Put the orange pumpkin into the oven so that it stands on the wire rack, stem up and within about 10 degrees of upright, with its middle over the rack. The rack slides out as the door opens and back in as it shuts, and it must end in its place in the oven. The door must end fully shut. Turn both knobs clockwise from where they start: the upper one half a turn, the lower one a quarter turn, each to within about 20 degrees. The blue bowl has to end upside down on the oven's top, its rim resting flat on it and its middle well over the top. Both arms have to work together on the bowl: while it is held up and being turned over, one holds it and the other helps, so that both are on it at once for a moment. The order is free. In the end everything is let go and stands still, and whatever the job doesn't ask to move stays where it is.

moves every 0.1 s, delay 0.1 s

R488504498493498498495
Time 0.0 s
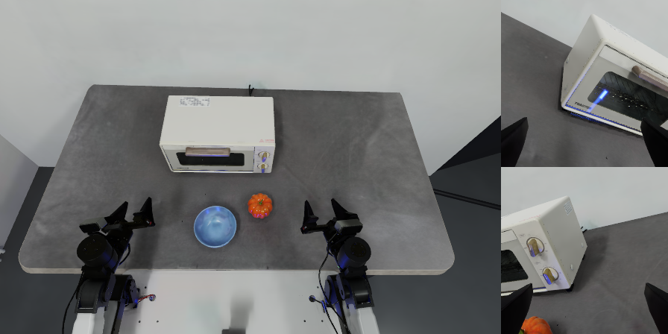C559 R552696335476513596592534518088 L423692334519519596588452492088

R477509497486496496495
R474511496482497495493
R476511497481499495495
R476511497481499495492
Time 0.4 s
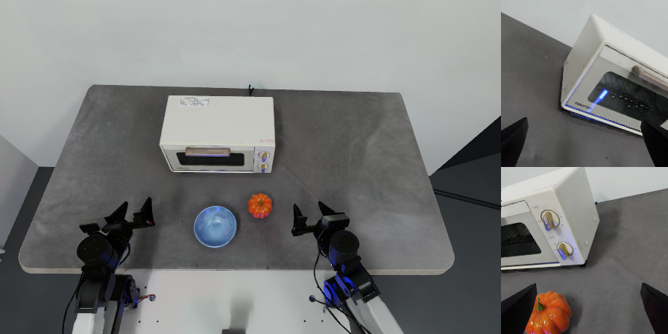C559 R542699333469531590593532521081 L423692334519519596588452492088

R476511497481499496494
R475511496481499496492
R474510496481498496495
R474510496481498495493
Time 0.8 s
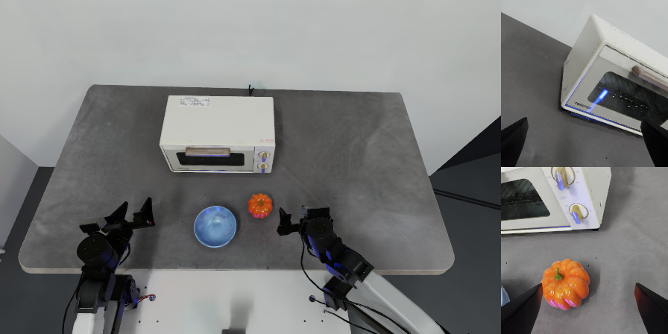C559 R532703331468554578594530518071 L423692334519519596588452492088

R473511496481498495495
R472511495481497496492
R472511494480496496494
R471511494480496496492
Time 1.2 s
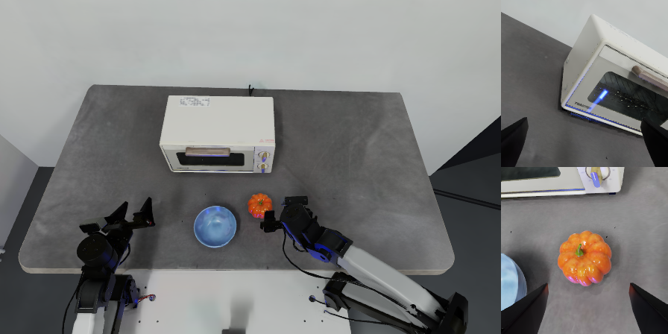C559 R521706330469573561595527516062 L423692334519519596588452492088

R471512493480496495495
R472512493481496495493
R472511493481496495495
R474510493482497495492
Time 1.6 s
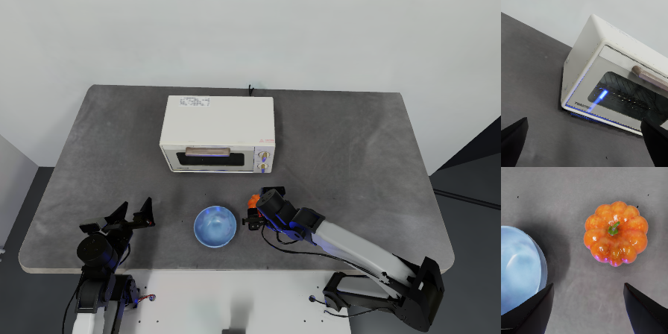C559 R510709328471588539596525515053 L423692334519519596588452492088

R478509494484497496495
R483507495487498497500
R491505496491499497500
R493504497493500497495
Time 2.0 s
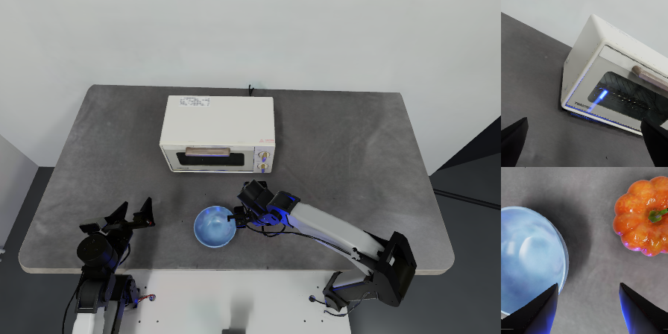C559 R502712326474594521596524515047 L423692334519519596588452492088

R493504497493499497495
R492504498493499498500
R494504498494499498500
R494504498495500498500
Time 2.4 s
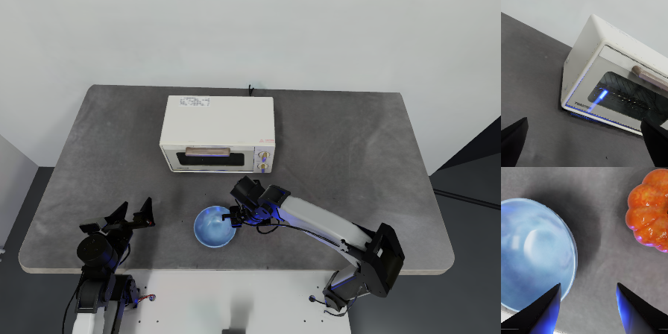C559 R498713325475596512596523515043 L423692334519519596588452492088

R494504498495499497500
R494503498494499497500
R497503499496500498500
R500502499
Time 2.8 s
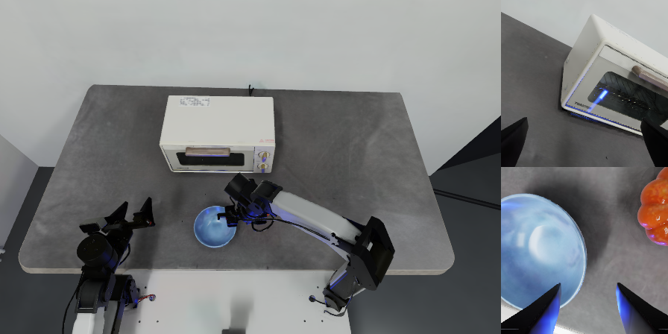C559 R496713325477597507596522515043 L423692334519519596588452492088

hold
hold
hold
hold
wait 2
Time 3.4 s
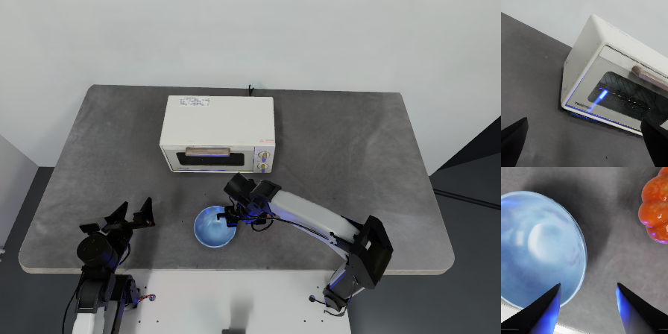C559 R496713325477597506597522515043 L423692334519519596588452492088

hold
hold
R495512505
R489524509
R488528509500500500492
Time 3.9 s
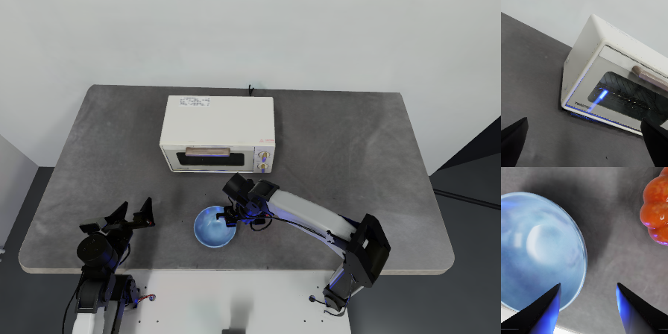C559 R495716326478597506597521515043 L423692334519519596588452492088

R491525507500500500492
R494521504500500501491
R495519503500500501494
R497512501500500501467
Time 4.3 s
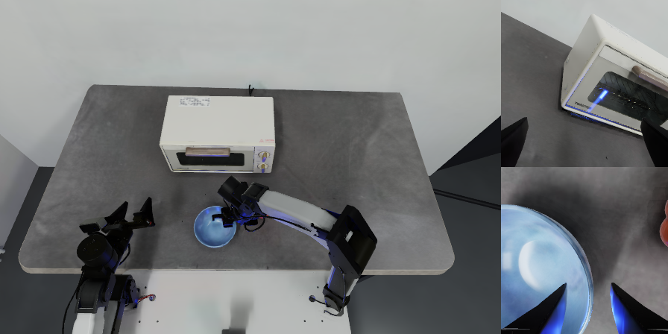C559 R491725328478597505597521515032 L423692334519519596588452492088

R499506501500500500469
R500502500500500500483
hold
hold
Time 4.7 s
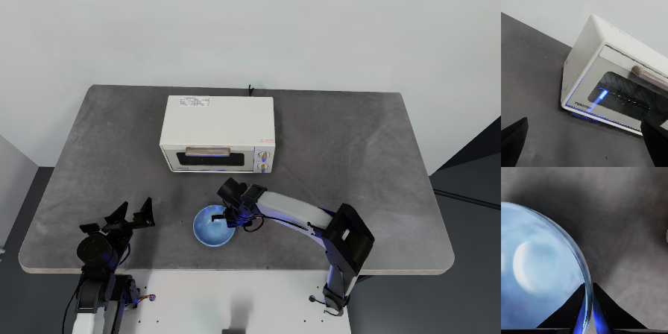C559 R491726328478597506597521515005 L423692334519519596588452492088

R501502500
R501488500
R500475500
R497463500504500501496
R496460500507501501496
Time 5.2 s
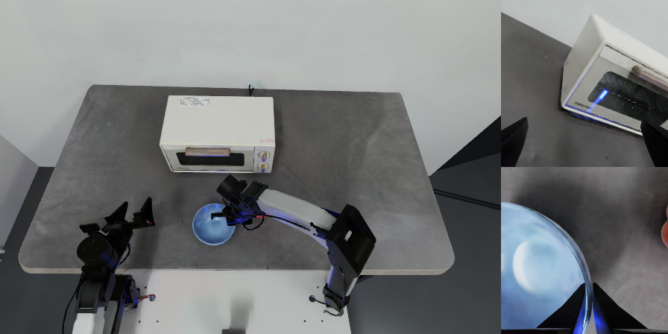C559 R490719328477597507597522515005 L423692334519519596588452492088

R494460500510501500496
R493459501511502500496
R496474501508501500496
R500490501503501500496
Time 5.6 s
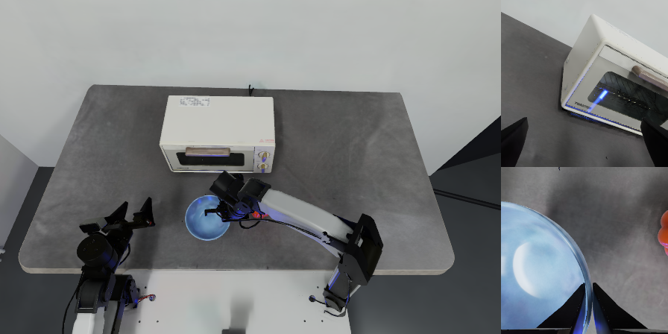C559 R487707328476596517596521517005 L423692334519519596588452492088

R502500501
hold
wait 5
R503495507509501501496 L510496502495502503495
R506491512516502502496 L520492504490505507495
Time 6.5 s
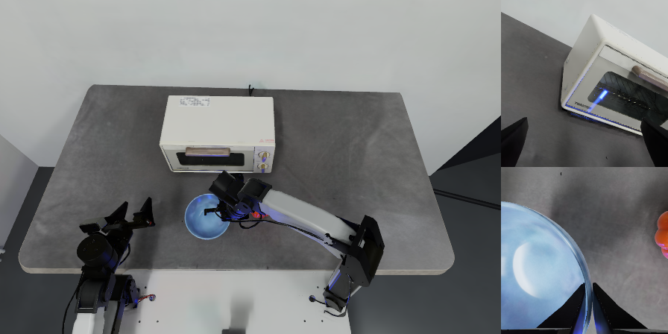C559 R488705328477595520597520516005 L424692334520521596588453492087

R507488514521502502496 L523488506488505509492
R506489515522502502496 L522489506488504510494
R506489516522502502496 L522490506487504510492
R507488516522502502496 L522491506487504510494
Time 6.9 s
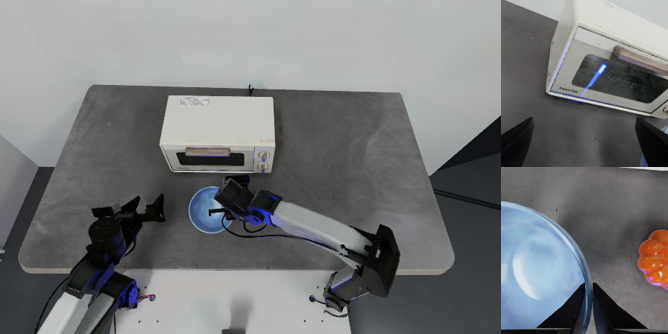C559 R491702333476587543597518518005 L434688335525537589592461490078

R506486516522501502496 L523492505487504509492
R506486516522501502496 L523492504486504509494
R506486516523501503496 L523491505486504509492
R506486515523501503496 L523492505486504510494
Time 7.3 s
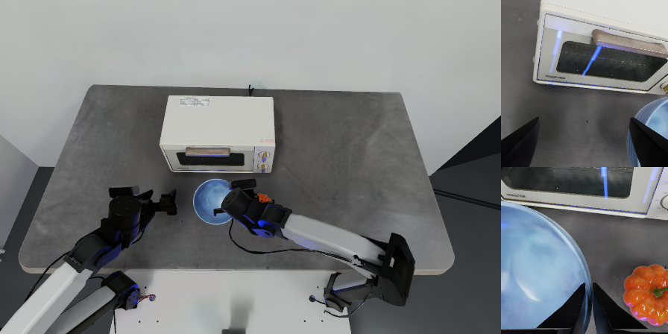C559 R494699338475572565597515520005 L443684337526555580595471489068

R505484515523502502496 L523493504486504510492
R505483515523502502496 L523492503486505510494
R506484515523502503496 L523492504486505510492
R507483515522502503496 L523492503486505509494
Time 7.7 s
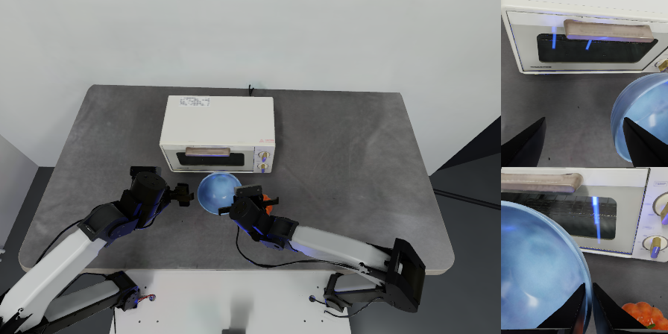C559 R497696344476548584597511522005 L454678340523572566597482485058

R503486510515501502496 L514498500491503506500
R503486509514501502496 L511499500492503506495
R504489508514500502496 L513495501491503506495
R505490508514501502496 L516495502491503506500
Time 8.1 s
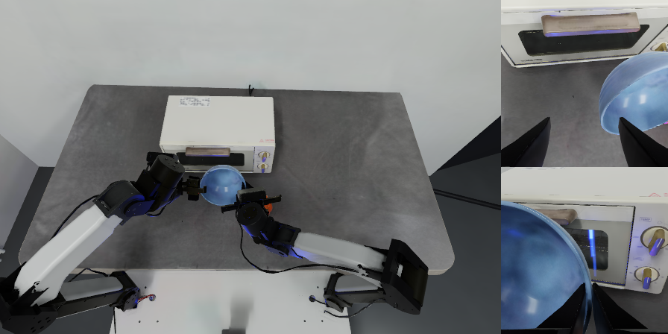C559 R499693348476531592597509522005 L461676341520580556598488482051

R502491505509501501496 L508500499493502504500
R502492504508500501496 L506500500495501503495
R503494504507500501496 L507499501495501503495
R502494504507500501496 L508499501495501504500
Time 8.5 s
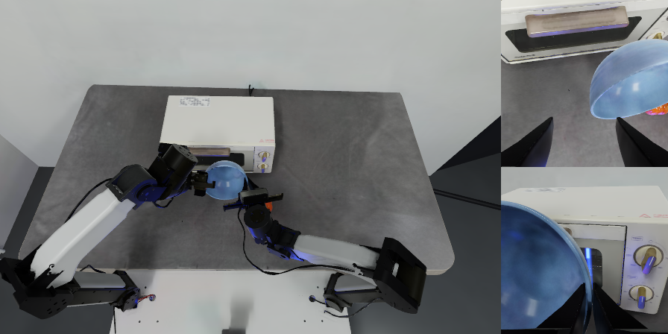C559 R500691350477522595597509522005 L463675341518585550598491480047

R501494503507500501496 L506499500495501503500
R502495503507500500496 L506499500495501503500
R502495503507500500496 L506500501495501503500
R502494503506500501496 L506501500496502503500
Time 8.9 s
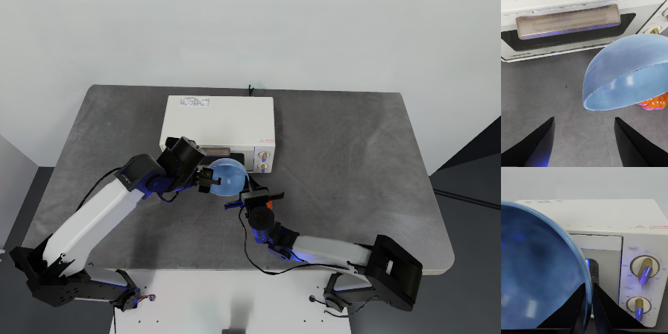C559 R501690352477515596597507522005 L466673342516588546597493479046

R501496501504500501496 L503501500497501502500
R501498500
L500502500
L500503500
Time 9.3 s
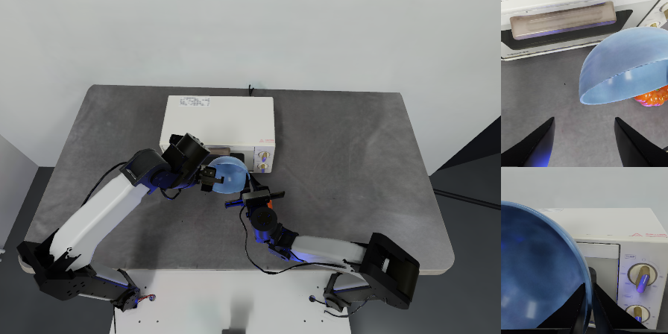C559 R501689352478511597597508522005 L467673342515589543597494478046

L500502500
L500502500
L500502500
L500502500
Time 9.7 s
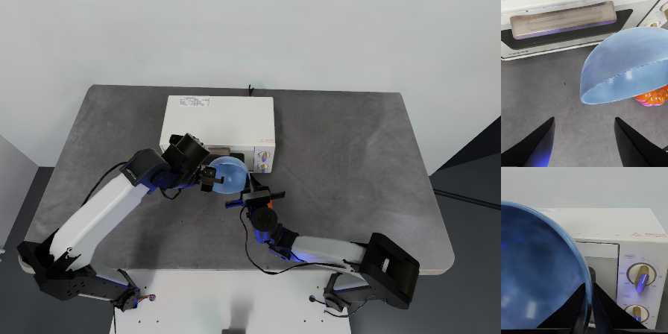C559 R501689352478511597597507522005 L467673342515589543597494478046

L500503500
L501502500
L501502500
L500502500
L500502501
L500502501
L502514509501500501495
L504527518503500501495
L504523517503499501500
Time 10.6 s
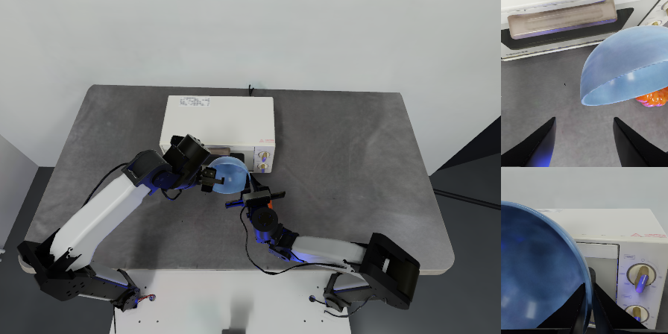C559 R501689352477510597597507522005 L468678344515589543597495477042

L504515516503499500494
L503515514503499500494
L503519514501499500491
L503519513501500500493
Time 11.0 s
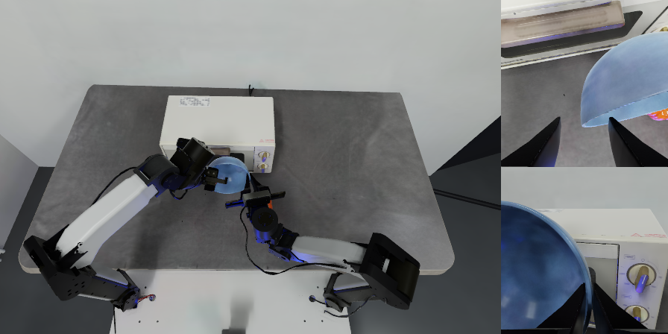C559 R501689352477510597597507522005 L469683348515588546597495477035

L502512509501500500466
L502506505500500500469
L501502503500500500483
L500500503500499500492
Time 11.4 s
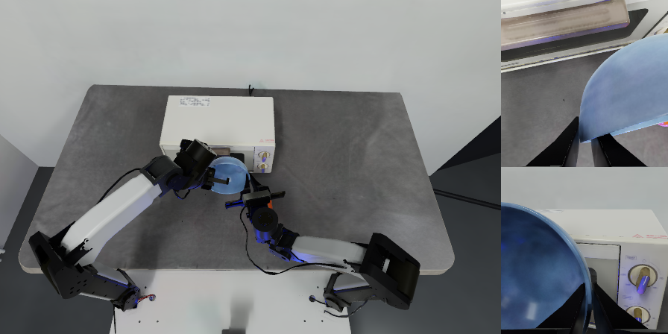C559 R501688352477510597597507523005 L469688350515588546597496476008

L501499503500498499493
L501499503500498499493
R500495501504501500496 L501494504504498499493
R500490503508501500496 L501489506508498499493
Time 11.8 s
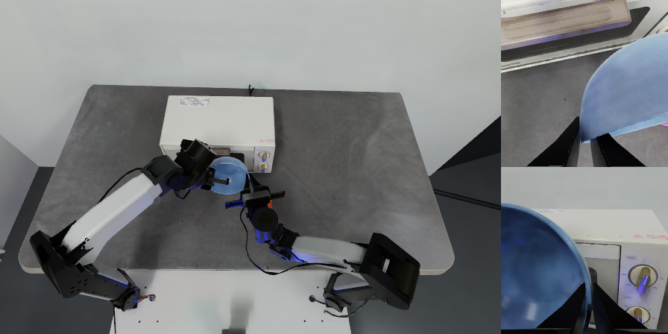C559 R501688352477510597597507523005 L469688350514588546597497476007

R501485503511501500496 L502485507511499498493
R502484503511501500496 L503484507512499497493
R502484504511500500496 L503484507512499497493
R502484504511500500496 L503483507512499497493
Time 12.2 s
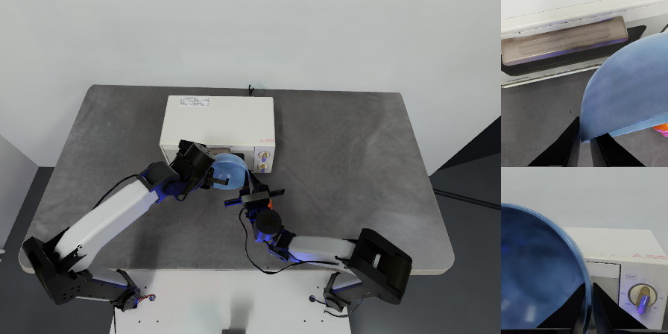C559 R500684354477496597597503524005 L469683351513580558597501476007

R502489503508500501524 L503487506508499498493
R502494501504501501524 L503492504504499498494
R501501500501501498517 L503496503
R499502500 L502498503
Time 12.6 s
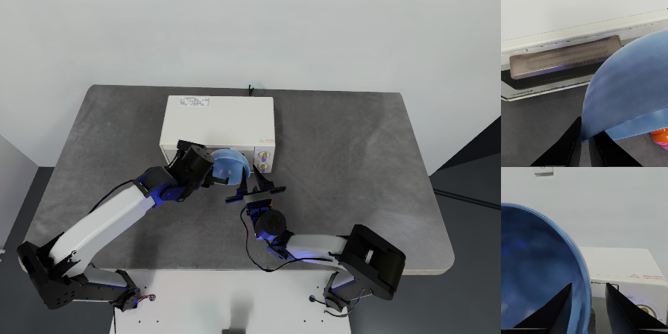C559 R501680355477489597597505523027 L469681352514577563597502476005

R499502500 L502498503
R499502500 L501498503
R499502500 L501498502
R503508486494499498500 L499488512509501498496
R508514473488499498500 L496479523517502498496
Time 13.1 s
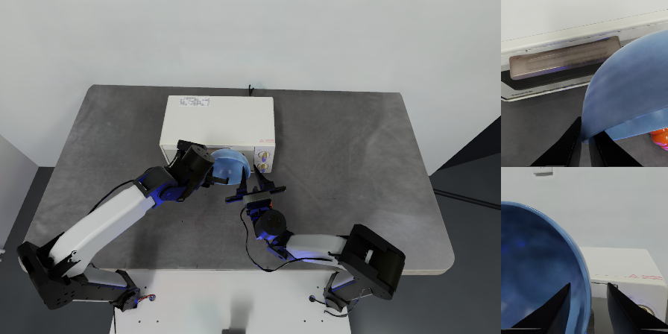C559 R501680354477490597597504523027 L469680352515576564597502476005

R512522472485498497505 L494472530522503499496
R513529478483497494505 L494471532523504500496
R511532487484495492512 L494473533523504499496
R509533492485493492510 L493474536523504499496
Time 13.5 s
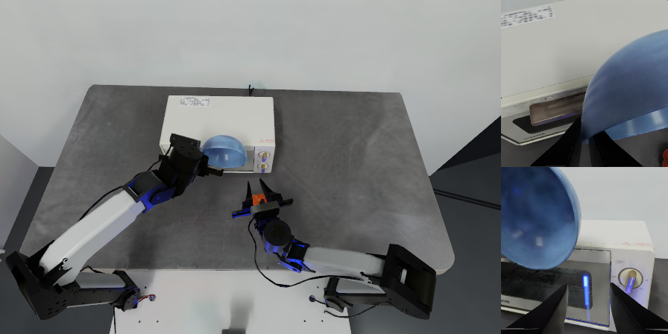C559 R506686345474506596597506525034 L466673362519558579596507472005

R507533495486491492515 L493478538522505499496
R507530496487490493510 L494481539521505499496
R504521497490493495505 L497486529516504499496
R503519497491493495510 L497489529514504499496
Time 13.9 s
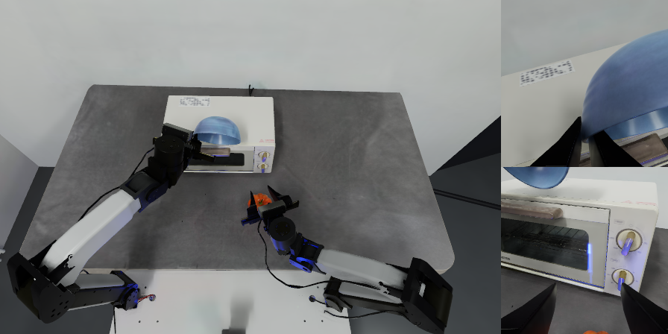C559 R510695343467524591594502533050 L462667375523537590595514471005

R504519498491493495510 L494492534515505499496
R505518498492493496506 L492494536515504499496
R505520497491493495510 L493494536515504499496
R505519497491493495510 L494493536516505498496
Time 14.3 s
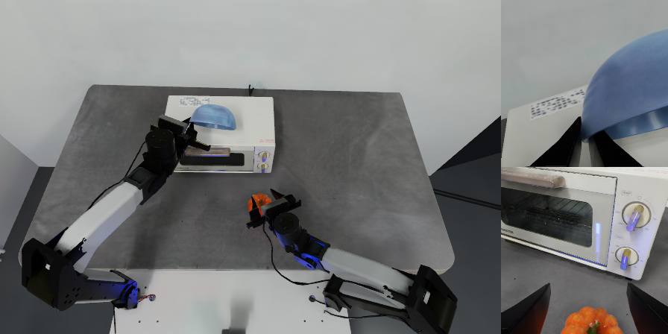C559 R512702343462537585591502541063 L459666389527520594593520469005

R505519497491492495505 L492495537516505498496
R504518497492492495510 L494499532514504499496
R504518497492492495510 L496501525511503499496
R504516497493493495506 L498502520509503499496
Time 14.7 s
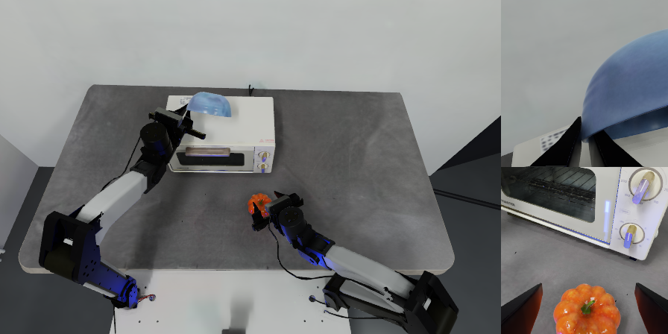C559 R515708343458546578588502547075 L455668400530506595592523469005

R503513497495494496500 L498502516507502499496
R502510497495495496509 L500503511505502499496
R502510498496496497509 L501504507503501499496
R501508498496496497506 L501506505
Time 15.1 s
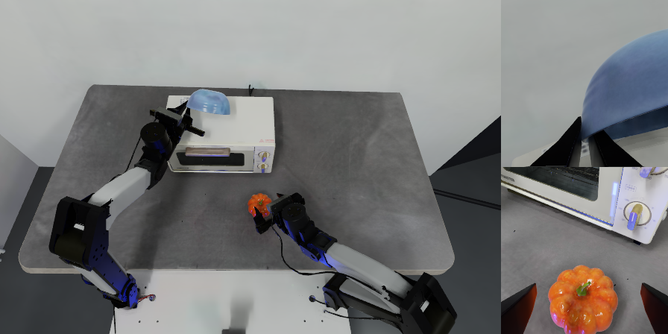C559 R517713342457554572586502551084 L455670405532500595592525469005

R500505499497496498500 L500507504
R501505499497496498500 L500509504
R501504500497496498500 L500509504
R500503500498496499500 L500509504
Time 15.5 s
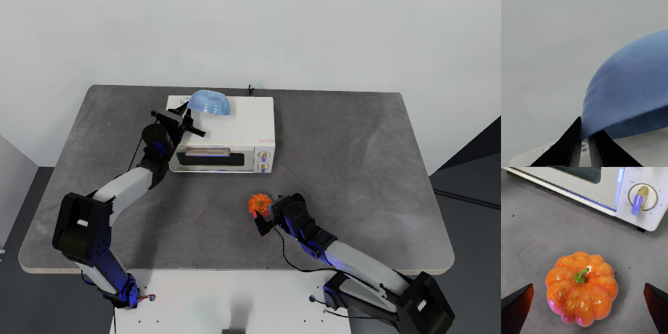C559 R518716342456560567584502554087 L455672407532499595592525469005

R499501500499497499500 L500506503
R498499500 L501504502
R498498500 L501503501
R498497500 L501503501
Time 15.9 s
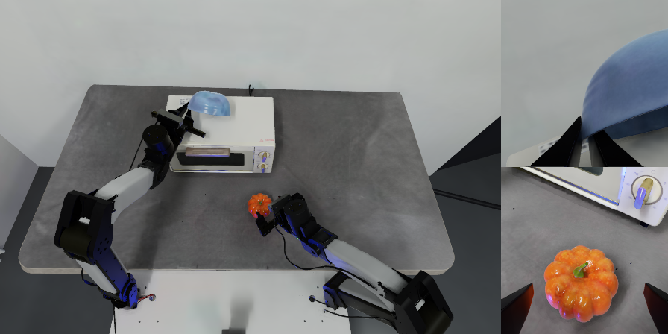C559 R518718342455561565584502555087 L455673407532499595592525469005

R498497501 L501503501
R498496501 L501503502
R498496501 L501503502
R498496501 L501503502
R498497501 L501503501
R498496501 L501503501
R499497500 L501502501
R499498500 L500502501
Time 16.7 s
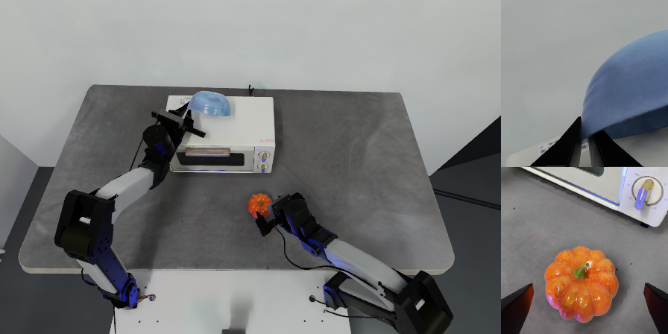C559 R518717342455561565583502555087 L455673407532498595592525469005

R499498500 L500503501
R499498500 L500503501
R499498500 L501502501
R499498500 L501503501
R499498501 L500503501
R499499501 L500502501
R499499501 L501502501
L501503501
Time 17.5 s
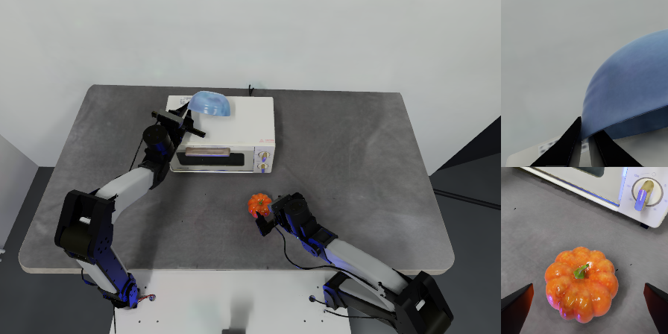C559 R518717342455561565583502556087 L455673407532498595592525469005

R499498500 L501503501
R499498500 L500502501
R494511503 L504503500500501500518
R489524506 L507503499500501500518
R488526508 L507509499493500498517
R490518510 L504515500486499497506
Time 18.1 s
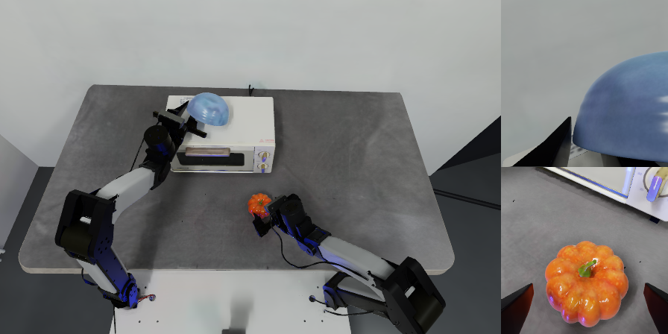C559 R515725343455563563582502557087 L457674406534499594591524468023

R492513511502501502500 L501520501480498496500
R493513510 L501522501477498496500
R494513509 L501524500476498496500
R494512509 L500525498476498495500
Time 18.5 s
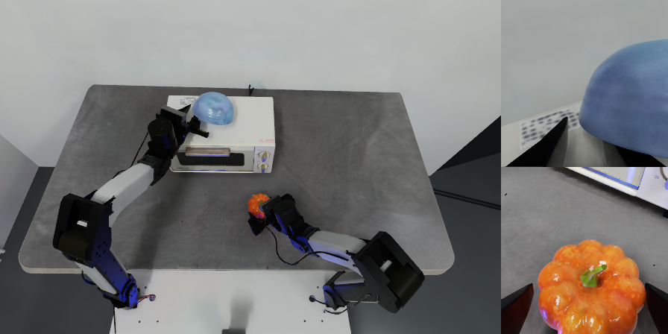C559 R512730346454562564582502557087 L457679406532518593593514465025

R496506507501501501473 L498518492481498496500
R498500504501501501473 L496513487486498496500
R499482503501501501479 L493506483492498497500
R499468502501501501480 L491502481495499498500
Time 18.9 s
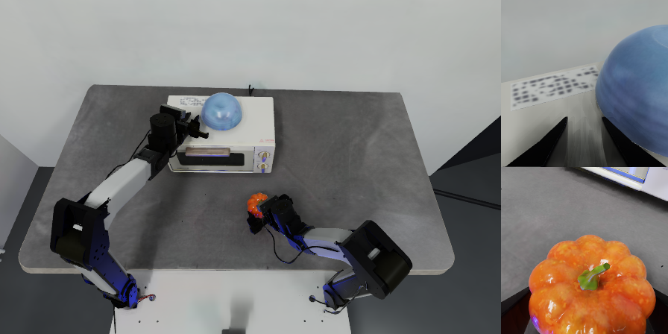C559 R511732348454562564582502557081 L456683403531536588594503466025

R500467501501501501480 L491504483496499499500
R497475491 L488499479
R492475485498503498490 L484494473
R490473484498504499490 L482489472
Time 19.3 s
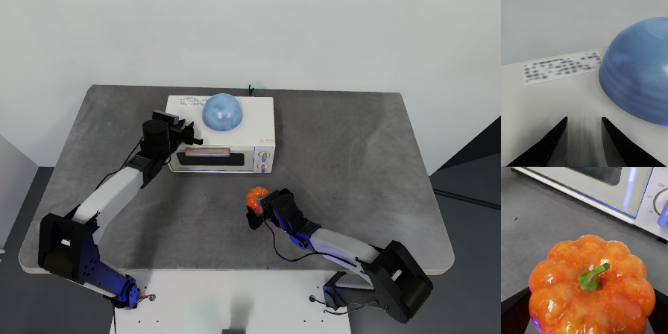C559 R509719346453560565582502557080 L452682395530539587594501467025

R489477482499506499490 L488494476497500495500
R486481478499506499490 L494500480495499491500
R484481476499507499490 L497502481493498488500
R491486485499506500490 L498501487495498491500
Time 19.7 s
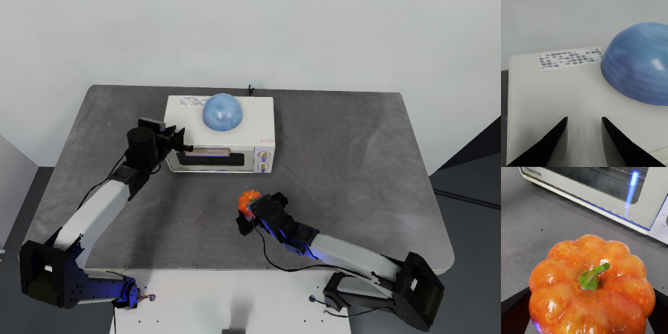C559 R503710338456560567584502554080 L448679386532538587595494468025

R491487485500506500490 L497501487495498490507
R487484481500506500490 L497501484494498489507
R483478477500507500490 L496499482493498487500
R491486486500506500490 L498500487495499491500
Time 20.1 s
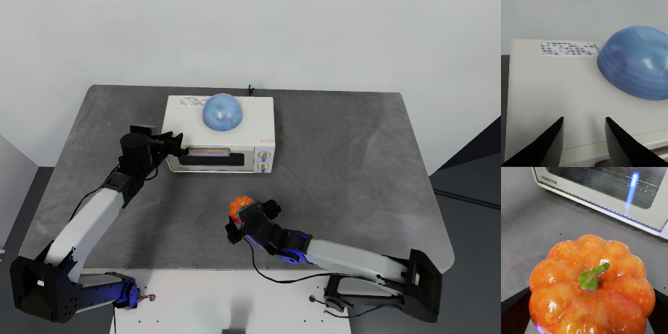C559 R497703330459561568587502550080 L447677380534539585594480471031

R499495495500505500490 L497502484494498488500
R503500501500503499490 L496501477492497484500
R501498501 L496499476491496480506
R501498501 L498501479490496480506
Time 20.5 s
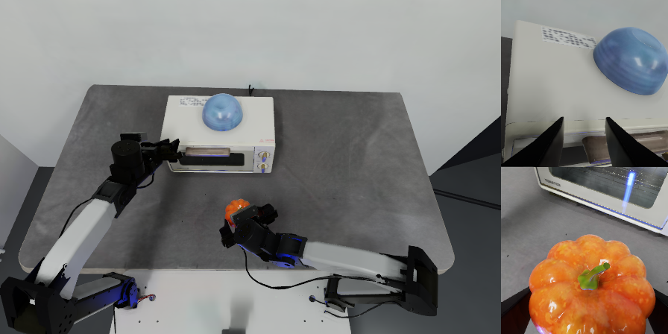C559 R495701328462561569588502547080 L446676373538538584590463476033

R501498501 L499506483490495480505
R501498502 L500507486490495480500
R501498502 L502507491491495479500
R501498502 L503507493492495479500
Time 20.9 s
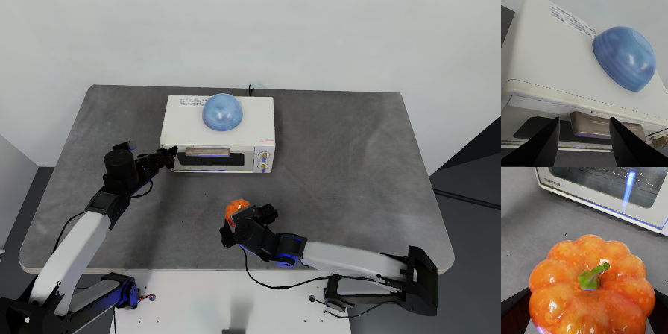C559 R495701327462562569588501547080 L445677367543538582579440487038

R501498502 L504508496493495479500
R501498502 L504507498493495479500
R501498501 L504507500493495479500
L505507500493495479500
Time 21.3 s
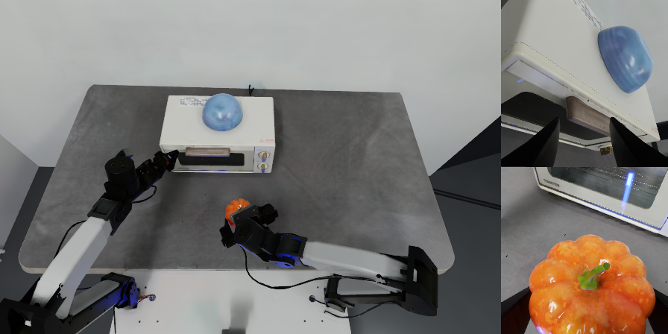C559 R495701328463561570589501546080 L447680365547534581559419500038

L505508500493495479500
L505508500493495479500
L505507500493495481500
L505506500494496483500
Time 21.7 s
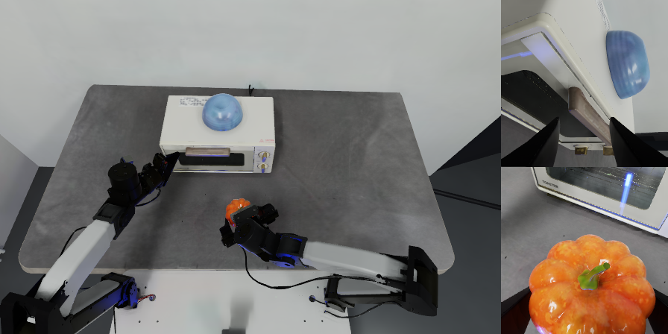C559 R496701328463561570589501546080 L448683365549530582540409510038

L504505500496497486500
L503505500496497487500
L504504500496497487500
L504505500495497486500
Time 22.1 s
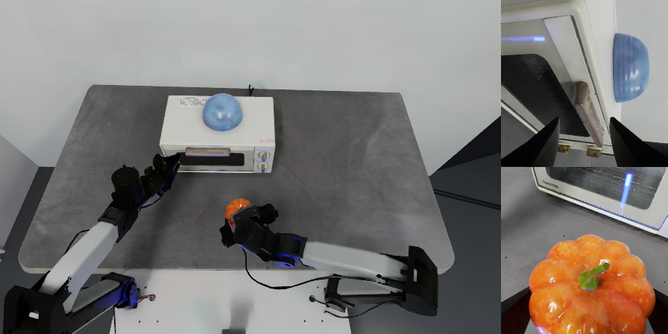C559 R495701328463561570589501546080 L449685365550526582522404517038

L502503501497498491500
L501500501499499496500
hold
hold
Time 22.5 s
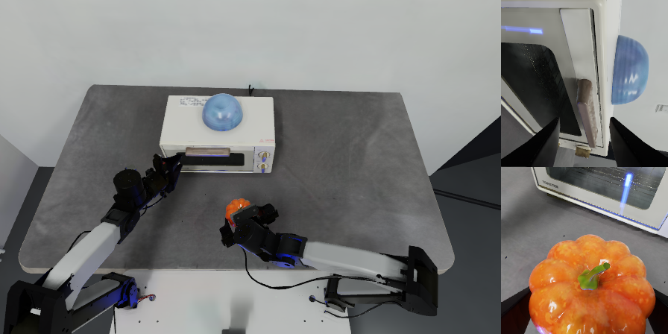C559 R495701328463561570589501546080 L450686365551524583513403521038

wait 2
L505503509
L510506518500499500500
L512505521
L510501520
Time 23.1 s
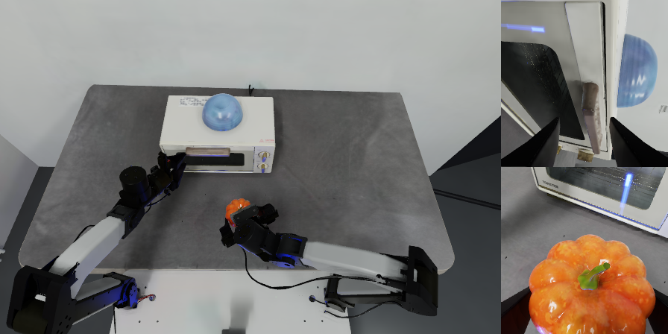C559 R495701328463561570589501546080 L453689370551526582513403522038

L508500517502499500495
L508501516501499500495
L505500510501499500463
L501499504501499500465
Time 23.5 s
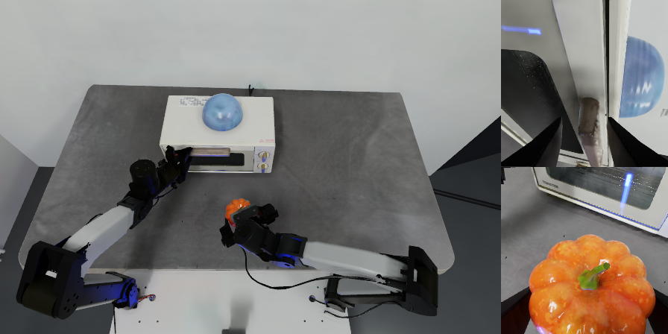C559 R495701328463561570589501546080 L456690375551525582513403521027

L499498501500499500480
L499501501500499500484
L499501501500499500484
L499501501500499500484
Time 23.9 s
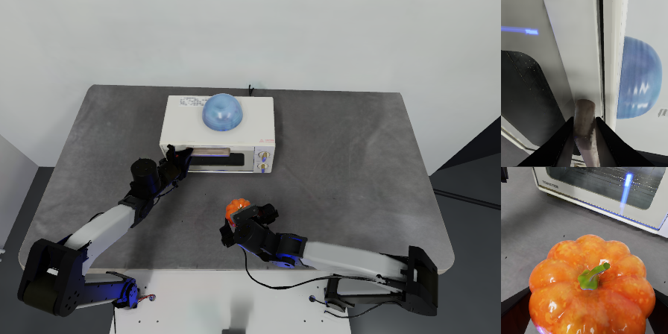C559 R495701328463561570589501546080 L456689375551524583512403521016

L499503490500499498490
L499505479500499495490
L499509472499500494490
L499512472498500493490
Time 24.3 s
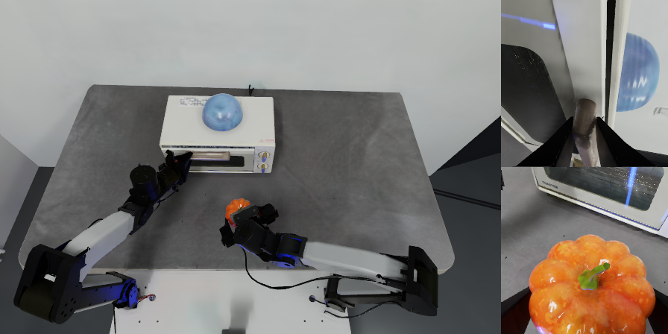C559 R495701328463561570589501546080 L456690371551521583509402519017

L499515472497500492490
L499517472497499491482
L499520474496499491480
L499522475495499490479
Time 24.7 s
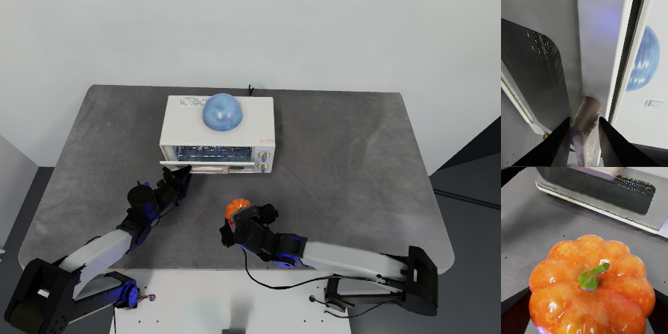C559 R495701328463561570589501546080 L456694359553514584501401516022

L499516484495499493518
L498511493495499496517
L498508498496500498514
L499503500
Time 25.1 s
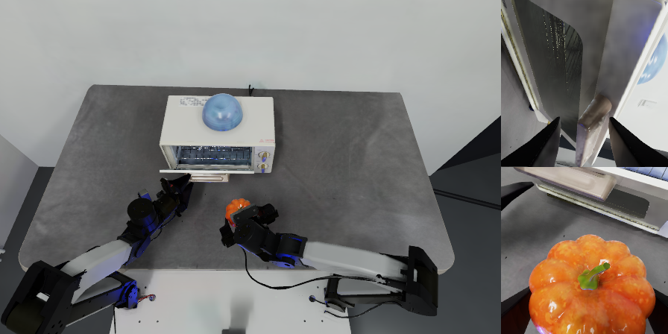C559 R495701328463561570589501546080 L456697355553514583495402520038

hold
hold
hold
L485500500497496507514
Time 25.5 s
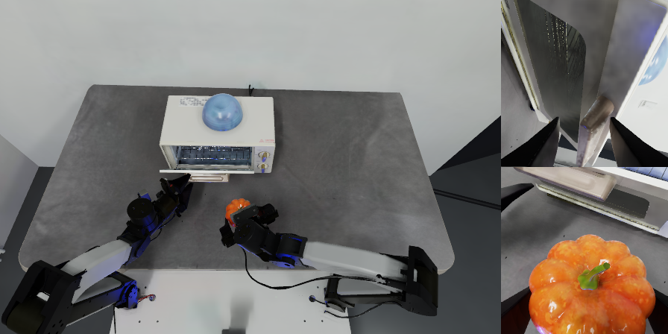C559 R495701328463561570589501546080 L456698355554514583495402520039

L470498501495491514514
L466499503491489517516
L469504504487489517509
L479503507483489514500
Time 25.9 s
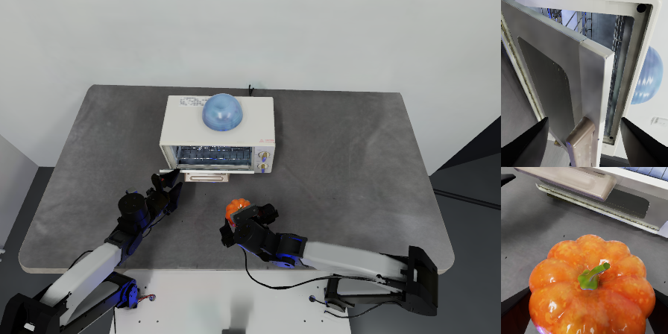C559 R495701328463561570589501546080 L446695357541528587507404528059

L486501509481489512500
L492499509480490510496
L493500509479489508500
L494507501478491507484
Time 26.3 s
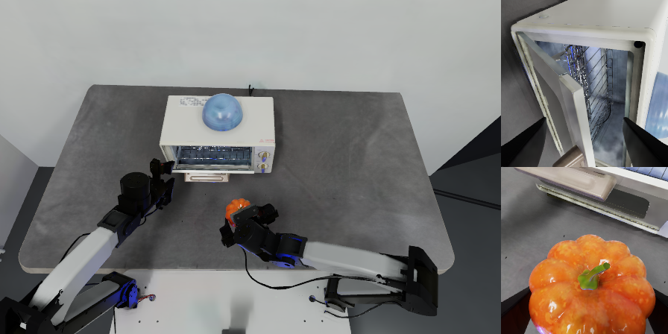C559 R495701328463561570589501546080 L443692362527549583513413547058

L494515493478493507486
L496524482482496506483
L498528476487498504490
L499532475493499502495
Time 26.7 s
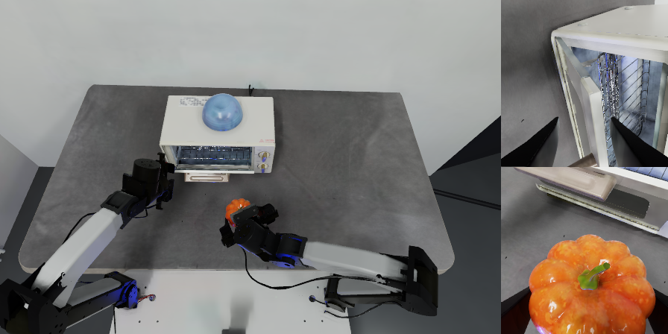C559 R495701328463561570589501546080 L443697360518568571515427566037

L499537474495499502500
L499526482498499502500
L498522488
L498525490
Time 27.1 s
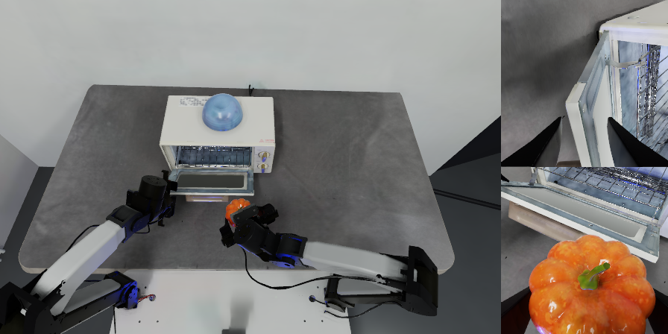C559 R495701328463561570589501546080 L443710351517573566517431571035

L498523492
L498518496
L498515499503498500500
L498514500502498500500
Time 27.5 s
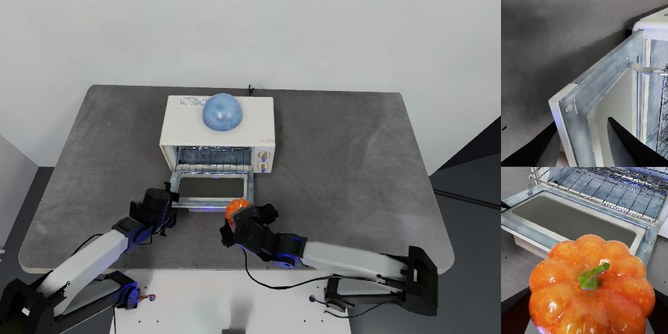C559 R495701328463561570589501546080 L443719347517573566517432571035

L499511501
L499505502
L499504503
L498504503
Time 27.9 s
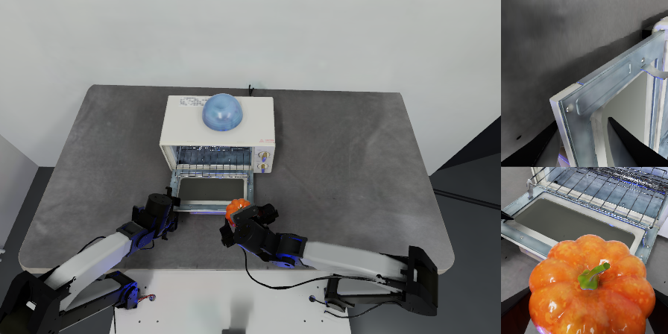C559 R495701328463561570589501546080 L443725346517573566516432571035

L499504503
L499504503
L499504503
L498504502
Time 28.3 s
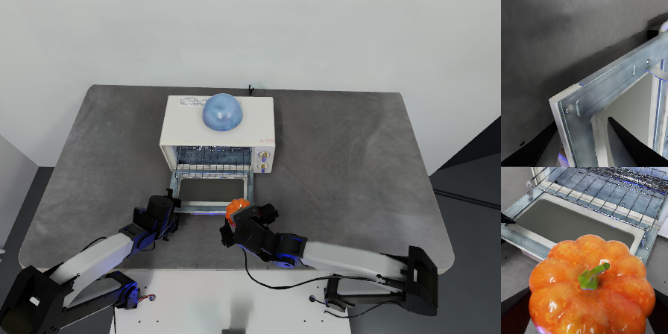C559 R495701328463561570589501546080 L443727346517572567516431571035

L498503501
L498501500
L497501500
L497501499
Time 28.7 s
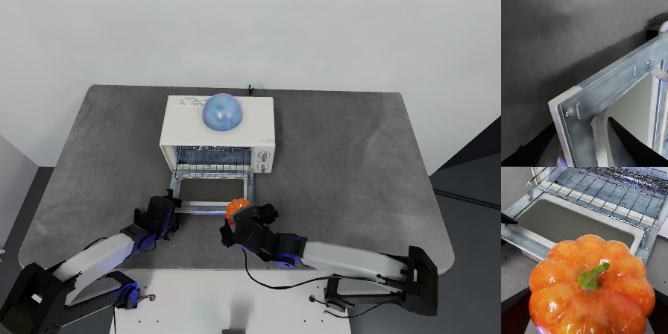C559 R495701328463561570589501546080 L443728347518572567516430570035

L497501499
L497501499
L497501499
L497501500
L497502499
L497501499
L497501500
L497501500
L497501500
R494502514500501500490 L497501500
R489504528500502500490 L497501500
R485504534500502501490 L497501500
R483503534 L497501499
R483503534501501501490 L497500500
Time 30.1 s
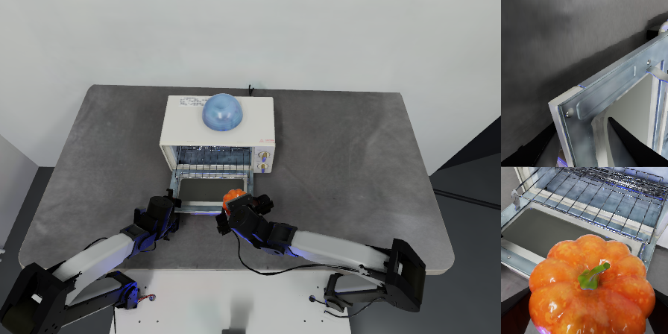C559 R492703338466561571591501542080 L443728347518572568515430570035

R484503533 L498501499
R484504533500501501490 L498501499
R484504535500501501490 L498501499
R484505533500501500490 L498501499
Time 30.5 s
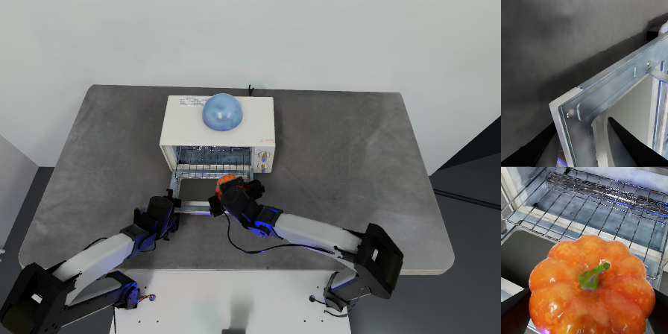C559 R486704352469561573592501538080 L443728347517572568515430570035

R484505534500501500490 L498501499
R484505534500501501490
R485505534500501501490
R486507532500501500490
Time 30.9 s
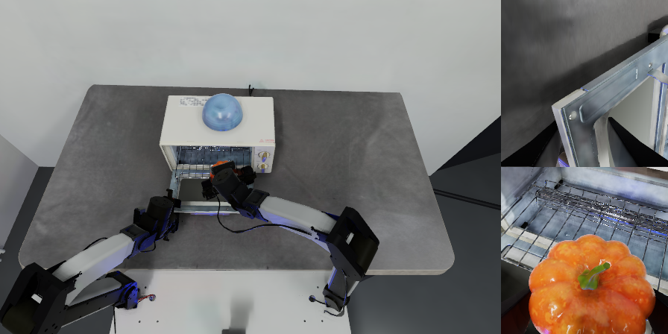C559 R481706364471561574593501536080 L442728346516572567516431570035

R487510531
R492514522
R496515515
R497511507
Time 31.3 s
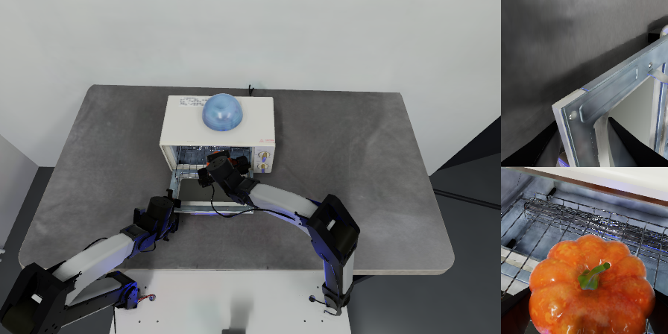C559 R478710374473561575594501534080 L442728346516572567516431570035

R497508504
R498505502500499501514
R499505501499499500508
R499505500499499500506
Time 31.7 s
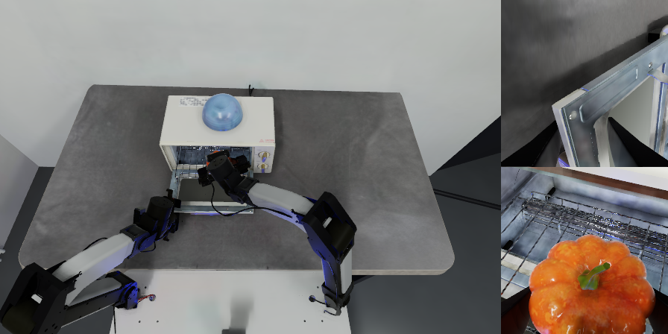C559 R477711375472560575594501534083 L442728346516572567516431570035

R499505499
R499505500
R499505499
R504496488
R508487476
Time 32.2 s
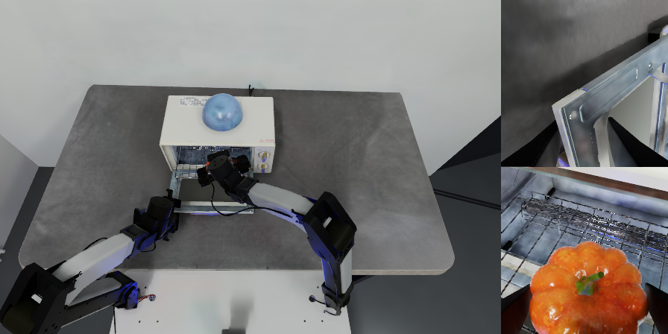C559 R478711375472560575594501534087 L442728346516572567516431570035

R512481469500499498500
R515482469501500497500
R521488470504500491490
R524491472507499487490
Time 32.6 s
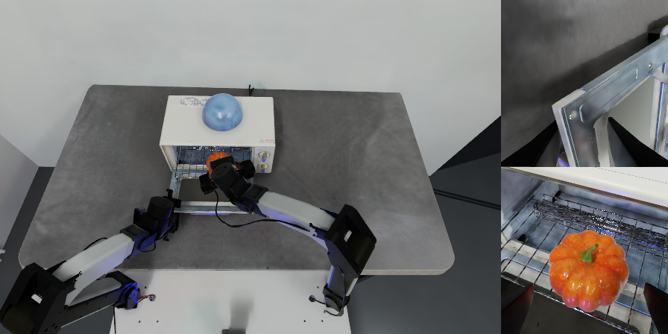C559 R483701363473558577594498535083 L442728346516572567516431570035

R520495479507499488494
R521494480508498487490
R524492477510498485490
R518493483508498488494
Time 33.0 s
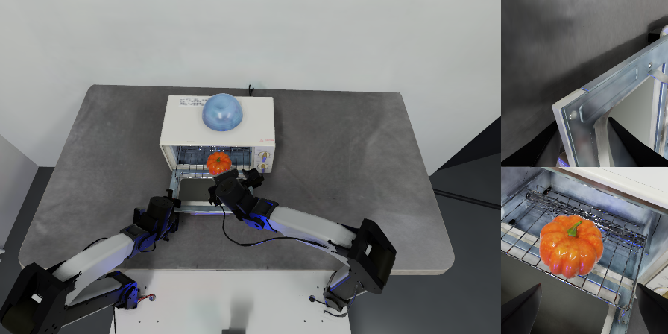C559 R490697356479554582592482536071 L442728346516572567516431570035

R517494484508499488490
R518496483508499487491
R518494482508499488495
R512497490504499492500
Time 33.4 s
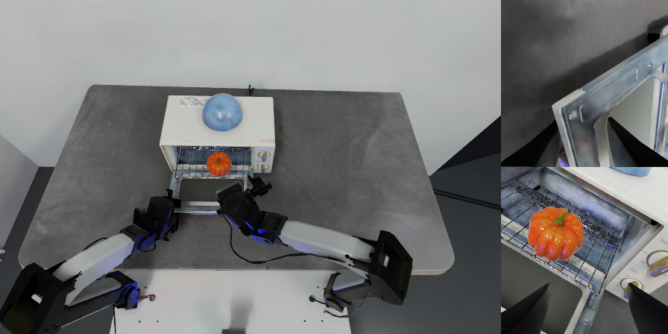C559 R496693349484547587588466534060 L442728346516572567516431570035

R510499492503499493490
R509500491503499492490
R510499491504499492495
R509500492503499494500
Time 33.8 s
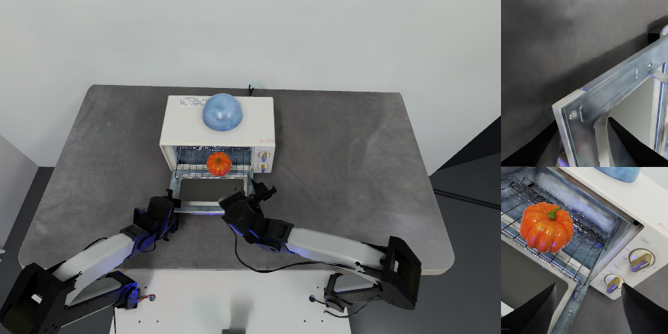C559 R500690345487542590584457533050 L442728346516572567516431570035

R507500493502499495500
R505500494502499495500
R506501494502499495500
R507502494502500495500
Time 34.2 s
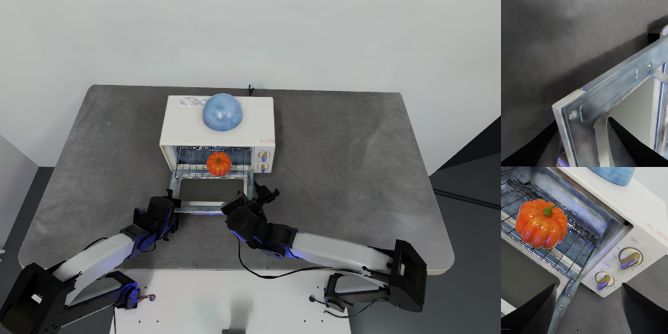C559 R502689343488540591582453532050 L442728346516572567516431570035

R506502496502500496500
R504503498501500497500
R501503499
R500502499
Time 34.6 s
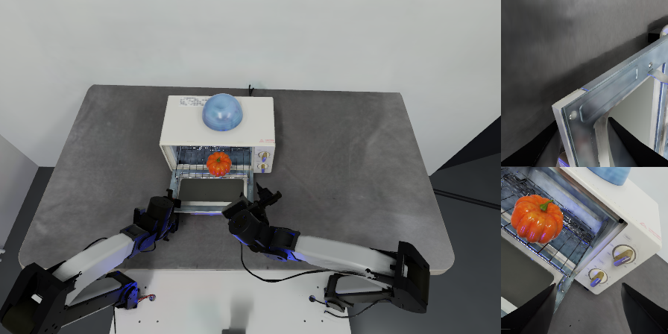C559 R503688342489538592581449530050 L442728346516572567516431570035

R500502499
R500502499
R500503499
R501503500
R501503500
R501503500
R501503500
R501502500
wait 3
R503503501501498492500 L500491502502500500500
R506503501503496484500 L500482503
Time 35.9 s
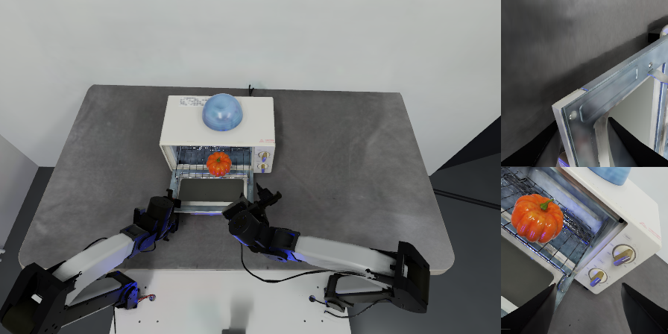C559 R504689342490538592579446531050 L442727346516572568516431570035

R507503501504495480500 L501474506504500499507
R508501502505495479500 L504468509505501498507
R508501502506495479500 L504462514507501497511
R508501503506495479500 L504458517507501497507
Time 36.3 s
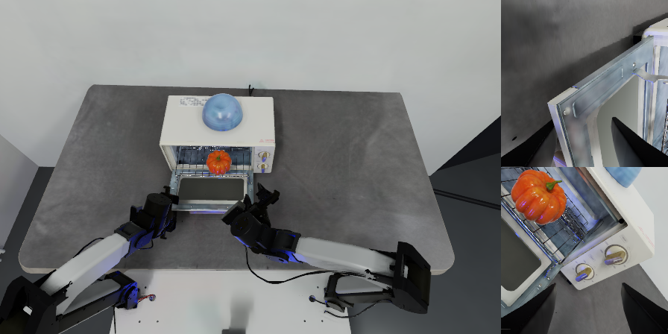C559 R506689342493536593563429532050 L442721347515572568516431570043

R507501503505495479500 L504456521508501497509
R507500502505495479500 L503455523510501497506
R507501502505495479495 L502456525512501497509
R508501502506495479495 L502457525512501497507
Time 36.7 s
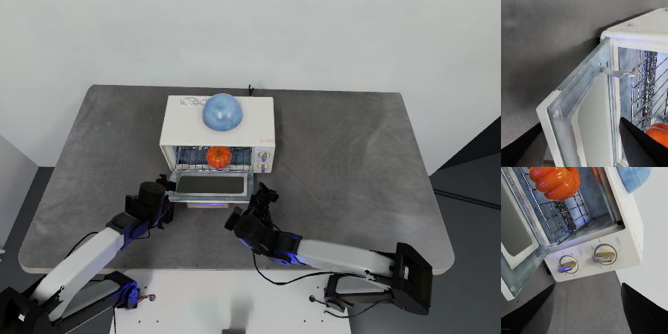C559 R508689343495532595539413531049 L441709352516568571515427567055

R507500502506495479495 L503460525513501496509
R507499502505495480500 L503462525515501496506
R507500503505495480500 L504466526516502496506
R507501503505495479500 L505466527517502496500
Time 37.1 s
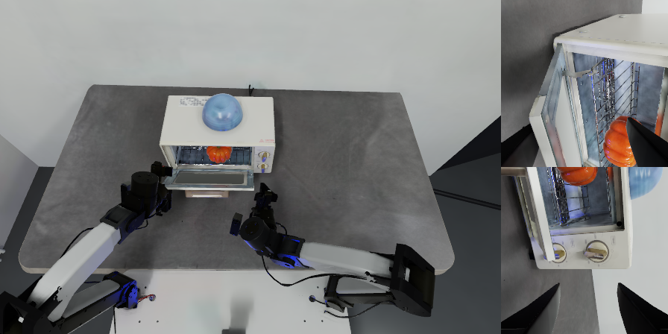C559 R510690344497526596513405527044 L441698359517559579512419557066

R505500504505496479500 L505467528517503496500
R504499505505496479500 L505468527517503495500
R503501506504496479500 L505472528515503496500
R503501507503496479500 L506476528513503497500
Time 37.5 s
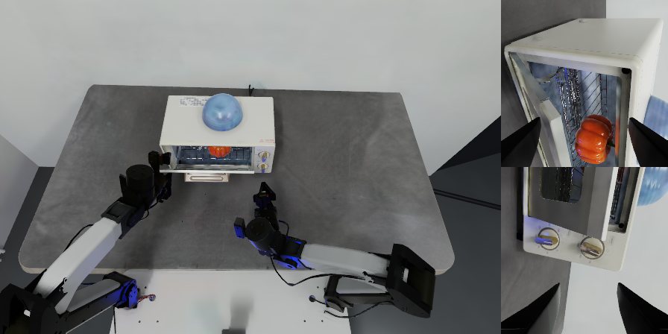C559 R512690346498521598482404520044 L440690369518544588509410543068

R501501508503496479500 L506480526511503497500
R500502509502496479500 L506483524509503497500
R498503510502495479500 L506486521508503498500
R498503511502496478500 L506487519507504498500
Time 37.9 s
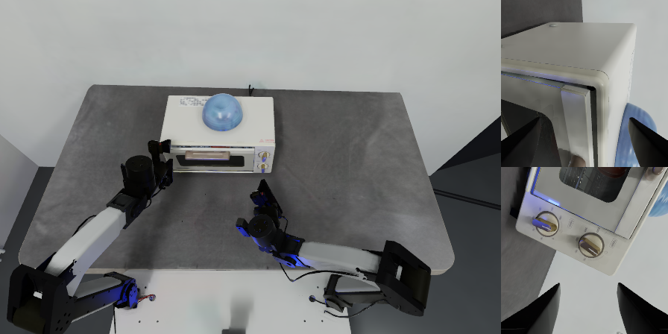C559 R512690348500519598460410517044 L440687377518536591507407536068

R497502509502496481500 L502489498506504499500
R498501508501496484500 L499491477504504500500
R498501507501497486500 L497493465503504500500
R498501504501497491500 L499497477501504500500
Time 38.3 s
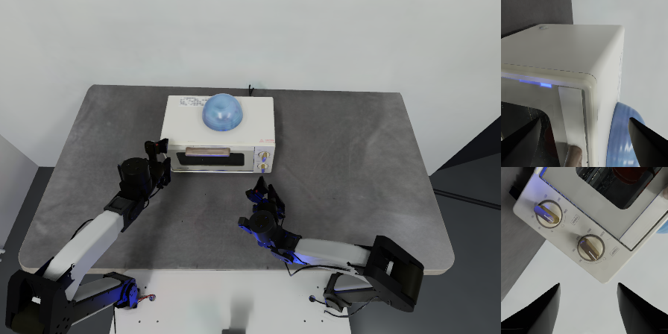C559 R511691352501517599439422514044 L438684373519532593507405531068

R497501505501497489500 L496499478502508505506
R498502508501497486500 L492500472503511511506
R498502507501497487500 L495499475503511510500
R497501508502497485500 L495499475503513512514
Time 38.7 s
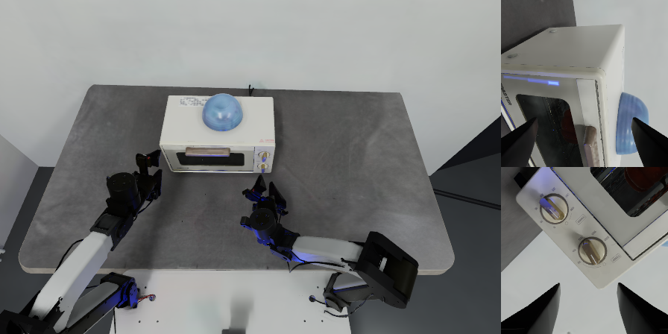C559 R511692354501515599426433511044 L434684362522532592518406528074

R497502509502496482500 L492501471503515515514
R498502510501496480500 L491501469503517517508
R498501509501496481500 L493502472503516516500
R497501507501497486500 L497501478503513512500
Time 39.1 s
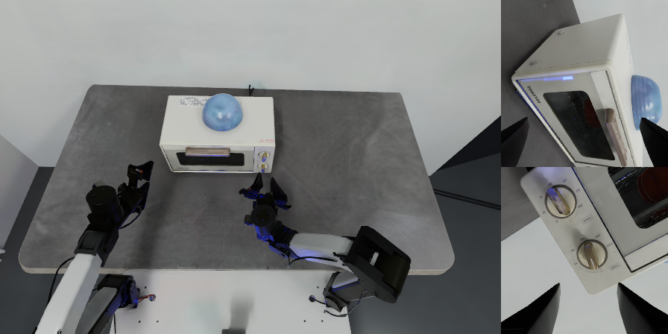C559 R510693357501513599414449508044 L429686353528535590536410524087

R497500506502497489500 L499499482503512510500
R497500506501498490500 L499498485503511508500
R497500505501498491500 L500497486503510507500
R497500504501498493500 L501495489504509506500
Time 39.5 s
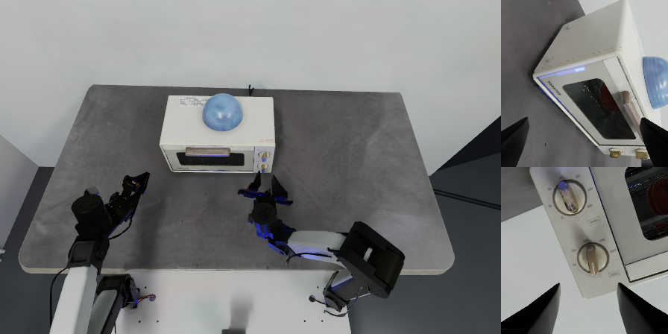C559 R510694359502512599407463506044 L425688346532538587548415520087

R497499504501498494500 L502494491504508505500
R497500503500498495500 L502493492504507504500
R497500502500498497500 L504492495504506503500
R497500504501498493500 L505492498504505502500
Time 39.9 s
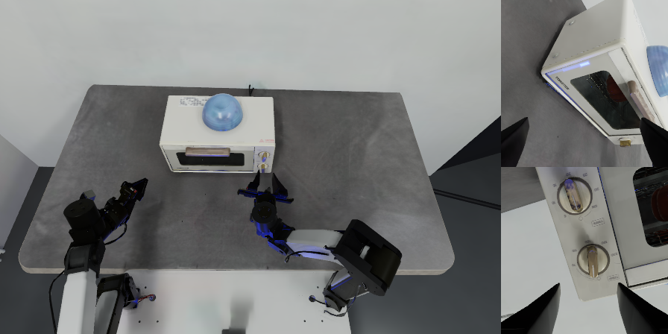C559 R510695360502511599405470505044 L424689342534540585554418517087

R497501507501497488500 L505491500504504501500
R497501508501497486500 L505491500504504500500
R497500505501497492500 L505491500503504500500
R497499502501498497500 L505491500503504500500
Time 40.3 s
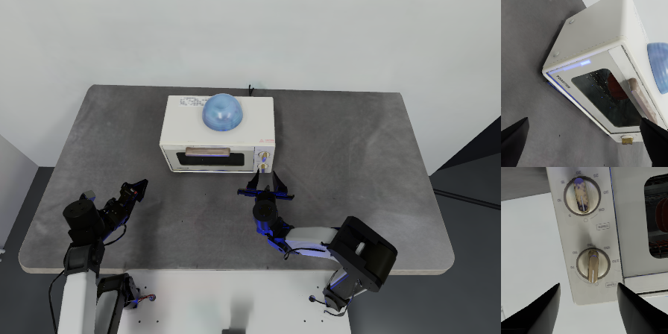C559 R509696362501510600401483503044 L424689342534540585555418517087

R497499501 L505491501504503500500
R497501500 L505492501504503500500
R498501500 L504492501504503500500
R497501500 L504493501504503500500
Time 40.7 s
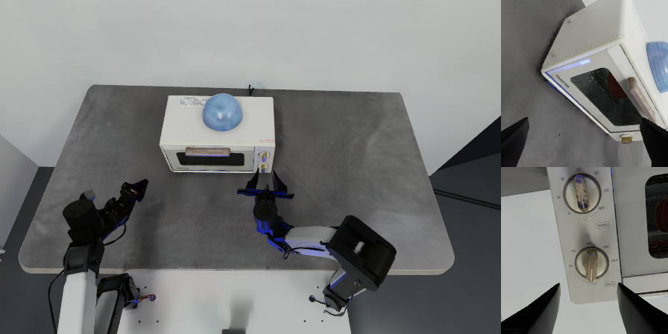C559 R509695363501509600401483502044 L424688342534540585556418516087

R497500500 L504493501503503499500
R497500500 L505492501503503499500
R497501500 L505492501504503500500
R497501500 L505492501504503500500
R497500500 L504492501504503500500
R497500500 L504492501504503500500
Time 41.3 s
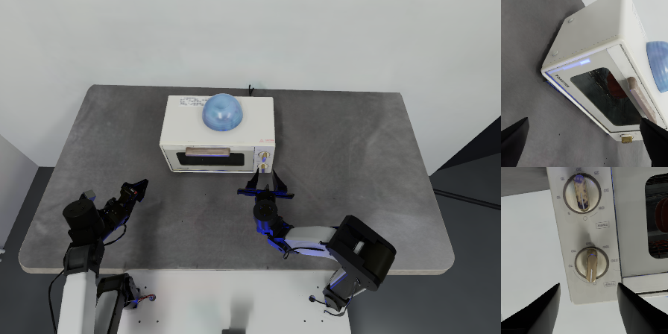C559 R509695363501509600401483502044 L424688342535540585556418516087

R497501500 L504492501503503500500
R496501514499499499491 L504492501503503499500
R496502529500498500491 L504492501503503499500
R496503531500498500488 L505492501504503500500
R496502526500498500492 L505492501504503500500
R495499514500498500467 L504492501504503500500
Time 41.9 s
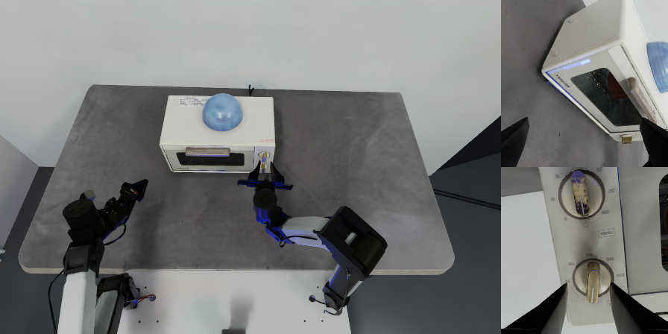C559 R509696373501509600401483503029 L424688342535540585555418516087

R496500506500498499471 L504492501504503500500
R497501501499498499485 L504493501504503500500
R498501501499499499489 L504493501504503499500
R498501501499499499489 L504492501503503499500
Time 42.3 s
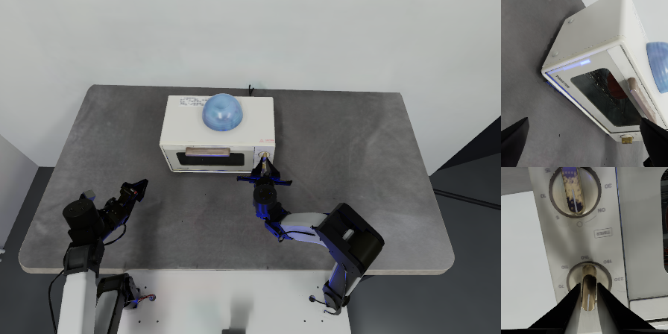C559 R509696374500509600402483502012 L424689342534540585555418516087

R498501501499499499489 L505492500503503500500
R498501501500502522490 L505492500504503500500
R498501501500504545490 L505492501504503500500
R498501501500505561490 L504492501504503500500
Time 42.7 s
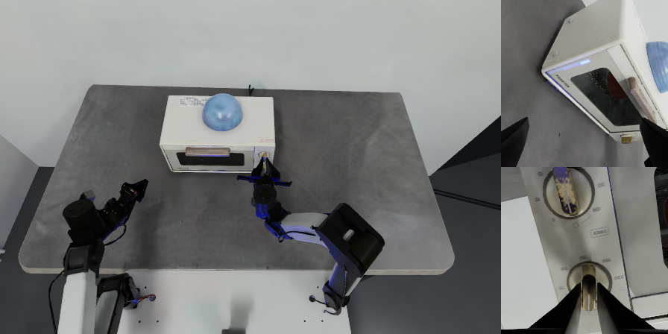C559 R509695374501509600405468504011 L424688342534540585555418516087

R497501501500506566490 L504492501503503500500
R497500501500506567490 L504493501503503500500
R497500501501506567490 L504493501503503499500
R496499501501506568490 L504492501504503499500
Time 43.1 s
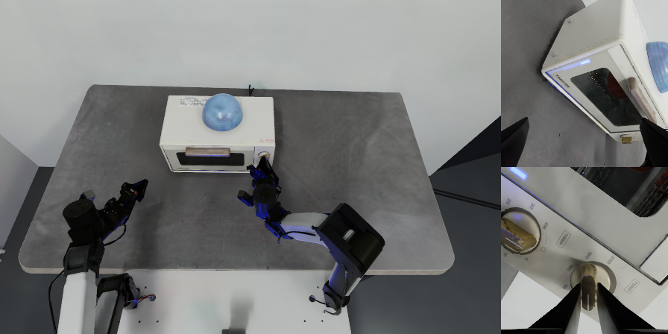C559 R512695374502510599455411510012 L424688342534540585555418516087

R496498501501506569490 L505492501504503500500
R496498501501506569490 L505492501503503500500
R496497501501506568490 L504492501503503500500
R496496501502506568490 L504492501503503500500
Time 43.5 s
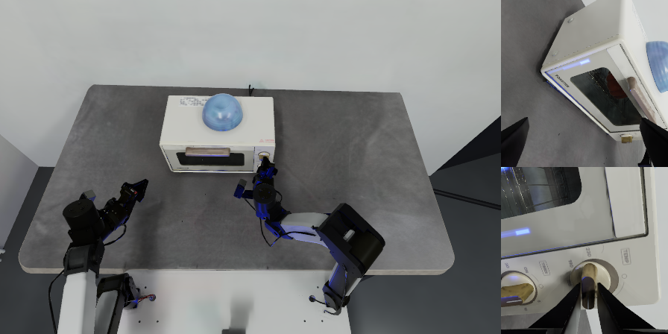C559 R514697374503512599534406511012 L424688342535540585555418516087

R497495501502506569490 L504493501504503500500
R497495501502507569490 L504492501504503500500
R498495502502507569490 L504492501504503500500
R499494502502507569490 L504492501504503500500
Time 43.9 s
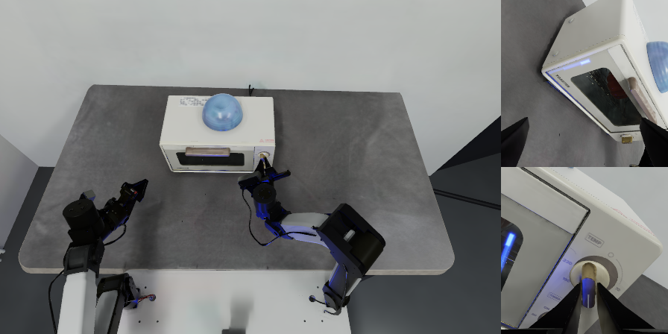C559 R514700373501514599591460504011 L424689342534540585555418516087

R499494502502508569490 L504492501504503500500
R500494502502505546517 L504492501504503500500
R501494502502503522517 L505492501504503500500
R501495502501502507514 L505492501504503500500
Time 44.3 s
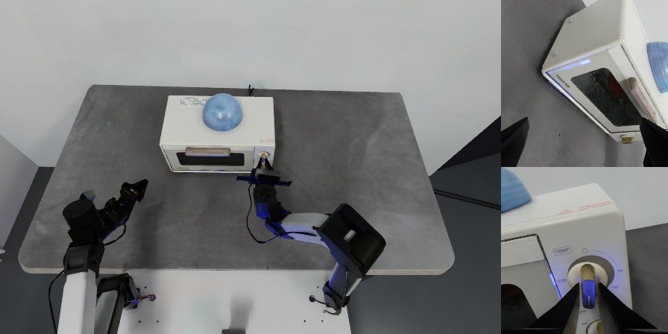C559 R513701373500514599597525497019 L424688342534540585555418516087

L504494500503503499500
L503495500502502499500
L503495500502502500500
L503496500
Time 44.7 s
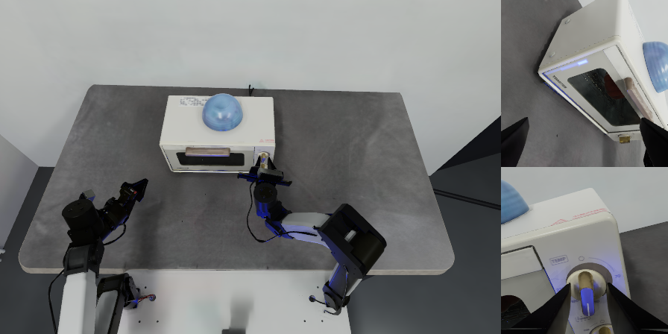C559 R513701374501513599596528495027 L425688342535539585555418515087

R499503485 L503496500
R499506470499499498500 L503496500
R501506474 L503496500
R502517488495499493500 L503496500
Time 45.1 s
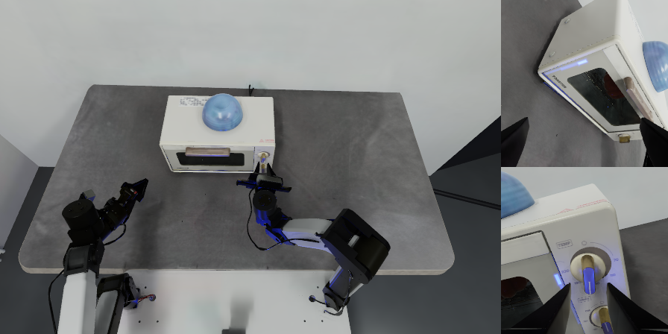C559 R512702366500514599596527496027 L425688342535539585555418515087

R502531496491498488500 L503496500
R501541497488497484505 L502496500
R501544498488496483505 L502496501
R501534507490496487500 L503496500
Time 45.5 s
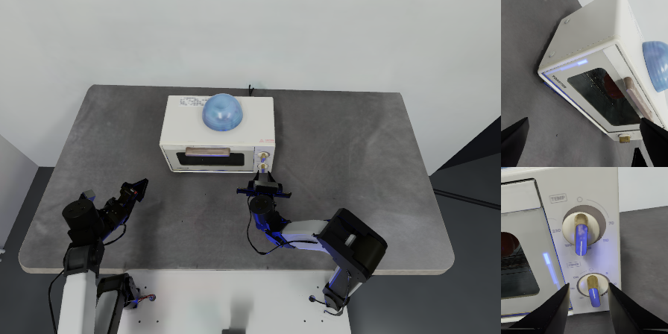C559 R513713365501525597599511496031 L425688342535539585556418515087

R500525514493497490500 L503496500
R499512521497498495496 L503496500
R499505523499498497500 L503496500
R499500515500499499469 L502496501
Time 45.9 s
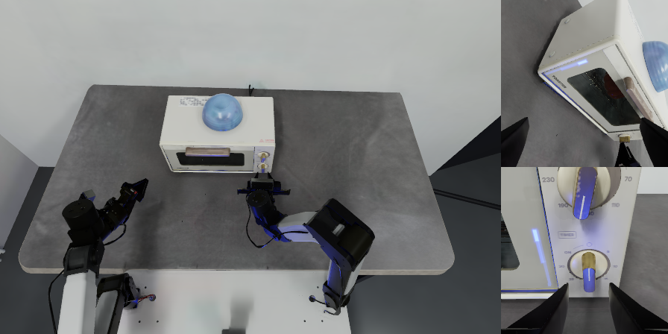C559 R514719372502531595600502497029 L425688342535539585556418514087

R498500506500498500471 L502496501
R498501501500498500485 L503496500
R498501501500499500489 L503496500
R499501501500499500489 L503496500
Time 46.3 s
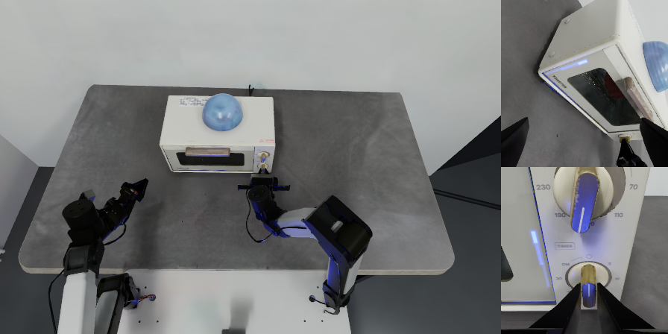C559 R514719373502531595600502497011 L425688342535539585556418515087

R498501501500499500489 L502496500
R498501500500505522490 L502496500
R498501500500512544490 L503496500
R498501501500517559490 L503496500
R498501501500518563490 L503496500
R498500500501518565490 L503496500
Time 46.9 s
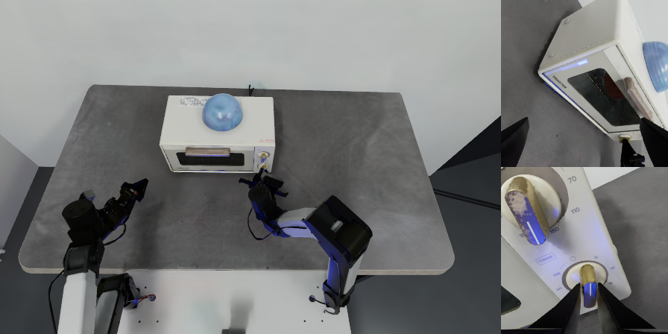C559 R513720373502532595585549482012 L425688342535539585556418515087

R498500500501518565490 L503496500
R498499501501519565490 L503496500
R498499500501519565490 L503496500
R498498500501512542515 L503496500
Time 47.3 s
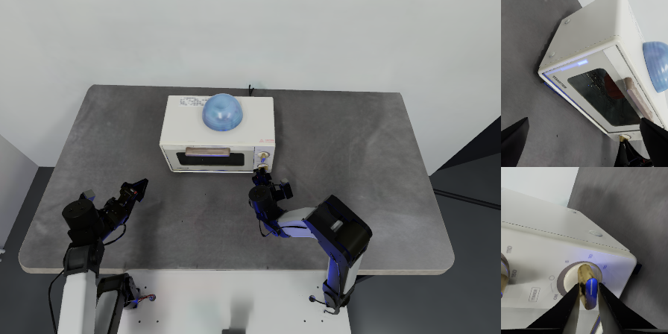C559 R510721373500532595520593469013 L425688342535539585556418515087

R498498501501505520515 L503496500
R498498501501501506512 L502497501
L501497501
L501498500
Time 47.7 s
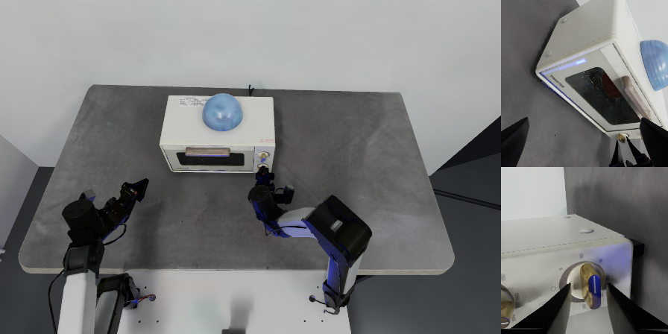C559 R509720373499531595492595469027 L425687342536538585556418513087

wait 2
R500496485
R501491471500499498500
R504491467
R511491472500499492523
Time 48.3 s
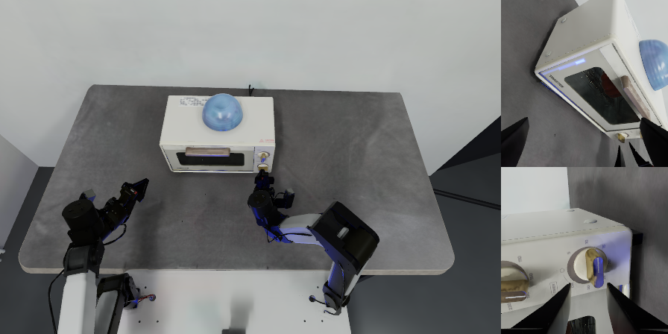C559 R508717367497530595492595470027 L425687342536538585556418513087

R516489474500496487523
R518487476500494484531
R517488477499494482520
R517489477499494482530
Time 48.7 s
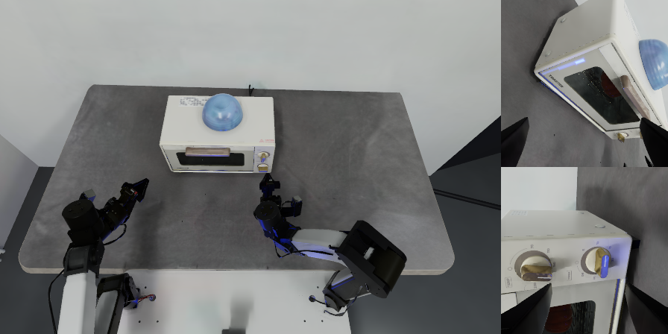C559 R514710356494529595508595471067 L425687342536538585556418513087

R517490478499494482521
R512496486499496487511
R506503494499499492500
R503505498499500496500
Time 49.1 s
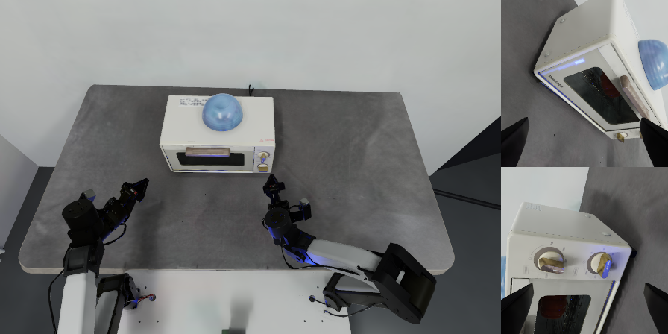C559 R518707351493530595522593472087 L425687342536538585556418513087

R503503499
R503502499
R503502499
R503502499
R503502499
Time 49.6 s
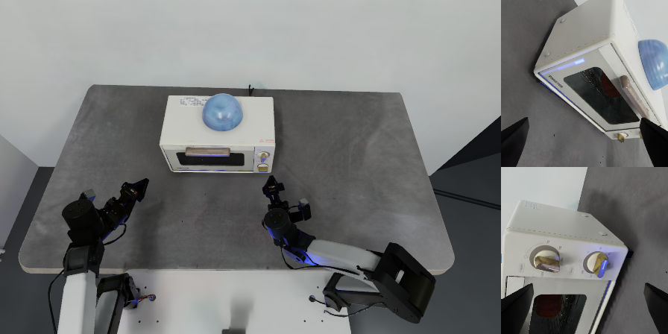C559 R518707351493530595523593472087 L425687342536538585556418513087

R502501499
hold
hold
hold
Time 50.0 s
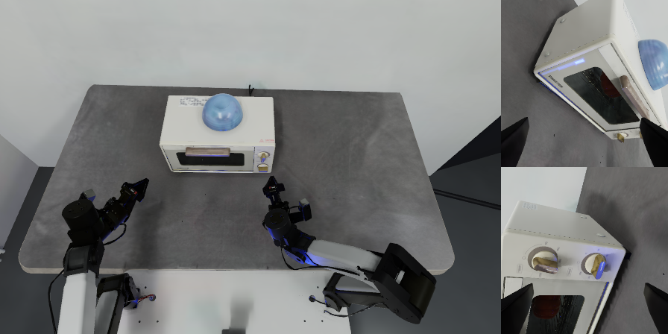C559 R518708351494531595524593472087 L425687342536538585556418513087

hold
hold
hold
hold
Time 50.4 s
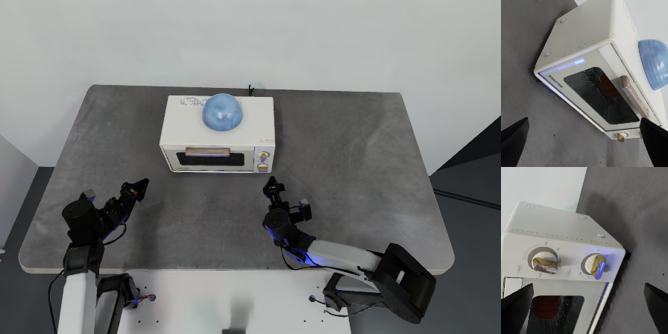C559 R518708351494531595524593472087 L425687342536538585556418513087

hold
hold
hold
hold
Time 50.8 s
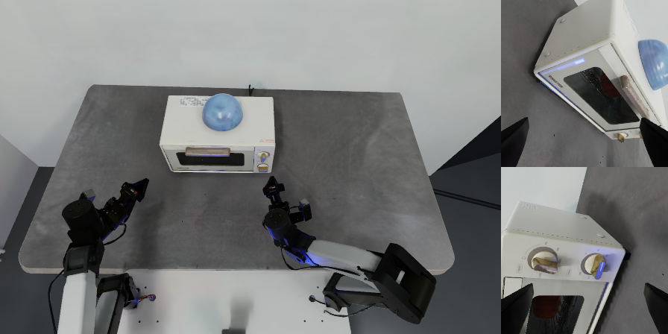C559 R518708350494531595524593472087 L425687342536538585556418512087

hold
hold
hold
hold
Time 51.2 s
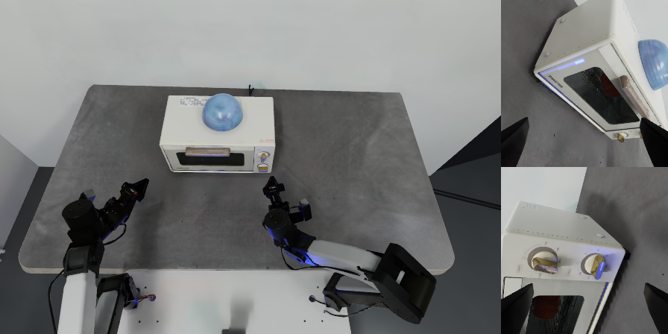C559 R518708350494531595524593472087 L425687342536538585556418512087

done
